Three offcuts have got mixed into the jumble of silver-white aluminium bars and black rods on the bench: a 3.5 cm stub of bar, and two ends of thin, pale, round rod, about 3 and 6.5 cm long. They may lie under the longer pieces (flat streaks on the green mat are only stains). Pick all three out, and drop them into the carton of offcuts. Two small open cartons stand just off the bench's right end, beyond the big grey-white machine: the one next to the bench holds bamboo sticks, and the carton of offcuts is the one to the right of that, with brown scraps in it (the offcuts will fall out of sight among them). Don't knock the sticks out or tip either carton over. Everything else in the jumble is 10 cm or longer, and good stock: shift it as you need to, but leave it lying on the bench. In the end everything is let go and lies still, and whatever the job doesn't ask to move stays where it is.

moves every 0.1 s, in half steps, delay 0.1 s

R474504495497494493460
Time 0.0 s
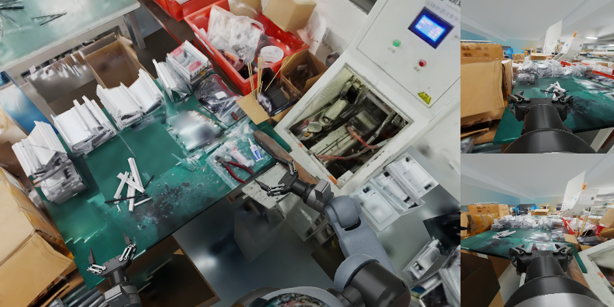C564 R523768370424527559561501579103e612749242 L401770310454529584587498549104e487762173

R449508490496490488460
R430500487498486484460
R425502483497484483460e521502569
R430500487496486485460e521502574
R431502485497486483472
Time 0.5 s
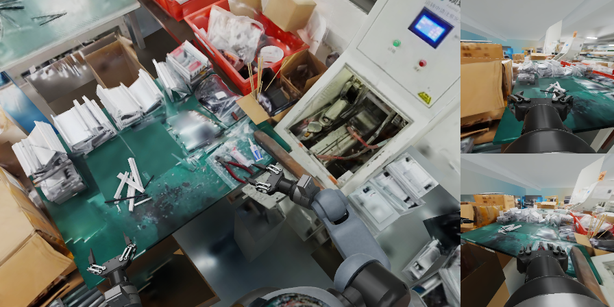C564 R510771368423538550554497584044e614750252 L401770310454529584587498549104e487762173

R428504486497484483487
R430500487496486485500
R431502488496486485500
R427504487497484483500e492496603
R430504489497486483500e550428670
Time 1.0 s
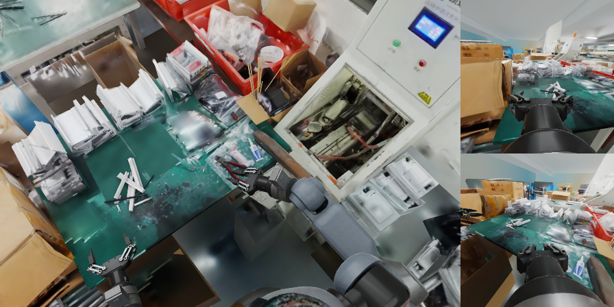C564 R493772364424552539542494591024e613750274 L401770310454529584587498549104e487762173

R433508489497486483500
R438518488497484476500
R437514487496484481500e483390674
R440508496499486480500
R433510492498486482500
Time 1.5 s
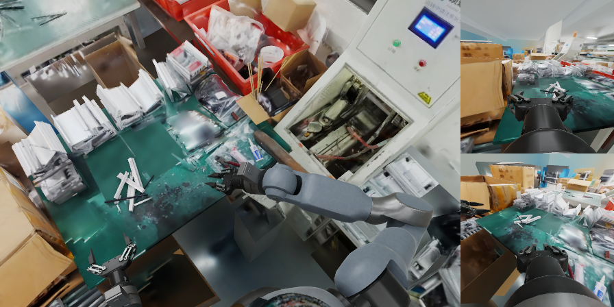C564 R475775360428565526529494595024e616728316 L401770310454529584587498549104e487762173

R435504497499486483500
R436506498498486482500e414410604
R433506499499486480500e401404595
R434502502499486483500
R432506501499486483500
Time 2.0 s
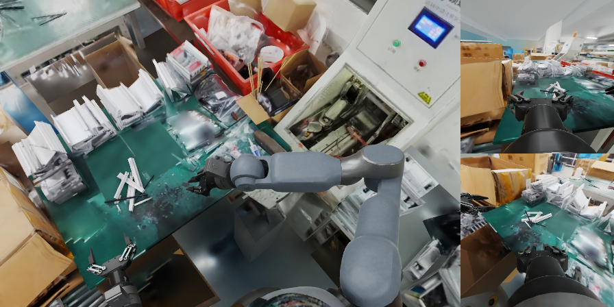C564 R457777355438577513514494599024e593705343 L401770310454529584587498549104e487762173

R433514499497486479500
R436510498498486482500e382412539
R442512504498488484500
R449516504498490484500
R456518502499492487500e413458504
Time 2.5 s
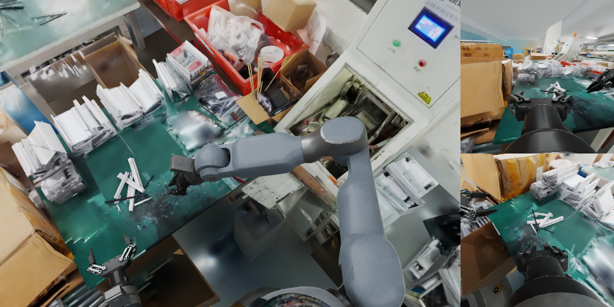C564 R443781353448586504502497600024e569690352 L401770310454529584587498549104e487762173

R462512506501494491500
R478508507499496494500
R483508503499498494500e459470497
R485510504499498494500e455462496
R480506501501496496500
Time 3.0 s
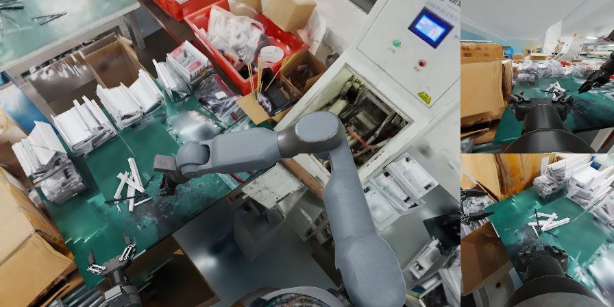C564 R436784352454589500497499600024e554683352 L401770310454529584587498549104e487762173

R487506506501496496500
R487508501e464472493
R487506501501498496500e461464491
R489506502
R489504502499498497500
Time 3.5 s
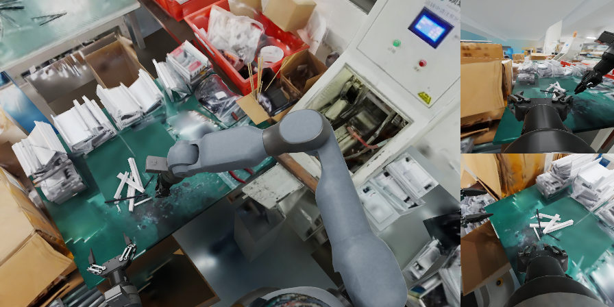C564 R432785351457590498494499600024e545677351 L401770310454529584587498549104e487762173

R496504502e480480494
Re486480496
R499498504
hold
hold
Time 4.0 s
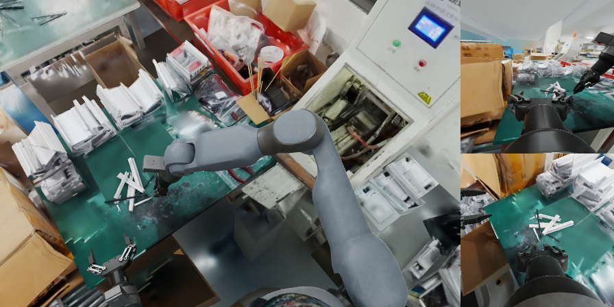C564 R431786352458591497494500600024e541674349 L401770310454529584587498549104e487762173

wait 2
R475502498503496499500
R448502494504494501500
R431500492506492502500
R437500497506494502500e432490472
R447500501504496501500e438484471
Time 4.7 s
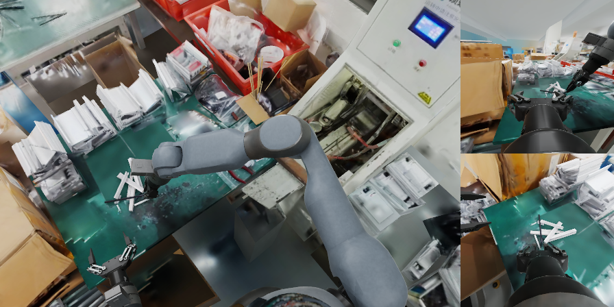C564 R421786350458591498489497599024e533675347 L401770310454529584587498549104e487762173

R460498507506496499500
R474496509
R478498504503498502500
R480502501
R481502497e474494485
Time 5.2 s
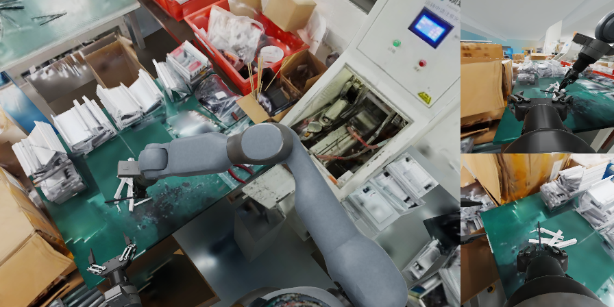C564 R412786350457591499486494599024e523674342 L401770310454529584587498549104e487762173

R484502499503498499500e477492484
R485498504
R483496503
R486500503500498500500
R488502499
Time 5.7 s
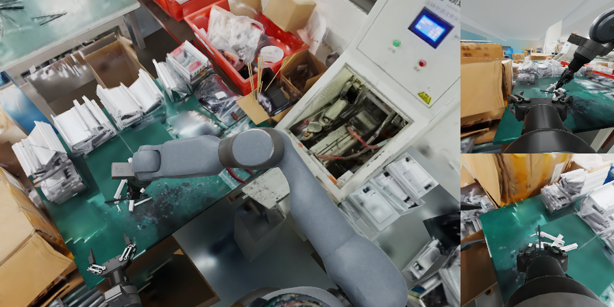C564 R408786349458591499485493599024e519673339 L401770310454529584587498549104e487762173

R494502501
hold
hold
hold
R497506501
R493510500
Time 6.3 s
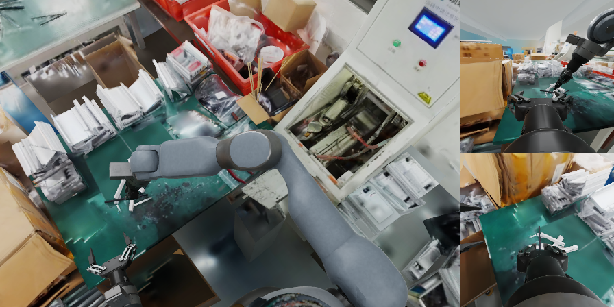C564 R407786349457591499484493599024e517674338 L401770310454529584587498549104e487762173

R493510500
R493510500
R492510502
R491510499
R493510500
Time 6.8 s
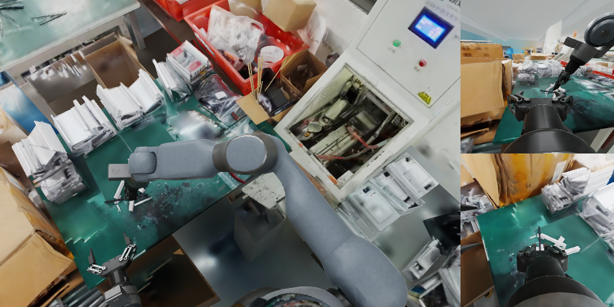C564 R405789349458591499484493599024e515676337 L401770310454529584587498549104e487762173

R492512502
R494512501
R493512500
R493512500
R494512498
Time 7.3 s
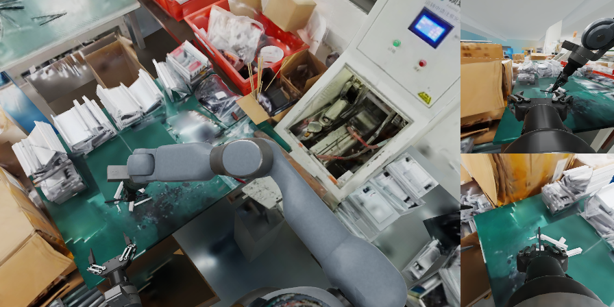C564 R403791349458591499484493599024e513679335 L401770310454529584587498549104e487762173

R494512501
R494512501
R494510501
R494512501
R494512501
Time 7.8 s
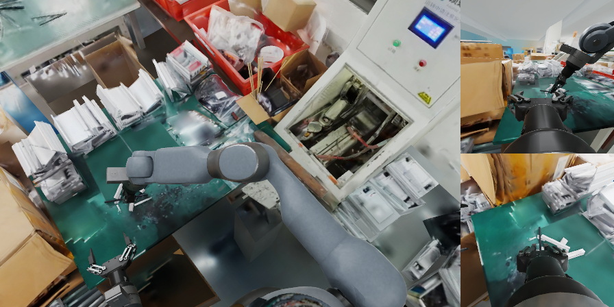C564 R402794349458591499484493599024e512682334 L401770310454529584587498549104e487762173

R496510499
R497504501
hold
hold
hold
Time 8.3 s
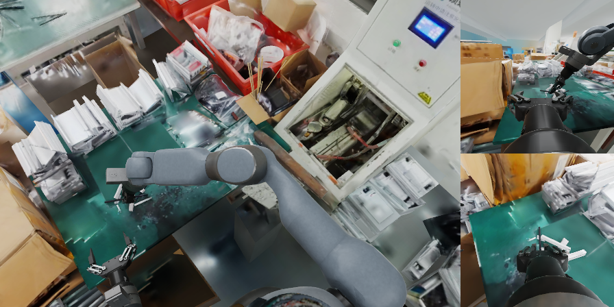C564 R401796349458591499484493599024e511683333 L401770310454529584587498549104e487762173

hold
R500500500502500501477
R500500500502500501477
R501500498500500500486
R500498500500500500495
R499498502500500500495
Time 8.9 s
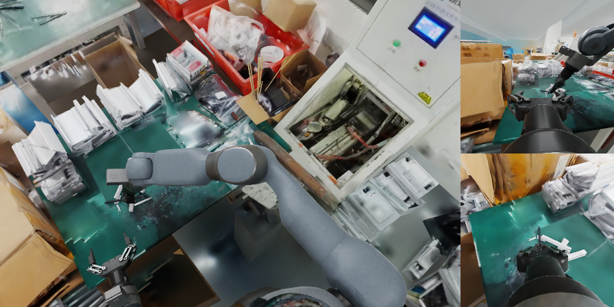C564 R401796349457590500484493598006e511683333 L401770310454529584587498549104e487762173

R499498502500500500495
R502494501
R504490501
R512476501
R519464501
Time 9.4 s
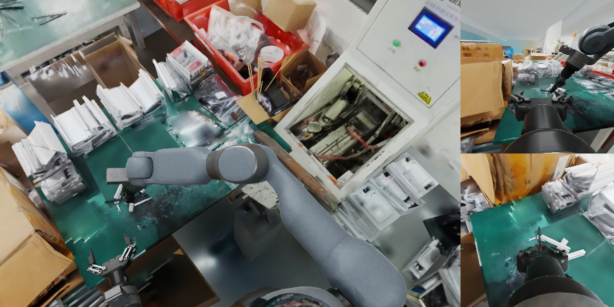C564 R402794349457590500484493598006e512681334 L401770310454529584587498549104e487762173

R511446498
R503438495
R499460494
R501486498
R503504495
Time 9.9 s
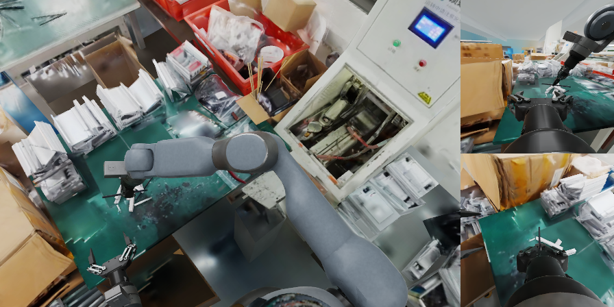C564 R404783350457590500484492598006e515673337 L401770310454529584587498549104e487762173

R501504498
R501504498
R501504498
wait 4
R521500483500492500495
R542500466500484500495
R556498456500478500495
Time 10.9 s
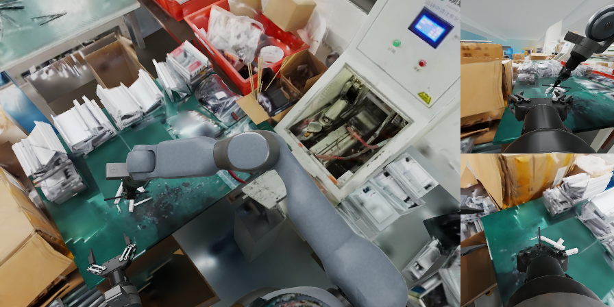C564 R406784347457590498481493598006e517673338 L401770310454529584587498549104e487762173

R558498450500476500495
R556498448500478500495
R551518452498480499495
R546536456500480500495
R535536468500486500495e518518512
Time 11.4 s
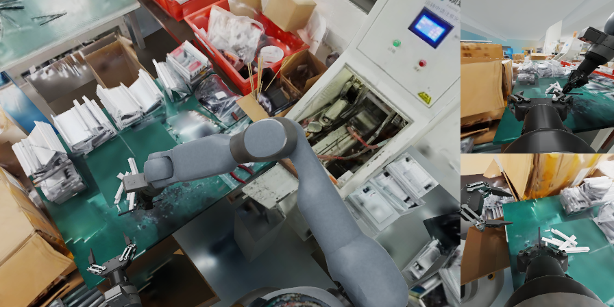C564 R420787336458590490461492592006e525668342 L401770310454529584587498549104e487762173

R518538483e511532509
R502540494
R498538499
R497528501
R498512503500500500515
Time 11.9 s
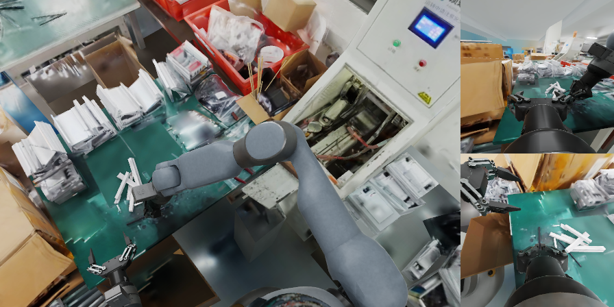C564 R423796334459591489459493591006e526673343 L401770310454529584587498549104e487762173

R499504502500500500515
R499498502500500500512
hold
hold
hold
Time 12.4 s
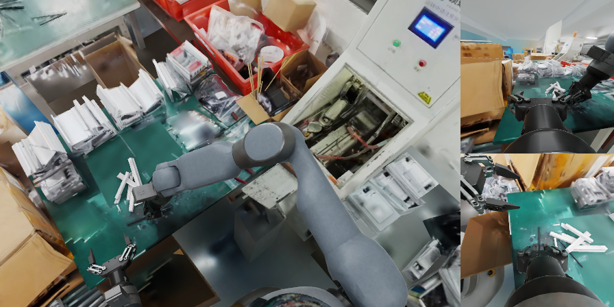C564 R423797334459591489459493591019e527673344 L401770310454529584587498549104e487762173

hold
R503480502
R508462503
R510442514e533472512
R511436519499502502500e537468513
R506456535499510502500
R500482536500514500500
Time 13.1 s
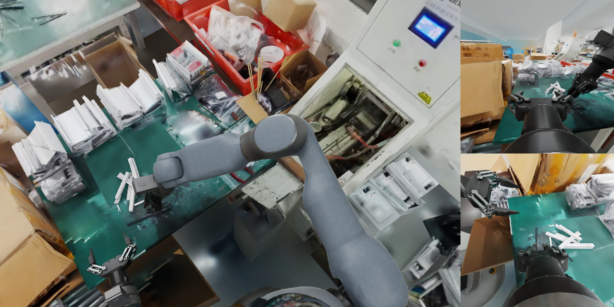C564 R425787338459591489461493592019e531669345 L401770310454529584587498549104e487762173

R498498535500514500500
R499498531500512500500
R499500519500508500500
R498502513500506500500
R498504513e493492496
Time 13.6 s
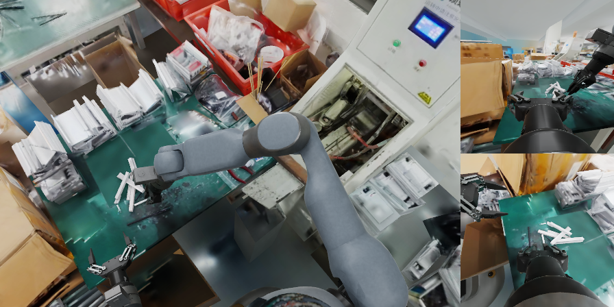C564 R425785344459591493469493595019e532668346 L401770310454529584587498549104e487762173

R499504516500506500500e492490494
R498500518
R498500518502504501500
R496502517501506503500
R498502511
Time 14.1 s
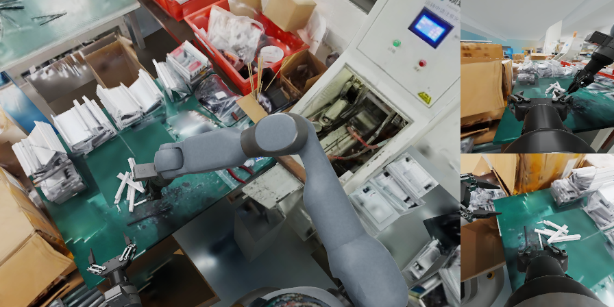C564 R424786348458591496474492596019e531668345 L401770310454529584587498549104e487762173

R499502504e495494497
Re493492496
hold
hold
hold
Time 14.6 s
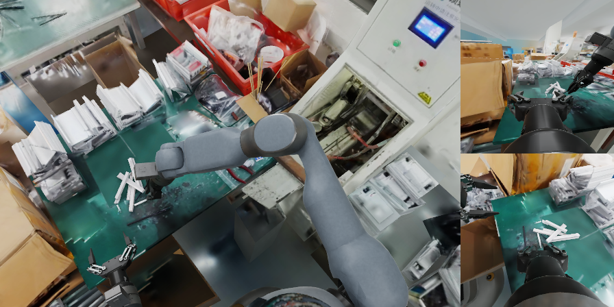C564 R424786349458591496475493596019e530667344 L401770310454529584587498549104e487762173

R493504500501492498500
R488510499502486497500
R487514501502484497500
R490518501501484496500
R492518502501486496500
R489516502501486498500
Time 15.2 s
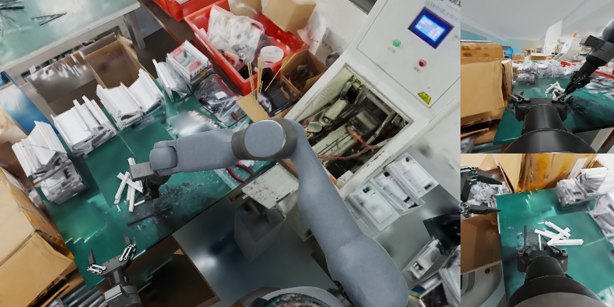C564 R422789348461592491462493592019e525669343 L401770310454529584587498549104e487762173

R492518502501492498500e491528499
R492520502e497530501
R492520494
R492520497
R493520496
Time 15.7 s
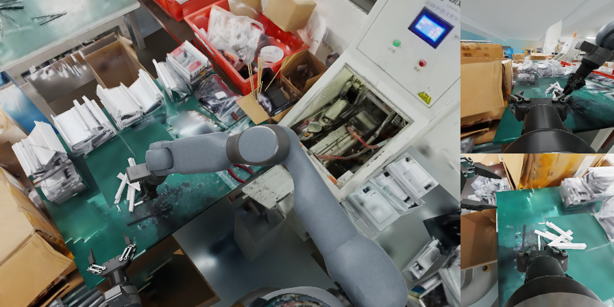C564 R419793348462592490458492590019e523674341 L401770310454529584587498549104e487762173

R493518496
R497512498e505520503
R498512496e507522504
R498514496
R499512497
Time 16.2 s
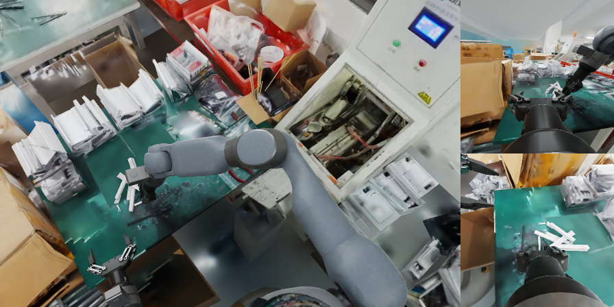C564 R418796348462592490458492590019e522678341 L401770310454529584587498549104e487762173

R498512499
R499512497
R501510496
R503510495
R503510495
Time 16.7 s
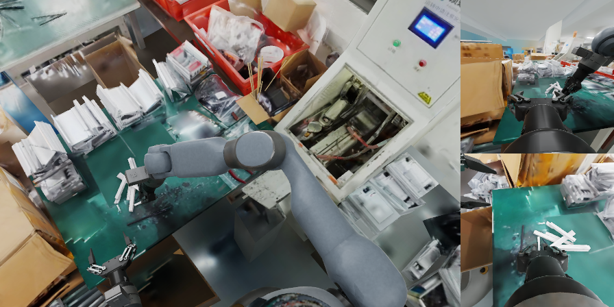C564 R417797348462592490458492591019e521680341 L401770310454529584587498549104e487762173

R503510495
R506510494
R506510494
R506510494
R506510494
R506510494498500499481
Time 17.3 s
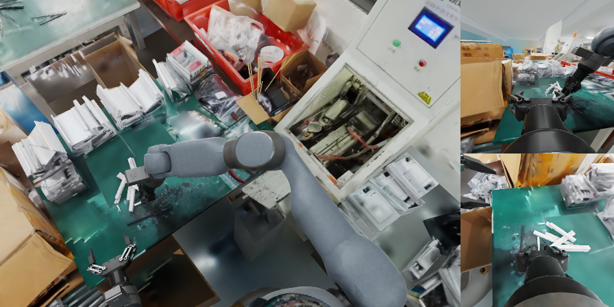C564 R417797348462592490458492591019e521680341 L401770310454529584587498549104e487762173

R506510494498500499481
R508504496498500499489
R508496498
R514480500
R518462502
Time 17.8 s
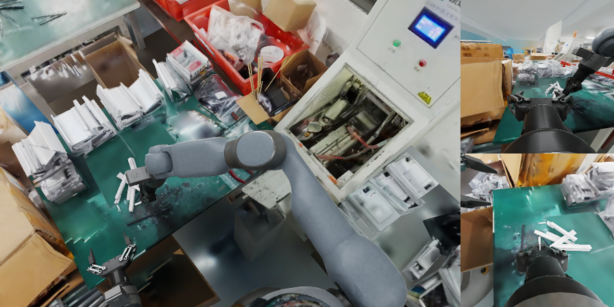C564 R418797348462592490458493591006e522679341 L401770310454529584587498549104e487762173

R509448504e529474514
R503442499e524476511
R497464493
R498484496
hold
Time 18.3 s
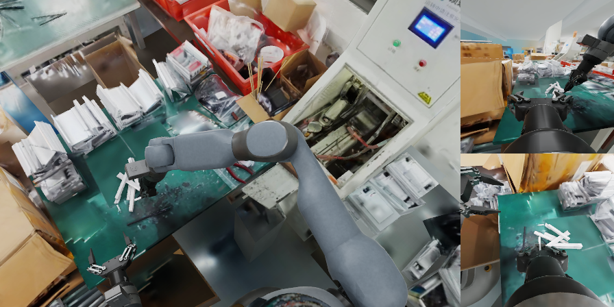C564 R420787349462592490458493591006e527674344 L401770310454529584587498549104e487762173

hold
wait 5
R513480513501508503496
R527460525502516504496
R542444545503524507496
R550438548504526508496
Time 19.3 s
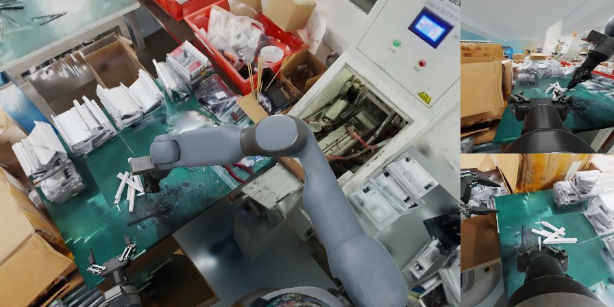C564 R425781354459591495469491595006e535670347 L401770310454529584587498549104e487762173

R552450552504524508496
R542460542503520507496e554460509
R538470540503518507496e539460502
R537468549506518506496
R540472551504520505496
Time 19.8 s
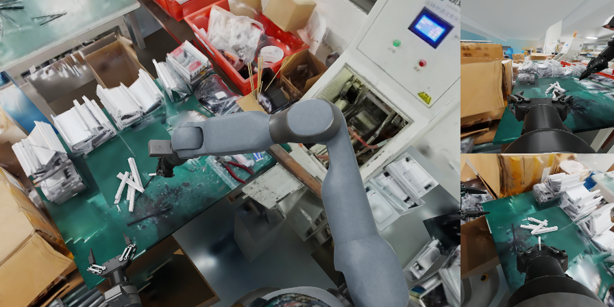C564 R435771366454589506487487598006e549662350 L401770310454529584587498549104e487762173

R538474547504518505496
R538470547503518507496e536468497
R539468550503520507496e533464493
R538468554504520505496
R539472550504520505496
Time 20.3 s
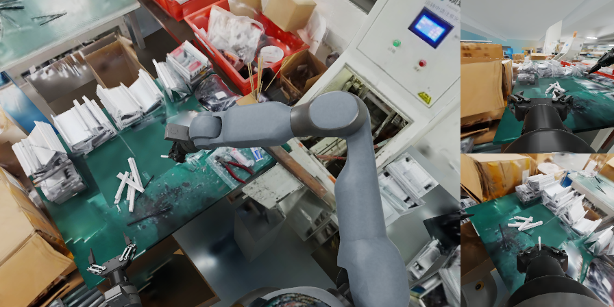C564 R445764379452586517506484599006e560657350 L401770310454529584587498549104e487762173

R540472551504520505496
R538472547504518505496e531474494
R537470549503518507496e527470492
R539468553506520506496
R541472554506520506496
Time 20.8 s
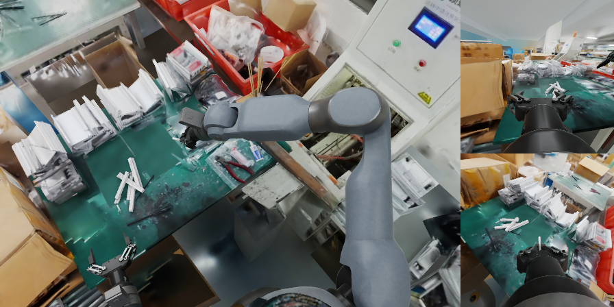C564 R457756394452582530526481595006e570652349 L401770310454529584587498549104e487762173

R540474548504520505496
R543472550503522507496
R542472549503520507496e526482491
R542472549503520507496e524480489
R545470552506520506496
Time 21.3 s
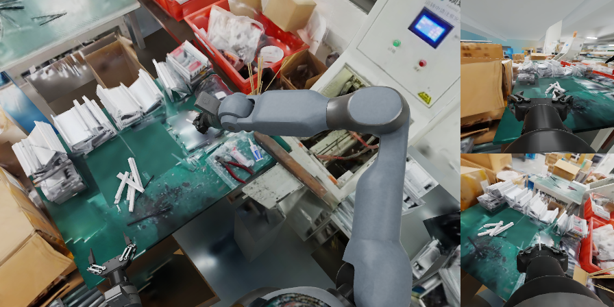C564 R466750404453579539542481589006e578651348 L401770310454529584587498549104e487762173

R543472550506520506496
R544476549504520505496
R544474549504522505496
R546474550503522507496
R546474550504520508496
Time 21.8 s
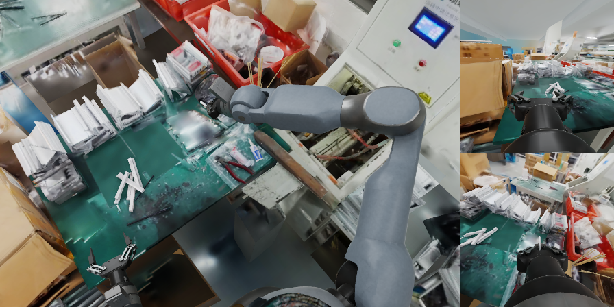C564 R479743418459576551560481578006e586650346 L401770310454529584587498549104e487762173

R549472552506522506496e522492493
R548474551504522505496e517492492
R548472551506520506496
R551474553504522508496
R550476550504522508496
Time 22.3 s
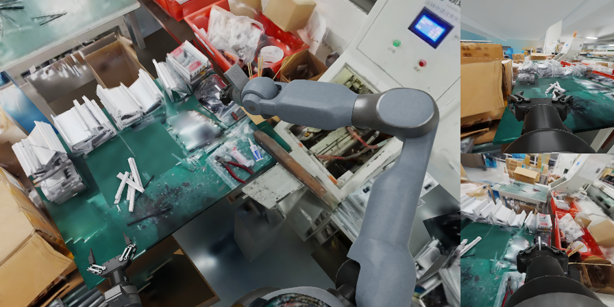C564 R490738429464572559573482566006e591649344 L401770310454529584587498549104e487762173

R550476550504514501496
R552476549503506495496
R553474550504502493496
R556476549503502495496
R558478550502502494496
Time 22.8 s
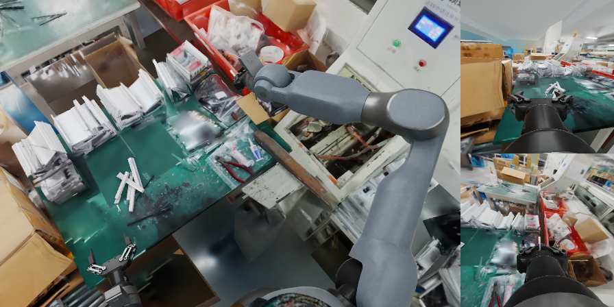C564 R502733440470571564577479560006e595649343 L401770310454529584587498549104e487762173

R558478550503502492496
R559478549504504493496e501482491
R560478547503504495496e500480493
R557478548504502493496
R559478549503502492496
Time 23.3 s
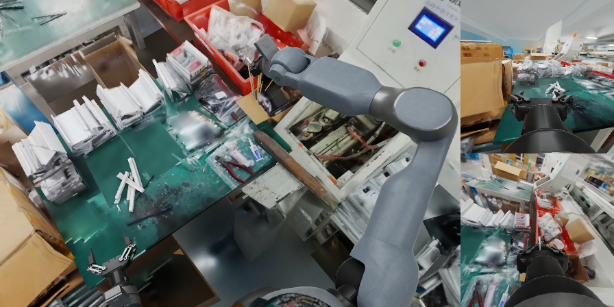C564 R516728450474571565576473559006e597647341 L401770310454529584587498549104e487762173

R561480545503502492496
R560478547504502493496
R561482545504502493496e491482496
R565484546503504492496e486480496
R564478545503504492496
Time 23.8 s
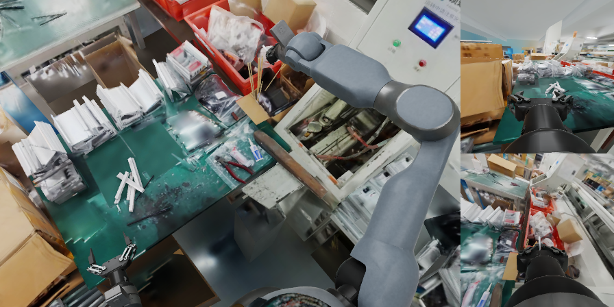C564 R530725461479572567575467558006e597645340 L401770310454529584587498549104e487762173

R562478544504502493496
R565482543504502493496
R563484542504502493496e487492501
R565490543503502492496e482492502
R568492543504502491496
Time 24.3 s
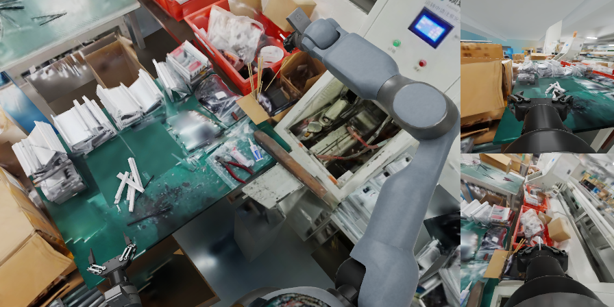C564 R545721470484571568573462557006e595643340 L401770310454529584587498549104e487762173

R568494543506504492496
R564512538504504491496
R562524537504502491496
R560528533502502489496
R552540527499502487496
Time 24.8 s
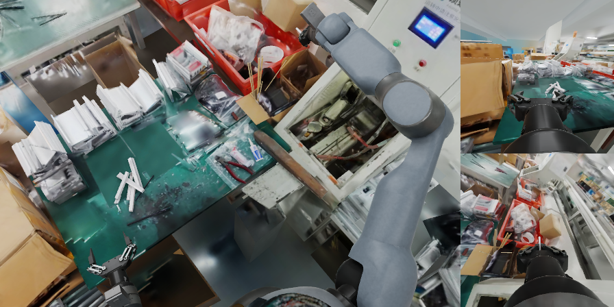C564 R560724479490570570571455555006e592646343 L401770310454529584587498549104e487762173

R543554522497502486496
R537558517496502485496
R530562513494502487496
R521566509496502488496
R515568503495502489496
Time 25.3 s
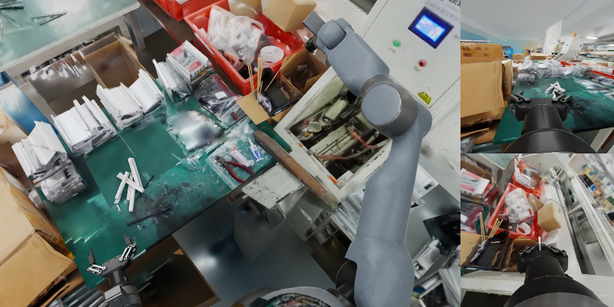C564 R569737483500574568566450555006e585654347 L401770310454529584587498549104e487762173

R509566501495502489496
R504558501497502491496
R503552499498502492496
R504542501499502494496
R502526501
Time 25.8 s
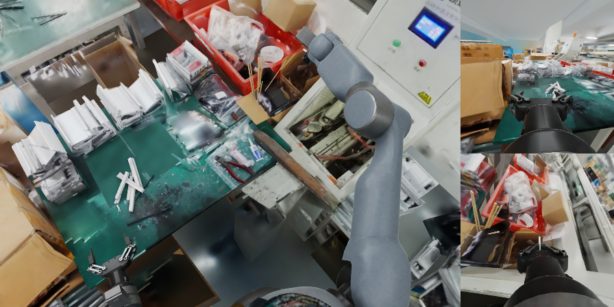C564 R571753482506576565563447556006e580662350 L401770310454529584587498549104e487762173

R502518501499500497496
R499516502
R497520501499500497496
R499518502
R499514502499500497496
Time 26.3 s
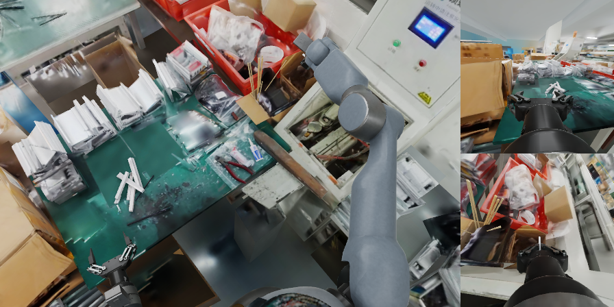C564 R571759482508577564562446557006e578665351 L401770310454529584587498549104e487762173

R501512503
R499514502499500497496
R500512500
R497506501
Re487500501
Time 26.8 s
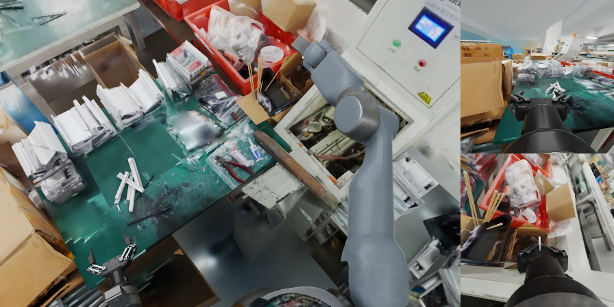C564 R572761482510577563562445557006e576667352 L401770310454529584587498549104e487762173

Re487500501
R501498503
R499496504
hold
hold
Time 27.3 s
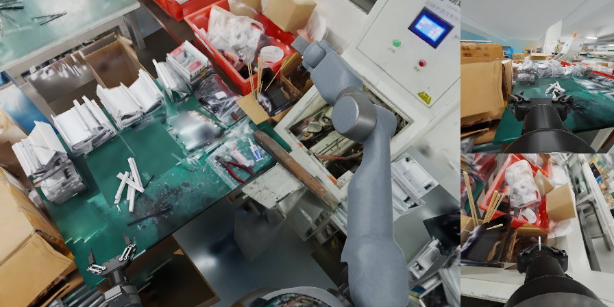C564 R572761482510577564562445557006e575667352 L401770310454529584587498549104e487762173

hold
hold
hold
hold
hold
R500500500500500500526 L509494482
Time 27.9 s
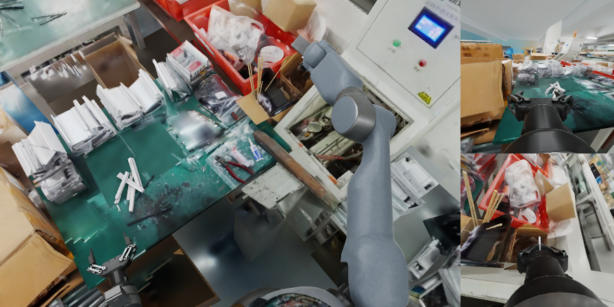C564 R572761482510577564562445557006e575667352 L401770310454529584587498549104e487761170

R498500499500500500526 L518490462
R497476501501500503520 L528484444e501466423
R496454502503498507506 L532480437e497458411
R499452504504500505500 L527484453
R501450503503500507500 L524484456
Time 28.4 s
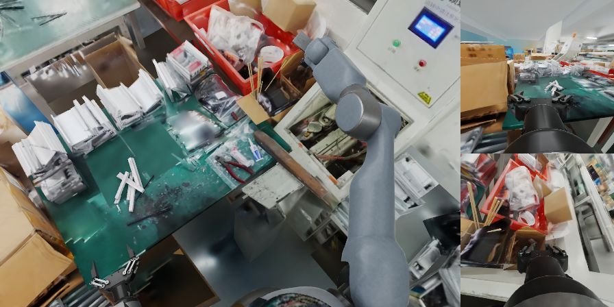C564 R571755483507576565563446556030e577663351 L407767298454529584587498549104e489755158

R496440499503498509500 L523480451e511460440
R499424504505498511500 L527482446e509452432
R490428501505498511500 L527482446
R483428496505498511500 L527484446
R482428495507498512500 L528484447
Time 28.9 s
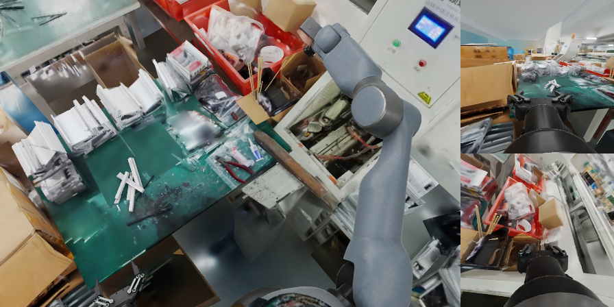C564 R569740483500574567566449555030e583655348 L412764287453529584587498549104e493745145

R473436489506498513488 L527482448
R463442483506498513488 L528482447
R458444479504498512491 L527484448e524434449
R448460470499498512500 L523488458e516440458
R440472465497498512500 L519488464
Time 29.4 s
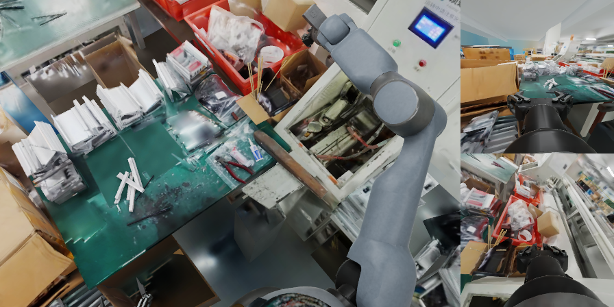C564 R562724480492570571570453554019e589646343 L419760274454529584587498549104e501732134

R436480462497498512500 L516488469
R438490463498498511500 L509494482
R436502460497498508500 L502498494
R435510457496498507500
R432510457497498508500 Le490494493
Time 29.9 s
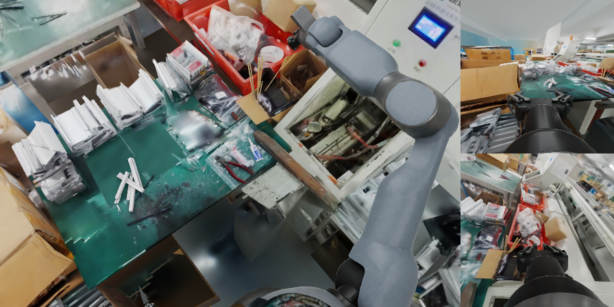C564 R545722471485571569573461556019e592641340 L421759269453529584587499549104e504724129

R432512457497498508500 Le488494492
R433514456497498508500
R437514458497498508500
R433514456497498508500e488486497
R436514455497498508500e485484497
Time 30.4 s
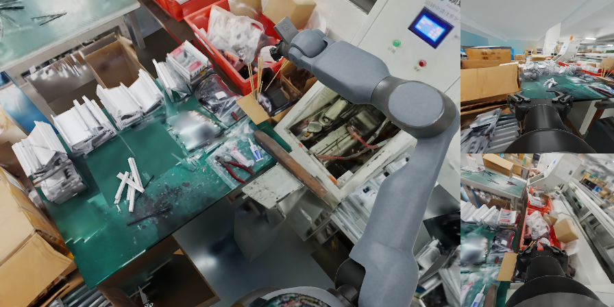C564 R531725462480571568576467557019e592640339 L421759269454529584587499549104e503724129

R439514455497496505500
R442516454497498505500
R436514455498498506500
R436518452497498508500
R441522451497498508500
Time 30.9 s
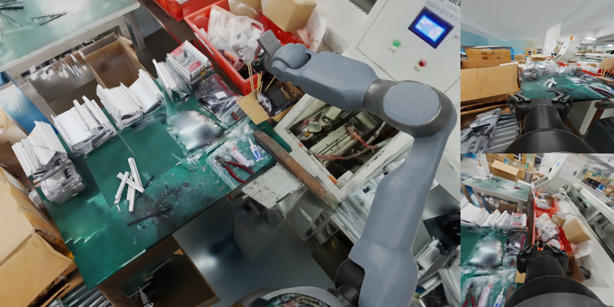C564 R515728450475571566577474558019e589638339 L421759269454529584587498549104e503724129

R441520451498498506500
R440520450497496505500
R438520449496496507500
R444520451497498508500
R445522449497498505500
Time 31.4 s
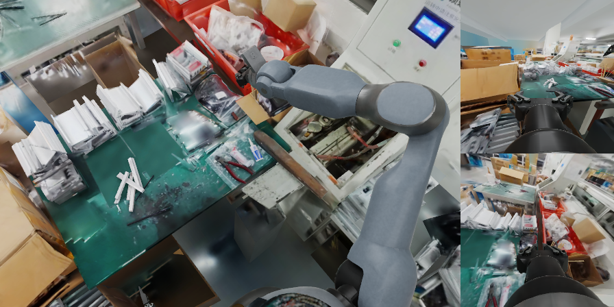C564 R502732441470570565578479559019e587639340 L421759269454529584587498549104e503724129

R443522448495498504500
R442520450497498505500e492518512
R445522449496498502500e491522513
R447526446494496501500
R445522446494496501500
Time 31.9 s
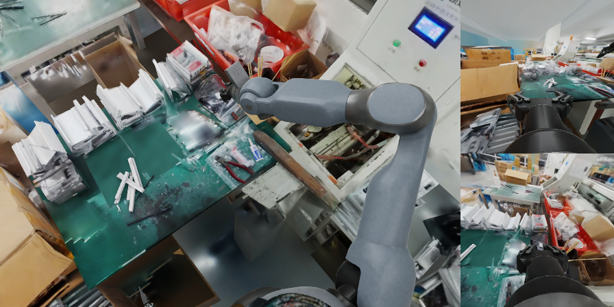C564 R489737429467571562578484560019e583641343 L421759269454529584587498549104e503724129

R446522447
R446522447497496501500
R447524446494496501500e478516512
R451522448494498501500e479520513
R450524445494498501500
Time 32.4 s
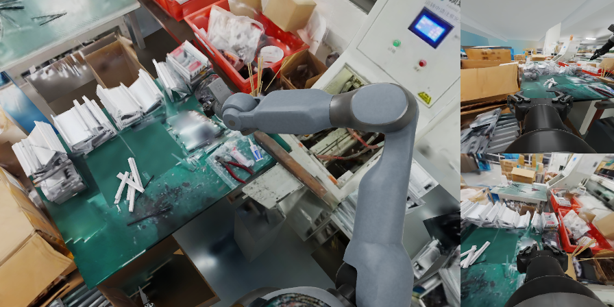C564 R475743415465573559577487562019e575643345 L421759269454529584587498549104e503724129

R448524444496496499500
R450524445496496499500
R452524446494496501500e472520510
R453524447e473524511
R453526445494498501500
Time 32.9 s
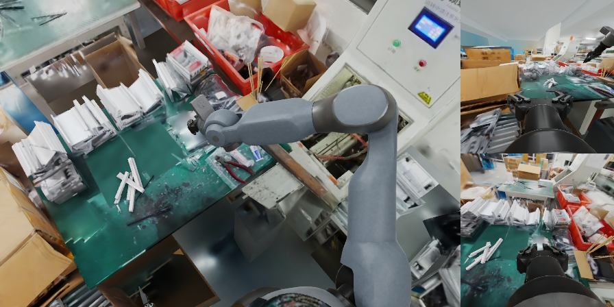C564 R463748404463575555576490564019e567646347 L421759269454529584587498549104e503724129

R451526441
R455524446497498501500
R456526444496496499500
R456524444494496501500e469528506
R455524446e471532507
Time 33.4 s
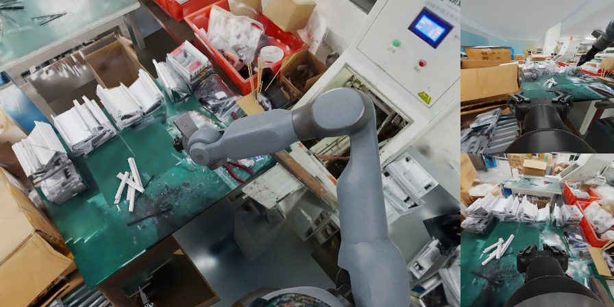C564 R452754390462577552575493566019e558650348 L421759269454529584587498549104e503724129

R456526444496498502500
R454526443494498501500
R458522448
R455522448497498501500
R455526446494496501500e464534500
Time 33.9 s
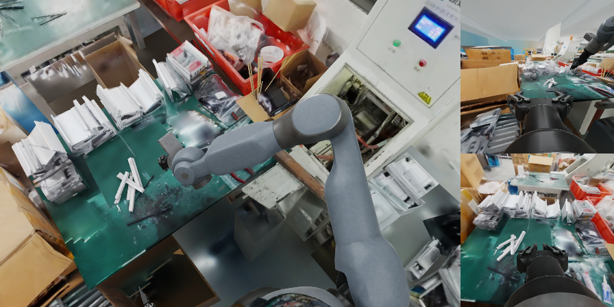C564 R441761377460578549574496567019e548656348 L421759269454529584587498549104e503724129

R457524450e467538499
R458526448496498499500
R455524446494498501500
R457522450
R457524450496500502500
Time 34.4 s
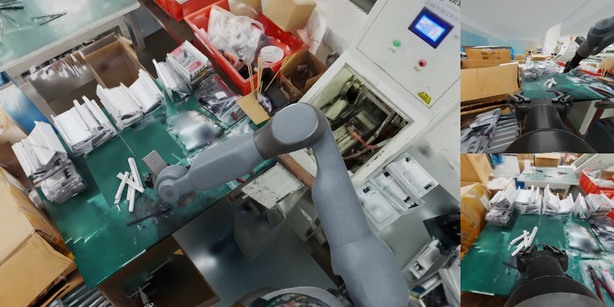C564 R430767363459580544573499569019e538663347 L421759269454529584587498549104e503724129

R455526446496498502500e466550494
R457524450497498501500e470556494
R458530448493498500500
R454530450494498501500
R458532455496498502500
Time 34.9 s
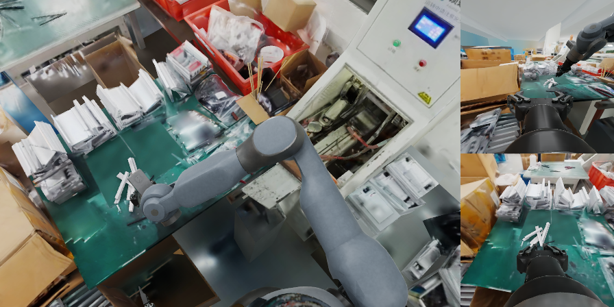C564 R419774350457581541571502570019e528674344 L421759269454529584587498549104e503724129

R460536456497498501500e469560484
R461534465497498501500e477566487
R471534468
R476526479497500501500
R483512489
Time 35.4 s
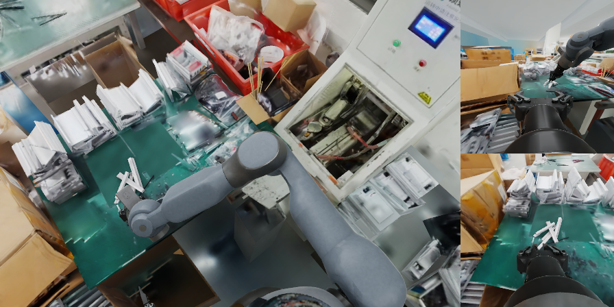C564 R409783339456582537570505571019e520685340 L421759269454529584587498549104e503724129

R487512494e499534494
R487512491497500501500e501538496
R492520487
R490510493
R489508495
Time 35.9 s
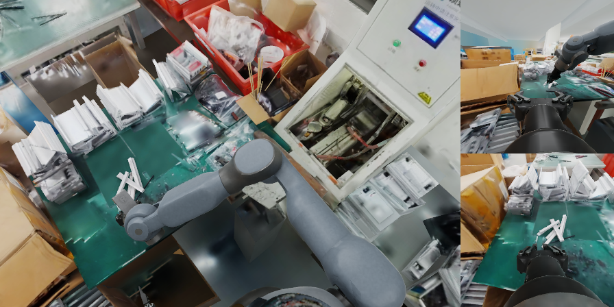C564 R407786337456582536570506571019e519691338 L421759269454529584587498549104e503724129

R490510493e501528496
R492510494e503534495
R496512492
R497504498
hold
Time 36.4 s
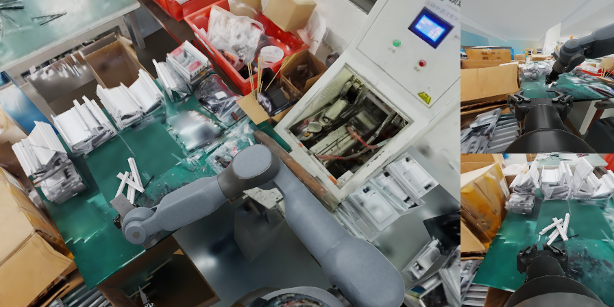C564 R405788336456582536570506571019e518696337 L421759269454529584587498549104e503724129

hold
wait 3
R496504507
R492508509
R491510511
R489510509e502522494
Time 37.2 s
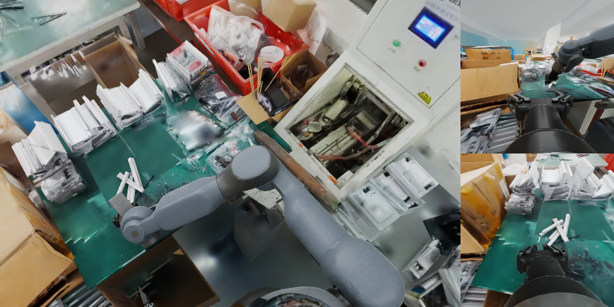C564 R403789337456582536570506571019e517697336 L421759269454529584587498549104e503724129

R491512511e503526495
R492514509
R490512508
R490512508
R491514506
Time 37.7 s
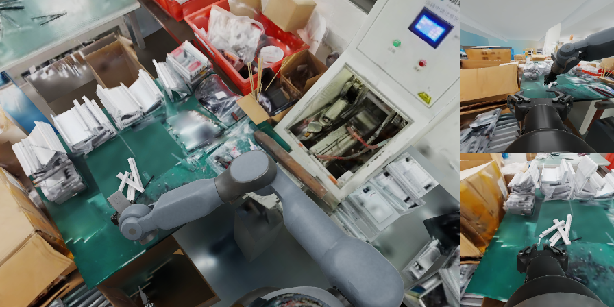C564 R401792339456582536570506571019e517701334 L421759269454529584587498549104e503724129

R493516507e503526492
R493516507e503528492
R495518504
R493508503
R493508503
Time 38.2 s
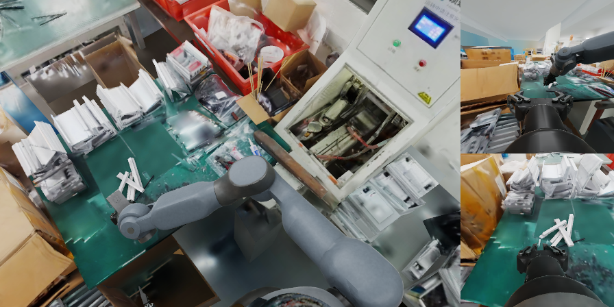C564 R399795341456582536570506571019e516705332 L421759269454529584587498549104e503724129

R495510504
R496514502e503520495
R498514503e504524493
R499512497
R501506498
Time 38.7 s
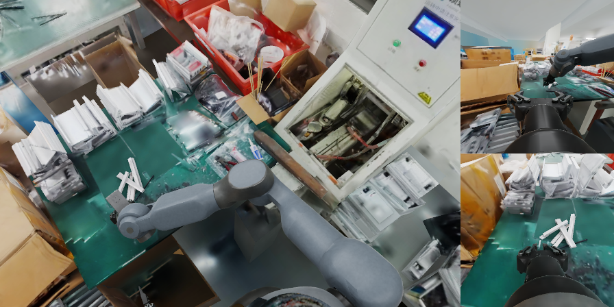C564 R398797342456582537570506571019e516708331 L421759269454529584587498549104e503724129

R502504497
R502504497
R502506497
R502506497
R502504497
R502504497
R502504497498500499482
R502504497498500499482
R501504498498498499490
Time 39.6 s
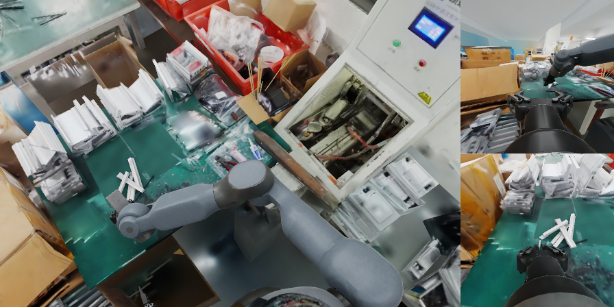C564 R398797342456582536570506571008e516708331 L421759269454529584587498549104e503724129

hold
hold
hold
R504494498
R508486496
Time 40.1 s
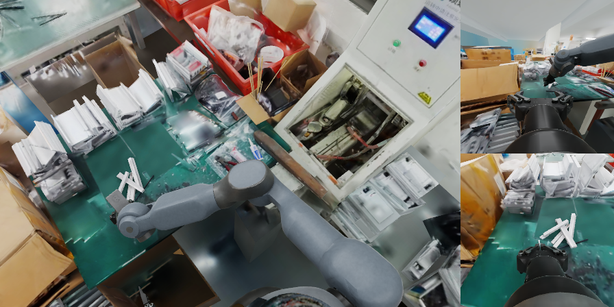C564 R398798341456582536570507571004e516708331 L421759269454529584587498549104e503724129

R514470490
R516454487
R506446492e519496515
R498450496e513500509
R496470499
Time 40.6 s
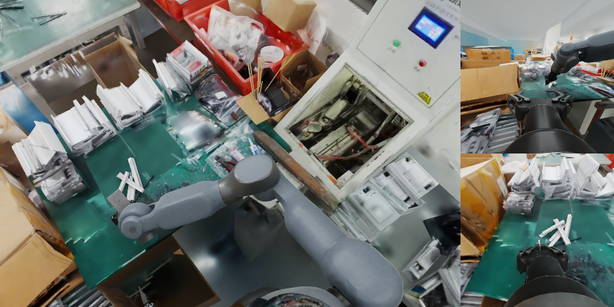C564 R401790339456583535570506571004e519707334 L421759269454529584587498549104e503724129

R496486502
R497490505
R497490505
R497490505
R497490505
R498494503
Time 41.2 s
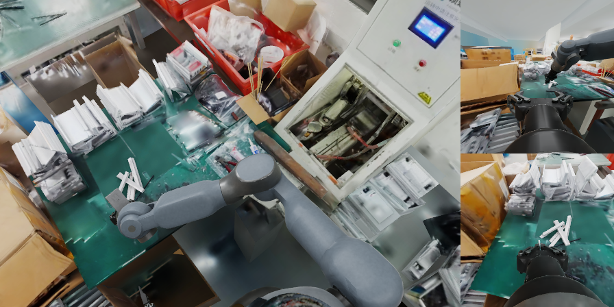C564 R401789339456583535570506572004e520707334 L421759269454529584587498549104e503724129

R501496503
hold
hold
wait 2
R514480512502502501497
R529460524
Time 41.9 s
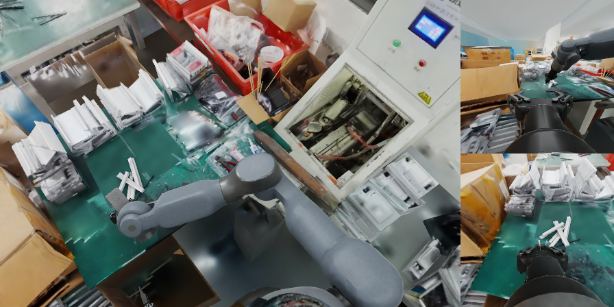C564 R402788339456582536570506571004e521706335 L421759269454529584587498549104e503724129

R547444545504502501497
R557440555507502500497
R555452554506502499497e558492532
R547466545504500498497e552500523
R544476542503500499497
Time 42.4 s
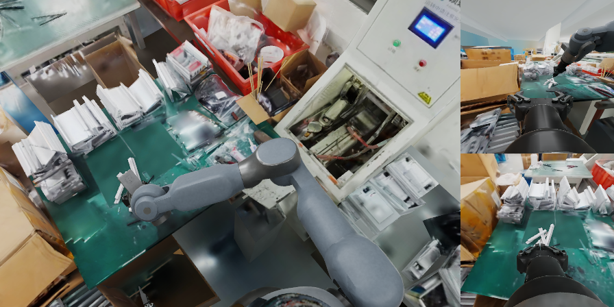C564 R414775352457581541572503570004e533701343 L421759269454529584587498549104e503724129

R547478545503502499497
R544474549504502501497
R543472548506500499497
R544474546
R544474549503502499497
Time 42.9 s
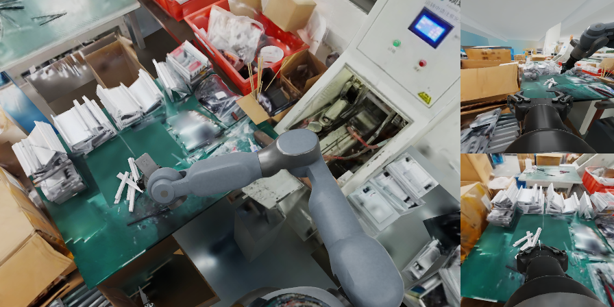C564 R425769364459580544572499569004e544698348 L421759269454529584587498549104e503724129

R546474550503502499497
R544474546506502499497
R544472549
R544474546504500498497
R545474552504502498497
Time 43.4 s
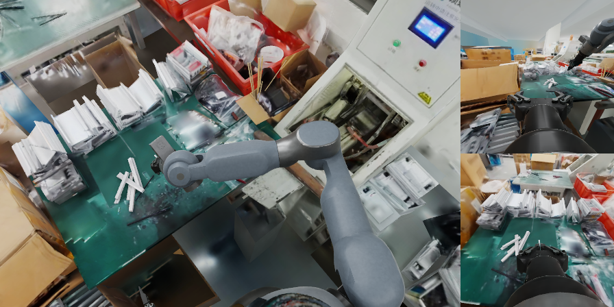C564 R438762379461578548574496567004e557693351 L421759269454529584587498549104e503724129

R544474549504502501497
R544474549
R546474550503500499497
R545472552506502499497
R545474552506502499497
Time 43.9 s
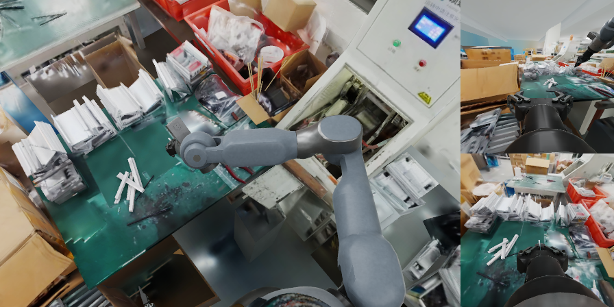C564 R448756390461577551575494566004e567689352 L421759269454529584587498549104e503724129

R544476546504502498497e538466501
R549476549504502498497e539462499
R546474550504502501497
R550478550504502501497
R550478548504502498497
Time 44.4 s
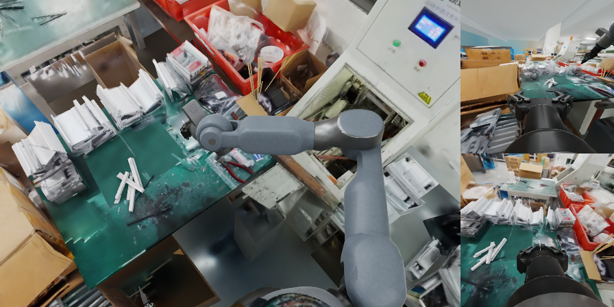C564 R460750403463575555576491565004e577683352 L421759269454529584587498549104e503724129

R550478548e535470494
R549478549506502499497e535466494
R554476555506502499497
R552480549504502498497
R553478550504504498497
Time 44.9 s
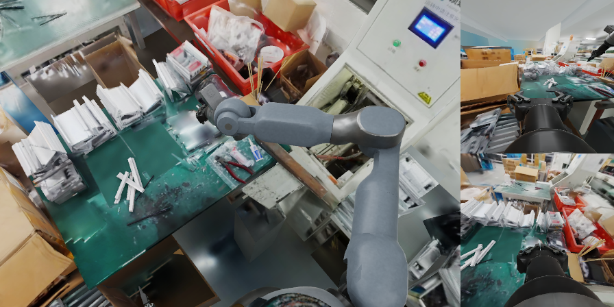C564 R472744415464573558576487564004e587677351 L421759269454529584587498549104e503724129

R553480550506504499497
R555480551e531474489
R556482549503502499497e531470489
R557478552506504499497
R556482549504504498497
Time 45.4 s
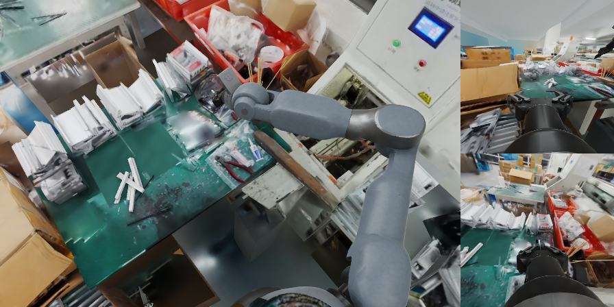C564 R485738427466571561577484562004e594673348 L421759269454529584587498549104e503724129

R555484547502502497497
R560480550503502495497
R560482547503502495497e519474489
R558484546503502495497e516470491
R560480550504502493497
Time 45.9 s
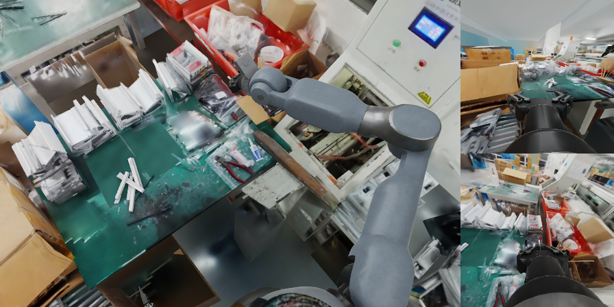C564 R500733439469570564577479560004e600669345 L421759269454529584587498549104e503724129

R562482548502504494497
R562484548500504493497
R562482548503502492498e506466492
R563480547503502492498
R561482545503502492497
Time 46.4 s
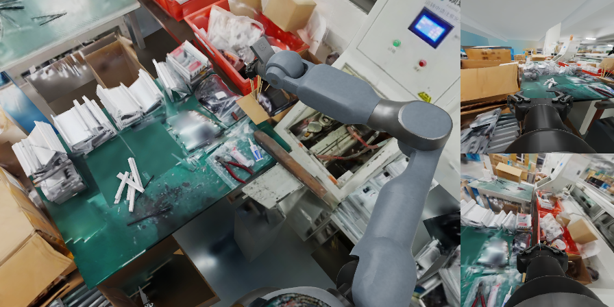C564 R513729449473571565576474559004e603664344 L421759269454529584587498549104e503724129

R563484547502502494498
R565486546502504494498
R567484544503504492498
R565484543503502492498
R563484542503502492498
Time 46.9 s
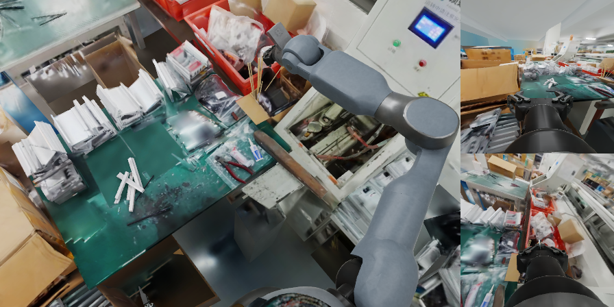C564 R527725459478571567575468558004e604659342 L421759269454529584587498549104e503724129

R565486543503502492498e492474497
R566486542503502492498e489472498
R568482543503502492498
R568488543503504492498
R568492543503504492498
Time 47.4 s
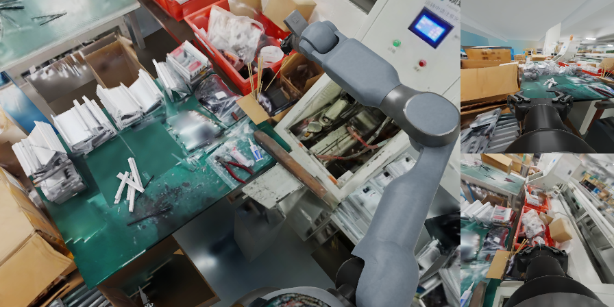C564 R543722469483571569573462557004e602655341 L421759269454529584587498549104e503724129

R567494540503502492498
R568508538503502492498e482490505
R569520537502502489498e478494507
R568524535503502488498
R558538529501504488498
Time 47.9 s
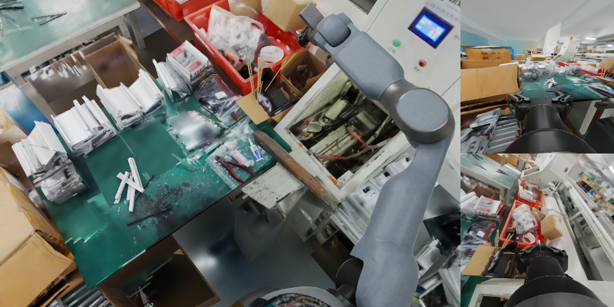C564 R558723478489570570571456555004e599654343 L421759269454529584587498549104e503724129

R552558520496504485498
R544560517494502484498
R536564512494502487498
R529570507494504487498
R522574503493504488498
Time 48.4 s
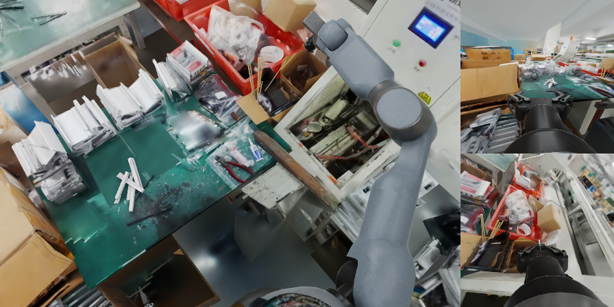C564 R568737483499573568566450555004e593659346 L421759269454529584587498549104e503724129

R516572498495502489498
R512566496497502491498
R507558497496502492498e471520512
R501546498496500495498e470516509
R507524500
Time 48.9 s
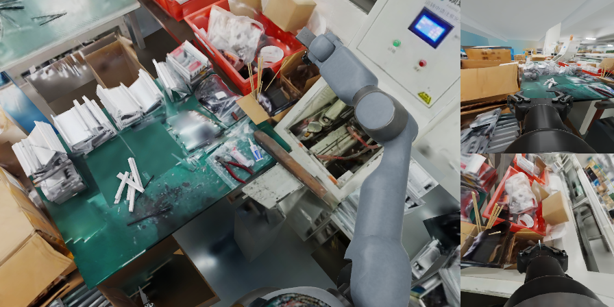C564 R570753482505576565564447556004e586665350 L421759269454529584587498549104e503724129

R508522498499502494498
R504522501
R502526497
R504518498499500497498
R503516499
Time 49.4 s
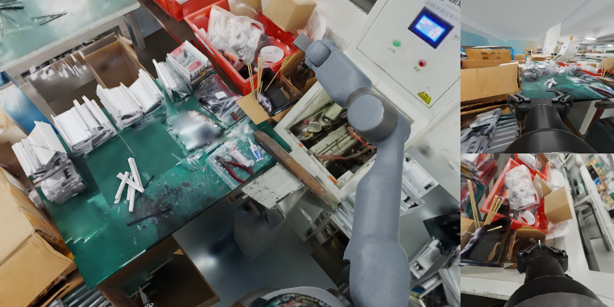C564 R572758482508576564562446556004e583668351 L421759269454529584587498549104e503724129

R501518498497500498498
R503516499e481506504
R503514499
R504508501
R502504501
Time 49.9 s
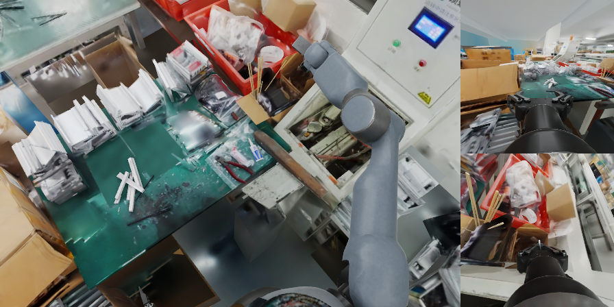C564 R572762481509577563562446557004e581669351 L421759269454529584587498549104e503724129

hold
hold
hold
R502500501501500498528
R502500501501500498528
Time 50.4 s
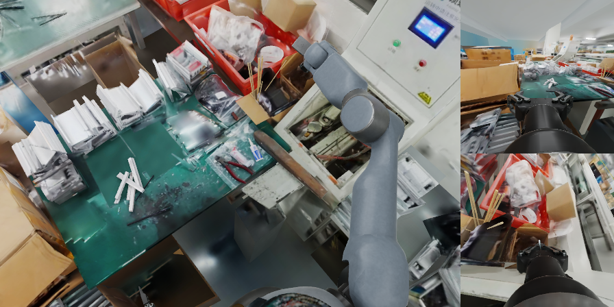C564 R572762482509577563562446557006e580669351 L421759269454529584587498549104e503724129

R498502499498500499522
R498502499498500499506
hold
R506500499
hold
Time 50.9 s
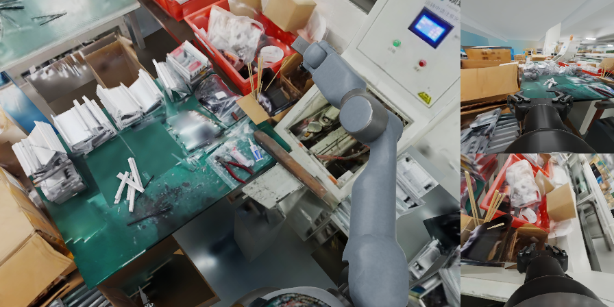C564 R571762482509577563561445557030e580669351 L421759269454529584587498549104e503724129

R499474502502500504500
R497444505504498508500
R494412508507498512500
R490400508506498513500
R479392503507496514500
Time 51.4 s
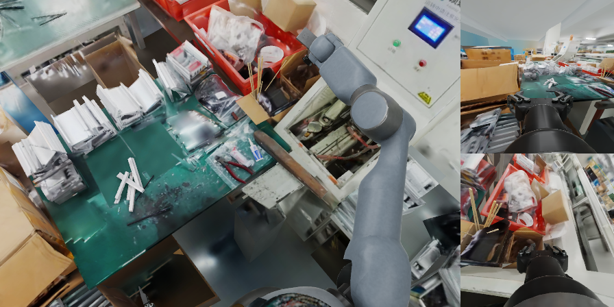C564 R572750482505575566564447556030e585663349 L421759269454529584587498549104e503724129

R474392499511496517500
R457402488508496520500
R444412479507496522500
R432436472503496517500
R432462465498498513500
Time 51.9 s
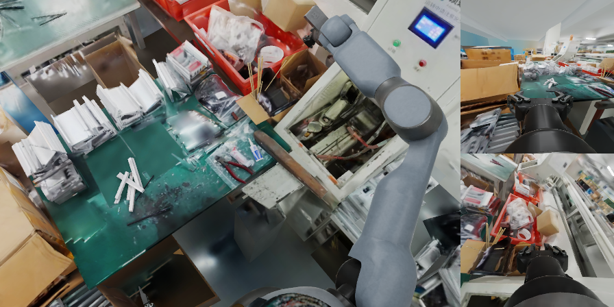C564 R562724480492570571571454554030e596652343 L421759269454529584587498549104e503724129

R432476465496498509500
R434486466496498509500
R432496462498496511500
R433502460499496509500
R436508460497498508500e496482495
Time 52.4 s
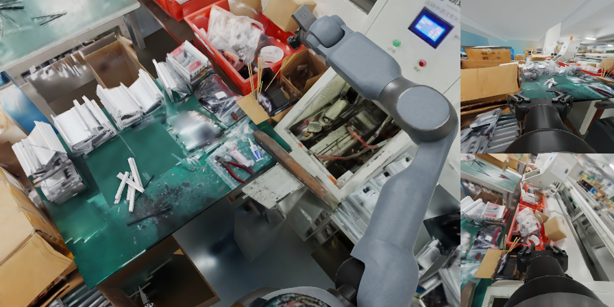C564 R548721472486571569573460555030e598648341 L421759269454529584587498549104e503724129

R431510459497498508500e488480497
R435510461498498506500
R436514460498498506500
R431514459497496508500
R431514459497496508500
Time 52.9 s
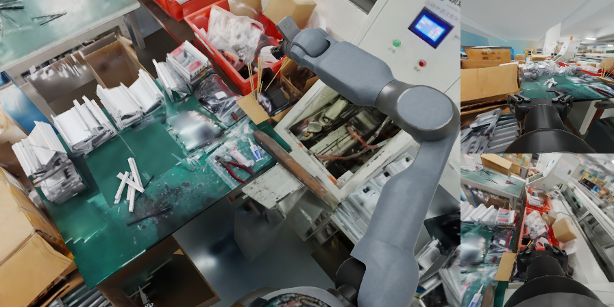C564 R533724463481571568576466556030e597646340 L421759269454529584587498549104e503724129

R436516460498498506500e483484501
R433518456498498506500e478482500
R438514456497496505500
R440514457496496507500
R436514460497498508500
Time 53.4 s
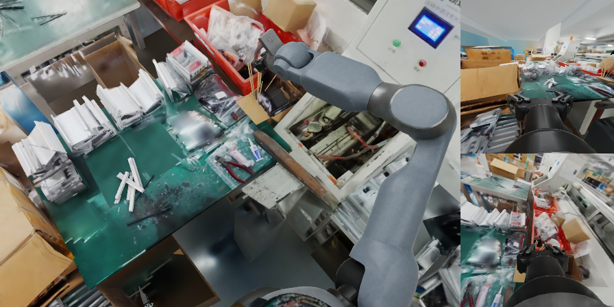C564 R518728453476571566577472558030e594644341 L421759269454529584587498549104e503724129

R437520458498498506500
R438520456498498506500
R437520453497498508500
R437520453497496508500
R439522455497498505500
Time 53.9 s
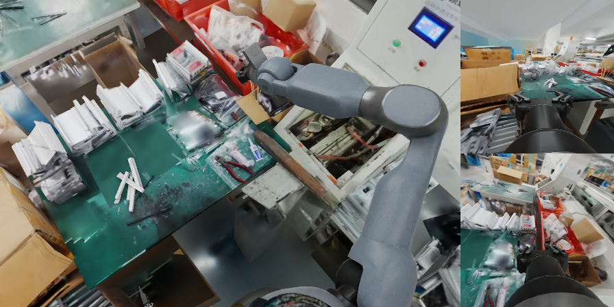C564 R503732443471570565578478559030e591645342 L421759269454529584587498549104e503724129

R439522455497500505500e473500508
R438520456497498508500
R441522456492504509500
R442524454487510508500
R439520455487510508500
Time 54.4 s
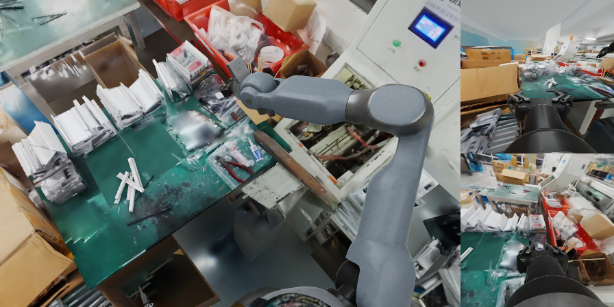C564 R489737433468572562581487557030e584646344 L421759269454529584587498549104e503724129

R443522455487510508500
R443522455487510508500
R442520457487510508500e467524514
R444522458487512508500e468530515
R444524458486512507500
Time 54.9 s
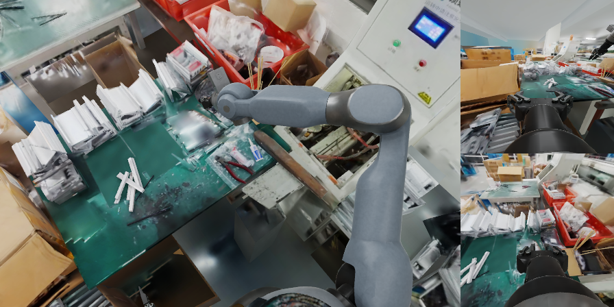C564 R475743421469576556587499549030e575648347 L421759269454529584587498549104e503724129

R442524457487510508500
R445520461489512509500
R447524457487512508500e471544514
R447522457487510508500e476552515
R448526456484512509500
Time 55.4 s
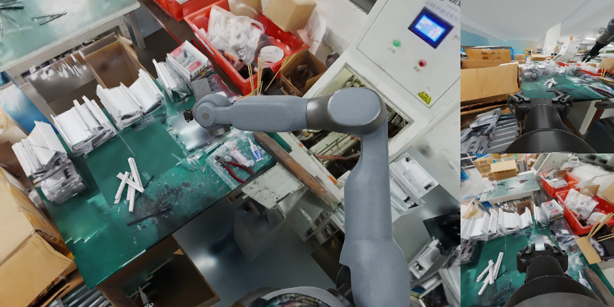C564 R462748410469580551591510540030e566655350 L421759269454529584587498549104e503724129

R445526456486512507500
R444524458488510507500e469556511
R448526458487512508500e476570511
R449532454486514510500
R448526456487512508500
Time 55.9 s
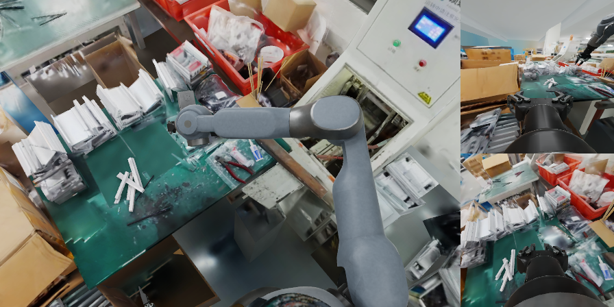C564 R448756398468584544594522526030e558669352 L421759269454529584587498549104e503724129

R448526456487510508500e468564501
R450526457487512508500e473578501
R450534452484512509500
R447528453486512510500
R450526457487512508500e464566488
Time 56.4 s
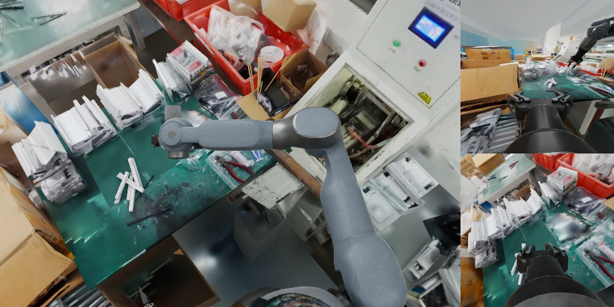C564 R436762388466586538594530515030e550680352 L421759269454529584587498549104e503724129

R451528455486512507500e466578487
R448534451484512509500
R450528457487512508500
R450526457487512508500e462560477
R450528457484514509500e463572473
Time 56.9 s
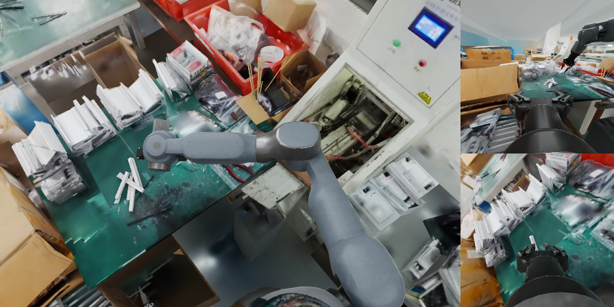C564 R424768377464588532593537502030e541693348 L421759269454529584587498549104e503724129

R453538452482516509500
R454534457484514509500
R453532462487512508500
R457532467488510507500e464550467
R465530469489508505500e469550467
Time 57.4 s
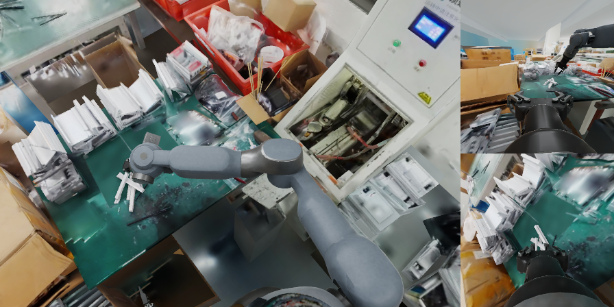C564 R412775366460588525589544487030e532705342 L421759269454529584587498549104e503724129

R473528472491508503500
R484514487496506502500
R485510490496504502500
R486514493495504504500
R486514488495504504500
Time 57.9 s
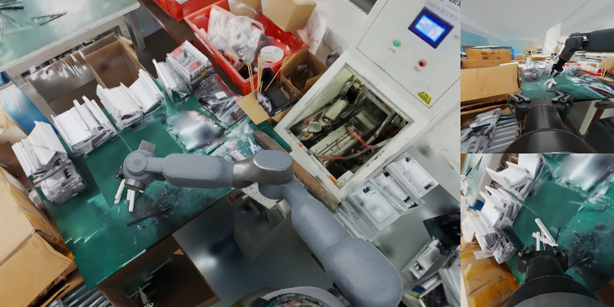C564 R406780361459588522587546480030e527711337 L421759269454529584587498549104e503724129

R491512492
R488510492497502501500
R488510492496502502500e490516486
R490510493e493518486
R494512491497504501500
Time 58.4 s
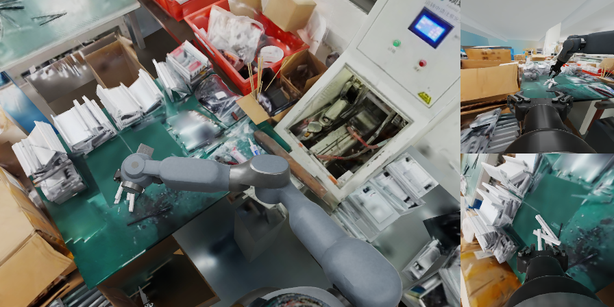C564 R403783359458588521586546478030e525714334 L421759269454529584587498549104e503724129

R494506494
hold
hold
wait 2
R497506501
R497512501
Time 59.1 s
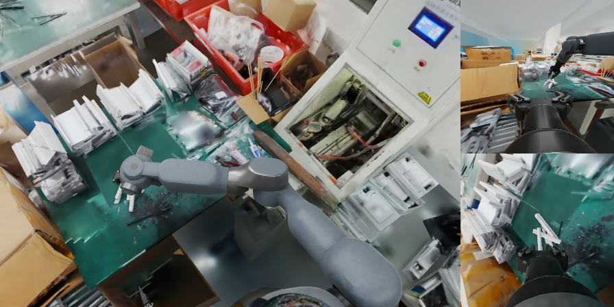C564 R403784358458588521585546476030e524715333 L421759269454529584587498549104e503724129

R497512501
R498512503
R496512502
R497512501
R497512501
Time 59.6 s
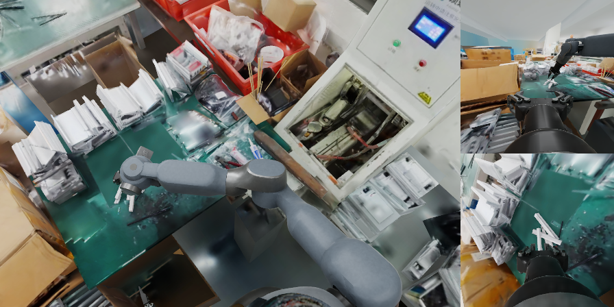C564 R402786359458588521585546476030e523715332 L421759269454529584587498549104e503724129

R494514501
R496512502
R496512502
R495512504
R496512502
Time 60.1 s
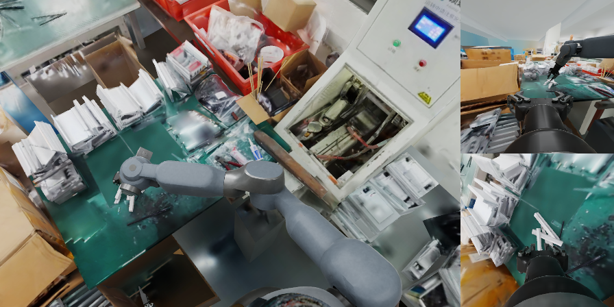C564 R401789360458588521585546476030e522716331 L421759269454529584587498549104e503724129

R496514502
R494514501
R494512501
R496512502
R495512504
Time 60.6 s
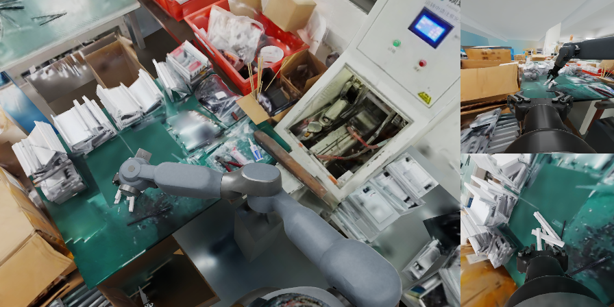C564 R400792360458588521585546476030e520716330 L421759269454529584587498549104e503724129

R496512502
R496512502
R496512502
R497508501
R498504499
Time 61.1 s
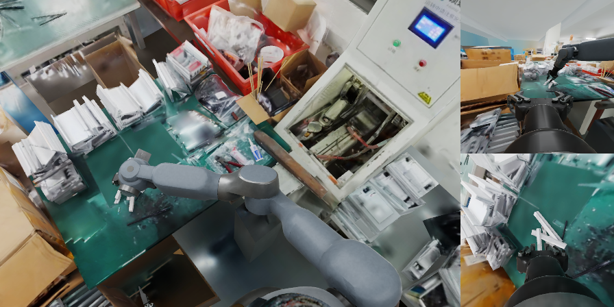C564 R398794361458588521585546476030e518717328 L421759269454529584587498549104e503724129

hold
hold
hold
R500502500500498500471
R500502500500498500471
R500500500500500500480
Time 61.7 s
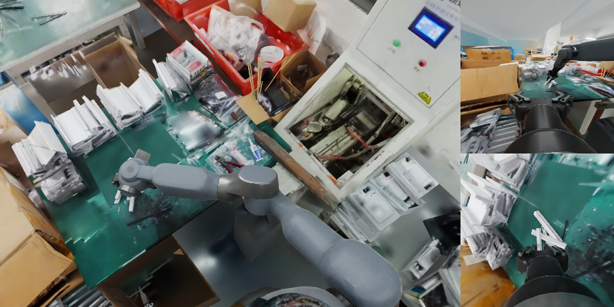C564 R398794361458588520585546476018e518717328 L421759269454529584587498549104e503724129

R502500501500500500486
R502500501500500500486
R500500500500500500486
R503494499
R506488499
R512472493
R515460488
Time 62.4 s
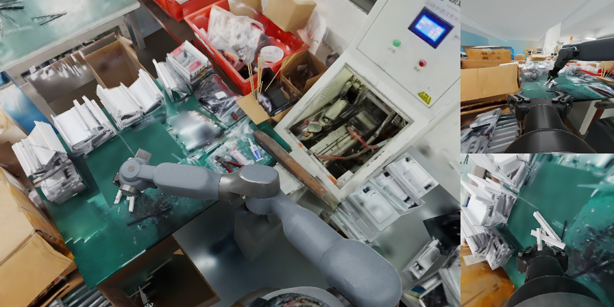C564 R400793361458589521586546476015e519716329 L421759269454529584587498549104e503724129

R506448492
R496442495
R493458500
R494480501
hold
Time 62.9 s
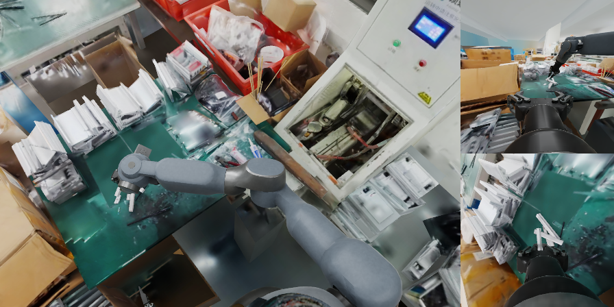C564 R401784359458588521586546477015e523714333 L421759269454529584587498549104e503724129

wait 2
R524498492
R550498486
R565502478
R565498471
R560498471
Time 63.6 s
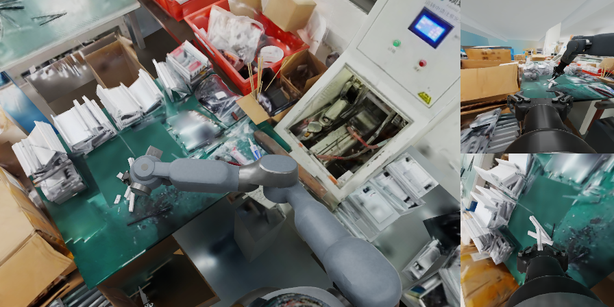C564 R411784358458588521585546475015e533717337 L421759269454529584587498549104e503724129

R558514474
R558528474
R548530479
R523532487e526526491
R504540493
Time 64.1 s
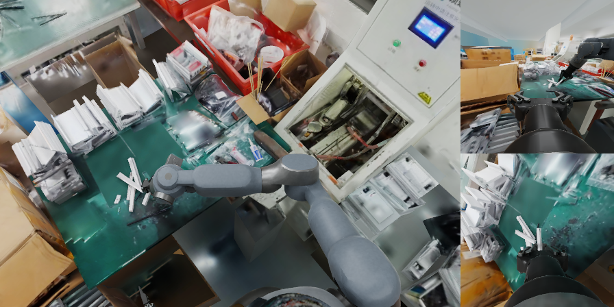C564 R425788353458588521585546476015e546721339 L421759269454529584587498549104e503724129

R502542494
R501532498
R499514502500500500515
R498506499500500500515
R498502499500500500513
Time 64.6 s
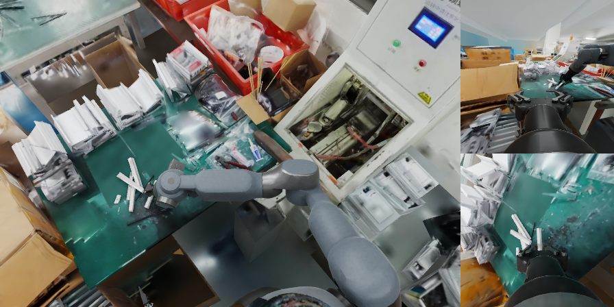C564 R426795353458588521585546476020e547725337 L421759269454529584587498549104e503724129

hold
hold
hold
hold
R505474496
R509446494
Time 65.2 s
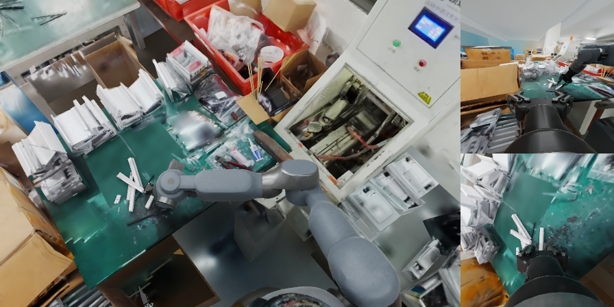C564 R426795352458589520586546476029e547725338 L421759269454529584587498549104e503724129

R494438494504488501519
R481448492510478499519
R483472493515470496513
R482482495518464495500
R479490498518464495500
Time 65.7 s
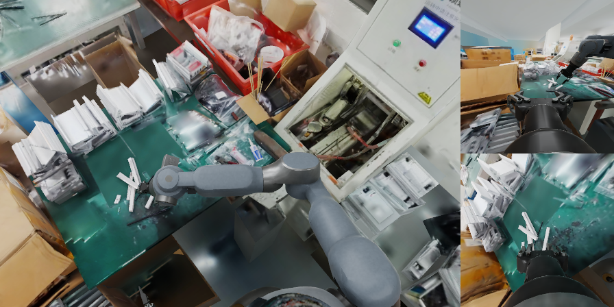C564 R424785351457588520589545494047e546719341 L421759269454529584587498549104e503724129

R477492502516464494500
R476496501517464492500
R474496502519466493500e478488500
R474498499518466495500e478490497
R472500498516466494500
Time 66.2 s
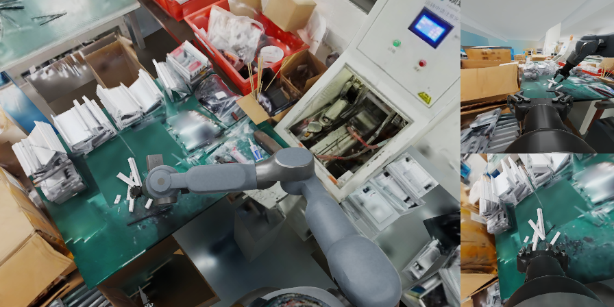C564 R418784350455587519587538530047e542714342 L421759269454529584587498549104e503724129

R473498501516464494500
R473498501518464495500
R477500506518466495500
R476502501516466494500
R477502502519466493500
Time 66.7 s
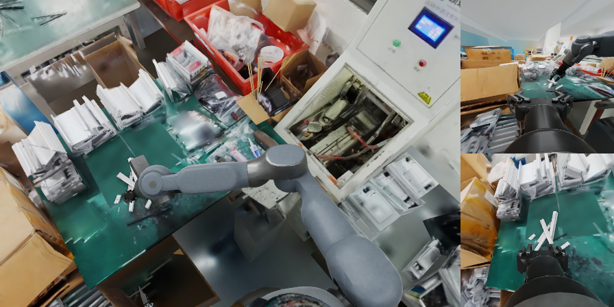C564 R411784349453587517574528562047e536710342 L421759269454529584587498549104e503724129

R479504503519464493500
R478508500516464494500
R478508504516466494500e470452502
R481510504516468494500e467446502
R484508509518474495500
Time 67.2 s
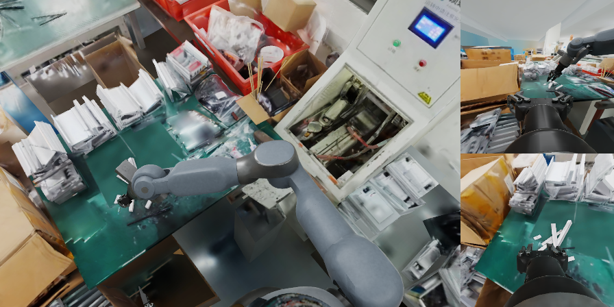C564 R405786348452587514551514585047e530702342 L421759269454529584587498549104e503724129

R490508508513478494500
R493510500511480495500e476462496
R489506505509482497500e476456496
R491506506511482498500
R493508507509484497500
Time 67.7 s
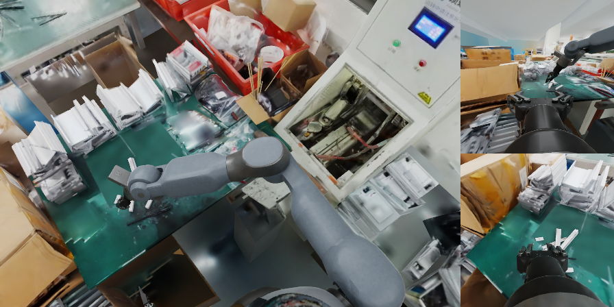C564 R402789348452587514532502595047e524694341 L421759269454529584587498549104e503724129

R498506503504492498500
R499498504e491482499
R499496504e496484499
R498496503
hold
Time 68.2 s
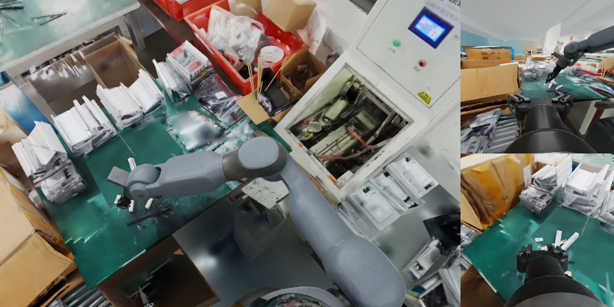C564 R402790348453587514528500596047e522691340 L421759269454529584587498549104e503724129

hold
hold
hold
R496504502500496500500
R491506503500492500500
R488508507501492498500
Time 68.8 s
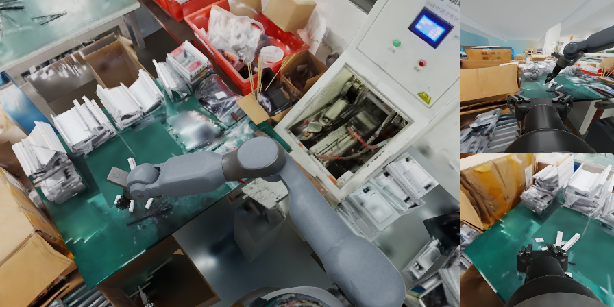C564 R401790348452587512526501597047e521691340 L421759269454529584587498549104e503724129

R487508508503492499500e477482487
R487510508502494501500e477482487
R488508511502494501500
R489510509
R488512507
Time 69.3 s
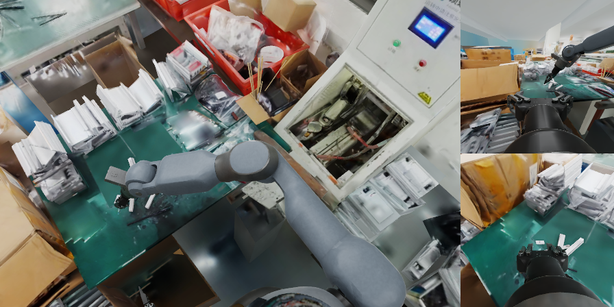C564 R398793349451587510520500598047e517689337 L421759269454529584587498549104e503724129

R491516503
R492516502
R493510503
R494510501e487496491
R494512501e485496490
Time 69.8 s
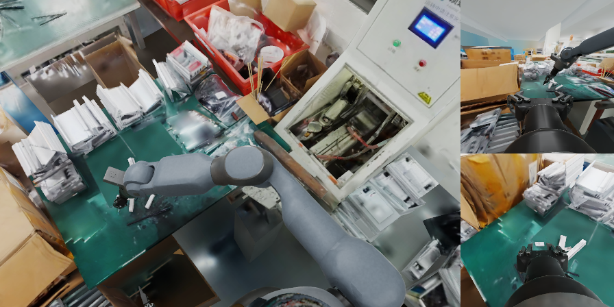C564 R396796350451587509520501598047e514691335 L421759269454529584587498549104e503724129

R495510504
R495508504
R497508501
R498506499
R501504498
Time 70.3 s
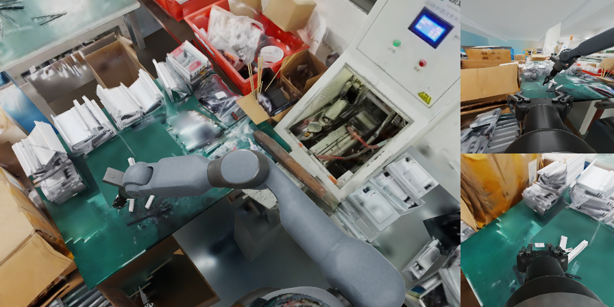C564 R395797350451587510520500598047e512691333 L421759269454529584587498549104e503724129

R504504498
R504504498
R502504497
R502504497
R504504498
R504504498
R501504498499500497460
R501504498499500497460
R502504494498500499464
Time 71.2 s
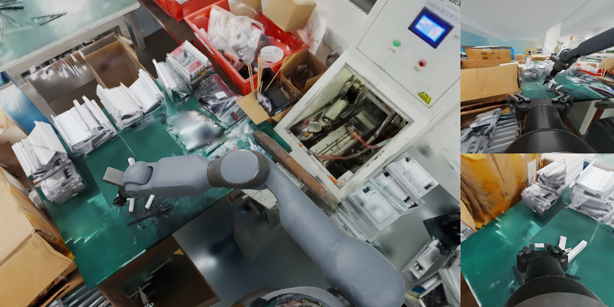C564 R395797351451587510520500598035e512691333 L421759269454529584587498549104e503724129

R501504491500498500469
R501504491500498500469
R501504491498498499469
R504498491
R508490491
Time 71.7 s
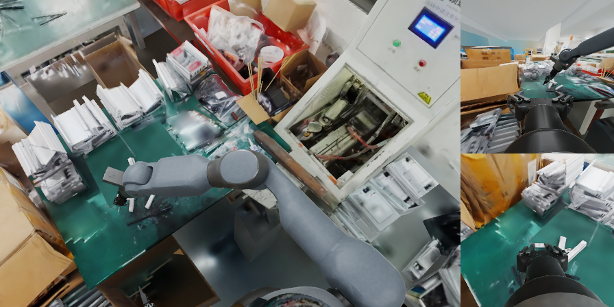C564 R395797351451587511520499598033e512691333 L421759269454529584587498549104e503724129

R516474491
R518458495
R506450499
R498454496
R494472498
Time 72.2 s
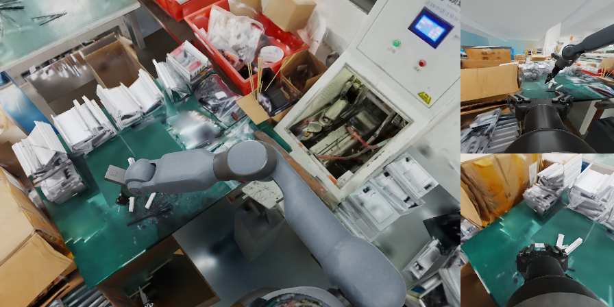C564 R399791349453588509519500598033e516686337 L421759269454529584587498549104e503724129

R495484504
R496492502
R496494502
R496494502
R496492502
R496494502
R498496503
hold
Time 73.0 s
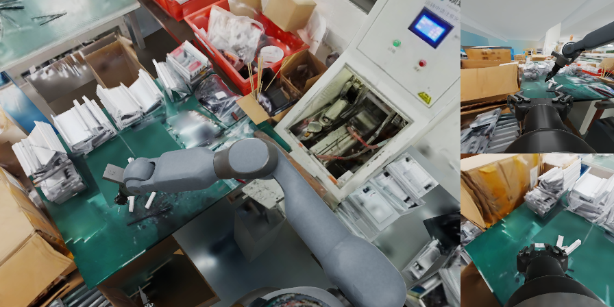C564 R398789349452587509519500598033e517684338 L421759269454529584587498549104e503724129

hold
R513478513502504501490
R528460526503508502490
R546444543505512503490
R558442543505512503490
R558452543505512503490
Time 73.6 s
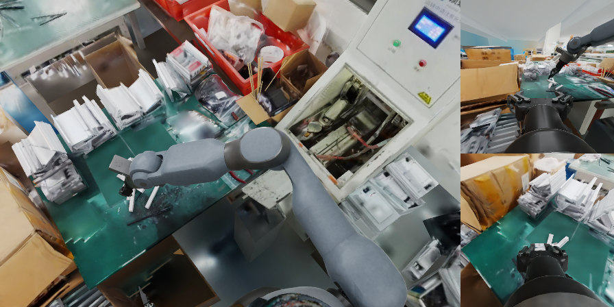C564 R405781357452586516527498596033e524679342 L421759269454529584587498549104e503724129

R551464539505510503490
R547474531503508502490e539462514
R548474537503508502490e536460512
R549472545504508501490
R550476543504508501490
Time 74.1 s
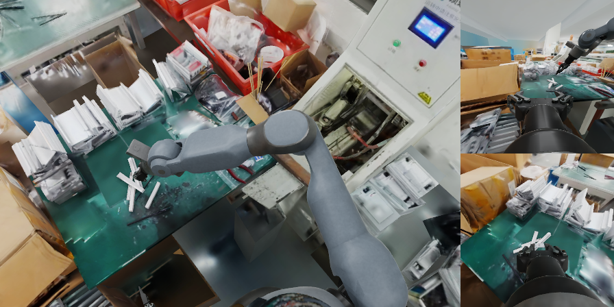C564 R418772368451584523536495593033e537671348 L421759269454529584587498549104e503724129

R547476541504508501490
R547476541504510501490
R549476542504510501490e536468504
R549476542503508502490e537466503
R550474543504508501490
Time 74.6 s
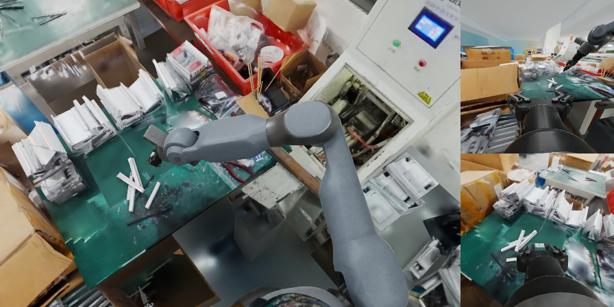C564 R431764381453582531544491589033e549665350 L421759269454529584587498549104e503724129

R550476543504510501490
R547476541503510502490
R549476542503510502490
R549476542504508501490
R547474541504508501490
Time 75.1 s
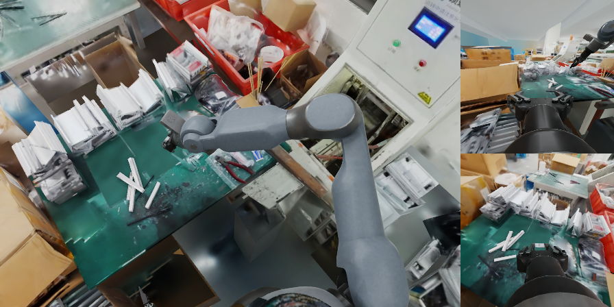C564 R442759392454580538552489585033e558660351 L421759269454529584587498549104e503724129

R549474545504510501490e537478496
R550476543504510501490e535478494
R550476543505510503490
R552476544505510503490
R552478544504510501490
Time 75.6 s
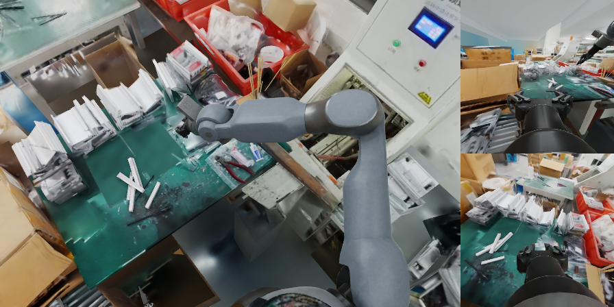C564 R455752403456578545559487580033e568657350 L421759269454529584587498549104e503724129

R549476542504510501490
R550478543504510501490
R553480543504508501490
R553480543504508501490
R553478543503510502490e533488491
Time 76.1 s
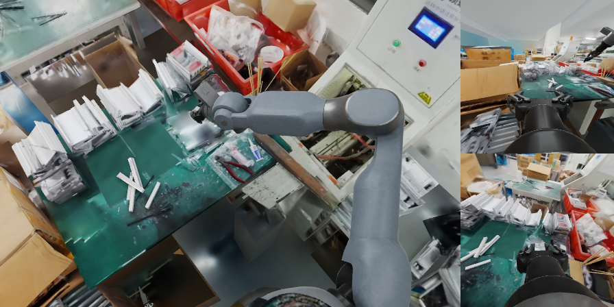C564 R468746415460575552566485574033e578655349 L421759269454529584587498549104e503724129

R552480542503510502490e528486490
R552478542504510501490
R555480544504510501490
R555478544504510501490
R557480545503512502490
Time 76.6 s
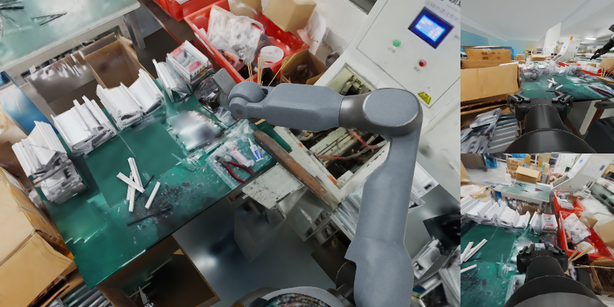C564 R481740425463573558572483567033e585653347 L421759269454529584587498549104e503724129

R555480544505512503490
R557480545506510502490
R558480543504506498490
R558480543503504495490
R557480545503504495490
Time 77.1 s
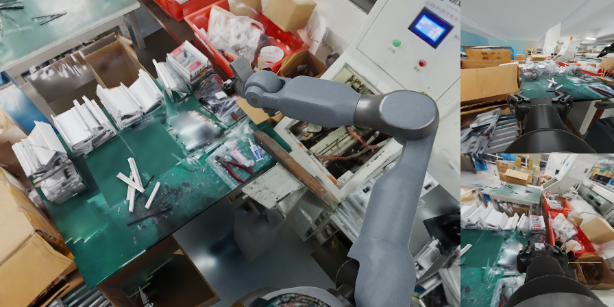C564 R496734437468570563577481560033e593653345 L421759269454529584587498549104e503724129

R558484543502502494490
R559482544503502492490
R561480545503502492490e508482491
R560482543502502494490e506480492
R564480545503502492490
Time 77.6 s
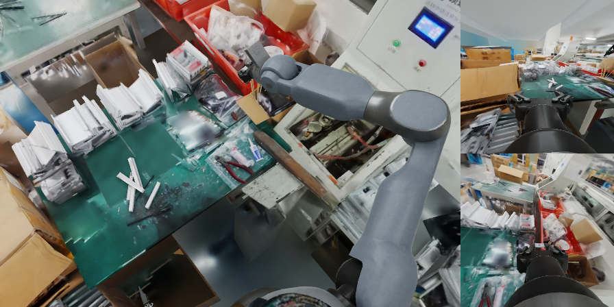C564 R508731446472571565577476560033e597652343 L421759269454529584587498549104e503724129

R560482543503502492490
R560484543503502492490
R563484542503502492490
R563486542502504494490e494480494
R565486543502504494490e492476494
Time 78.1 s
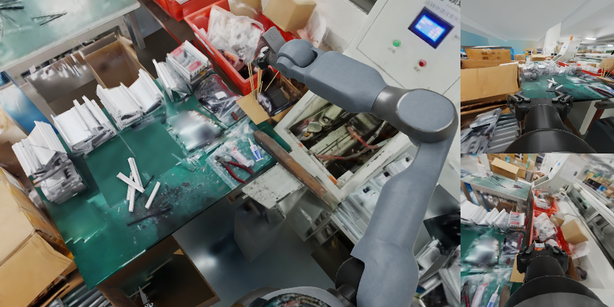C564 R524727457477571566576470558033e599649341 L421759269454529584587498549104e503724129

R564480545504502491490
R563482542503502492490
R563486539503502492490
R566486542503502492490
R564486540503502492490e486486500
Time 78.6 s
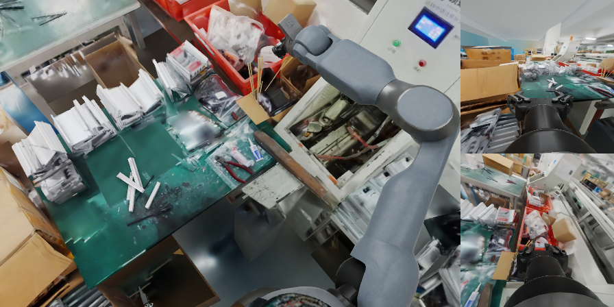C564 R538723466482571568574464557033e598647341 L421759269454529584587498549104e503724129

R564488540503502492490e483486501
R566490542504502491490
R567494540504502491490
R565512536504502491490
R565522536504502491490
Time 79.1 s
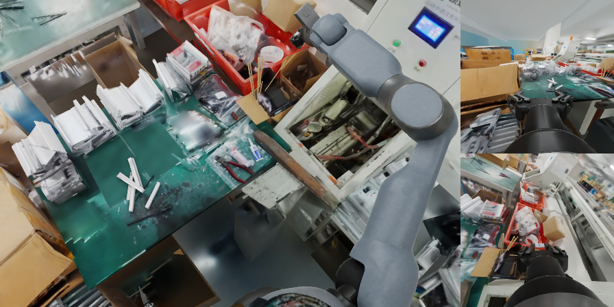C564 R553721476487570570572458556033e595646341 L421759269454529584587498549104e503724129

R563530532502502489490
R554542527499504487490
R546554521496504485490
R539560517493502486490
R533564512494502487490
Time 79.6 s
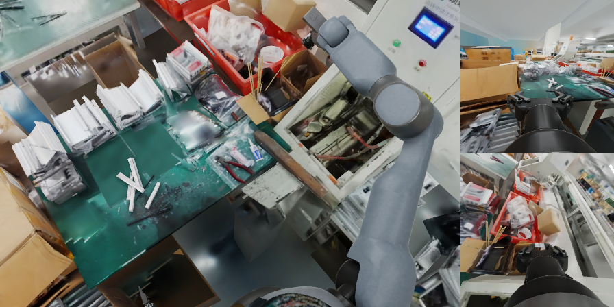C564 R566731482495572569568452555033e590652345 L421759269454529584587498549104e503724129

R525568509494502487490
R517572504494502487490
R512568501495502489490
R507562497497502491490
R504554498497502493490
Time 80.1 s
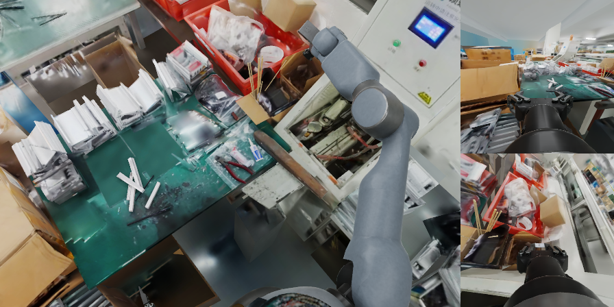C564 R571747483504575566564448556033e583660349 L421759269454529584587498549104e503724129

R501546498497500493490
R503528499
R503522499
R502520501499502497490
R501524498e479512506
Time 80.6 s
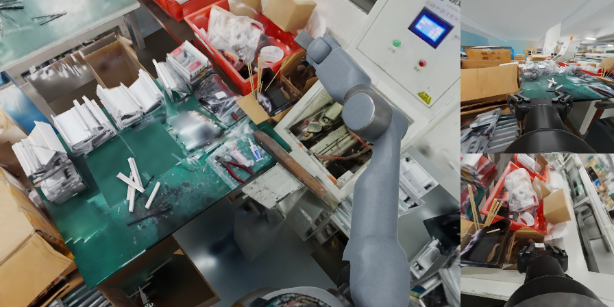C564 R571756483507576565563446556033e580665351 L421759269454529584587498549104e503724129

R498518499498500496490
R504514501
R504516501
R501518498499500497490
R498516499
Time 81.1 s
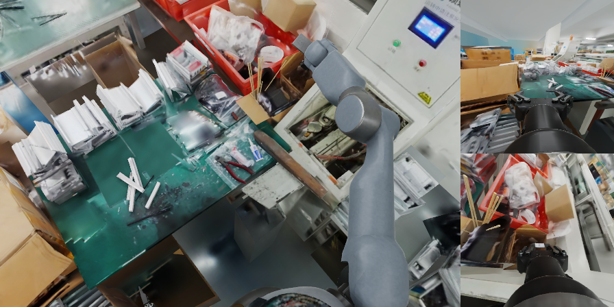C564 R572761482509577564562445557033e577667352 L421759269454529584587498549104e503724129

R498508499
hold
hold
hold
R500502500498500499518
R500502500498500499518
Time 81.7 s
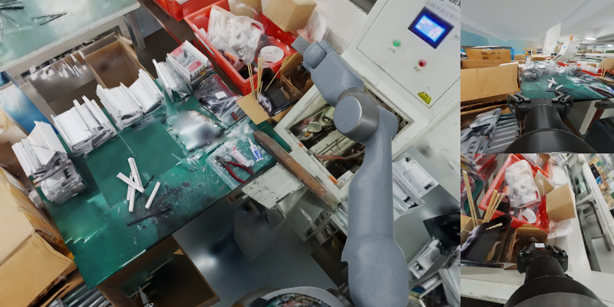C564 R572762482509577564561445557033e576668352 L421759269454529584587498549104e503724129

R500500500500500500516
R501502498500500500505
hold
hold
hold
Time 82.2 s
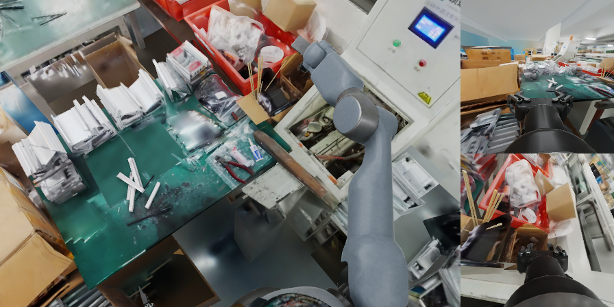C564 R572762482509577563561445557049e576668352 L421759269454529584587498549104e503724129

hold
hold
R498476499
R497454498
R494424498
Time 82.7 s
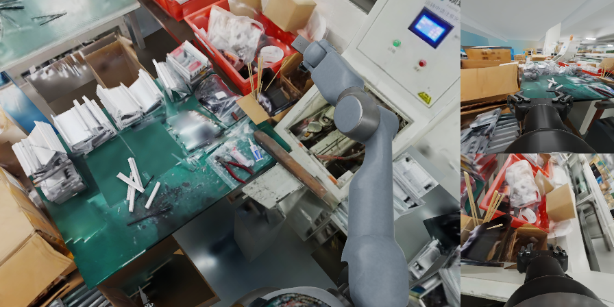C564 R571759482510577563561445557049e577666351 L421759269454529584587498549104e503724129

R493416496
R492408494
R492408494
R494422494
R495436497
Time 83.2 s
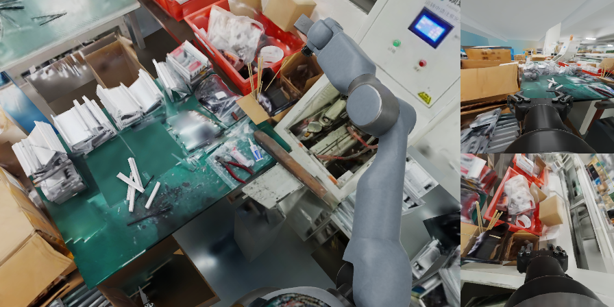C564 R570738481510577564561445557049e579654349 L421759269454529584587498549104e503724129

R495468497
R497490498
hold
hold
hold
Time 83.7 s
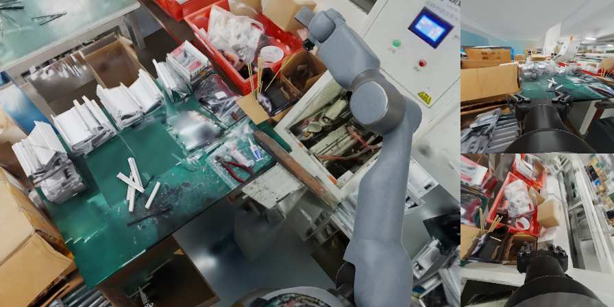C564 R569732481509577564561445557049e580650347 L421759269454529584587498549104e503724129

hold
hold
hold
hold
hold
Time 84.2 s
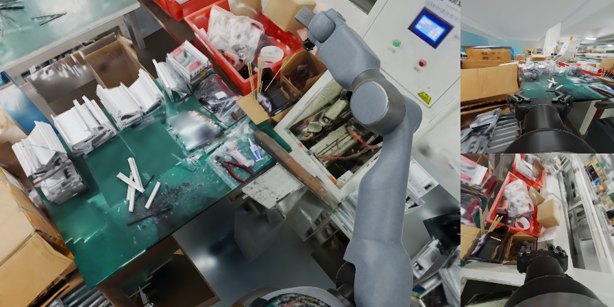C564 R569732481509577563561445557049e580650347 L421759269454529584587498549104e503724129

hold
hold
hold
hold
hold
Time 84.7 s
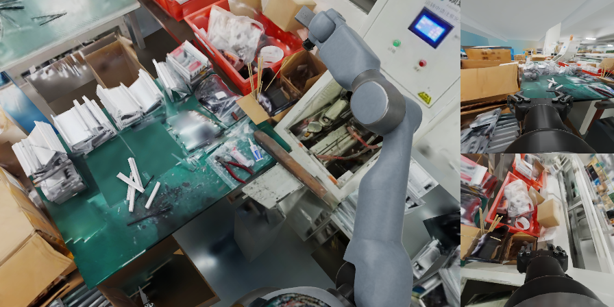C564 R569732481509577563561445557049e580650347 L421759269454529584587498549104e503724129

done
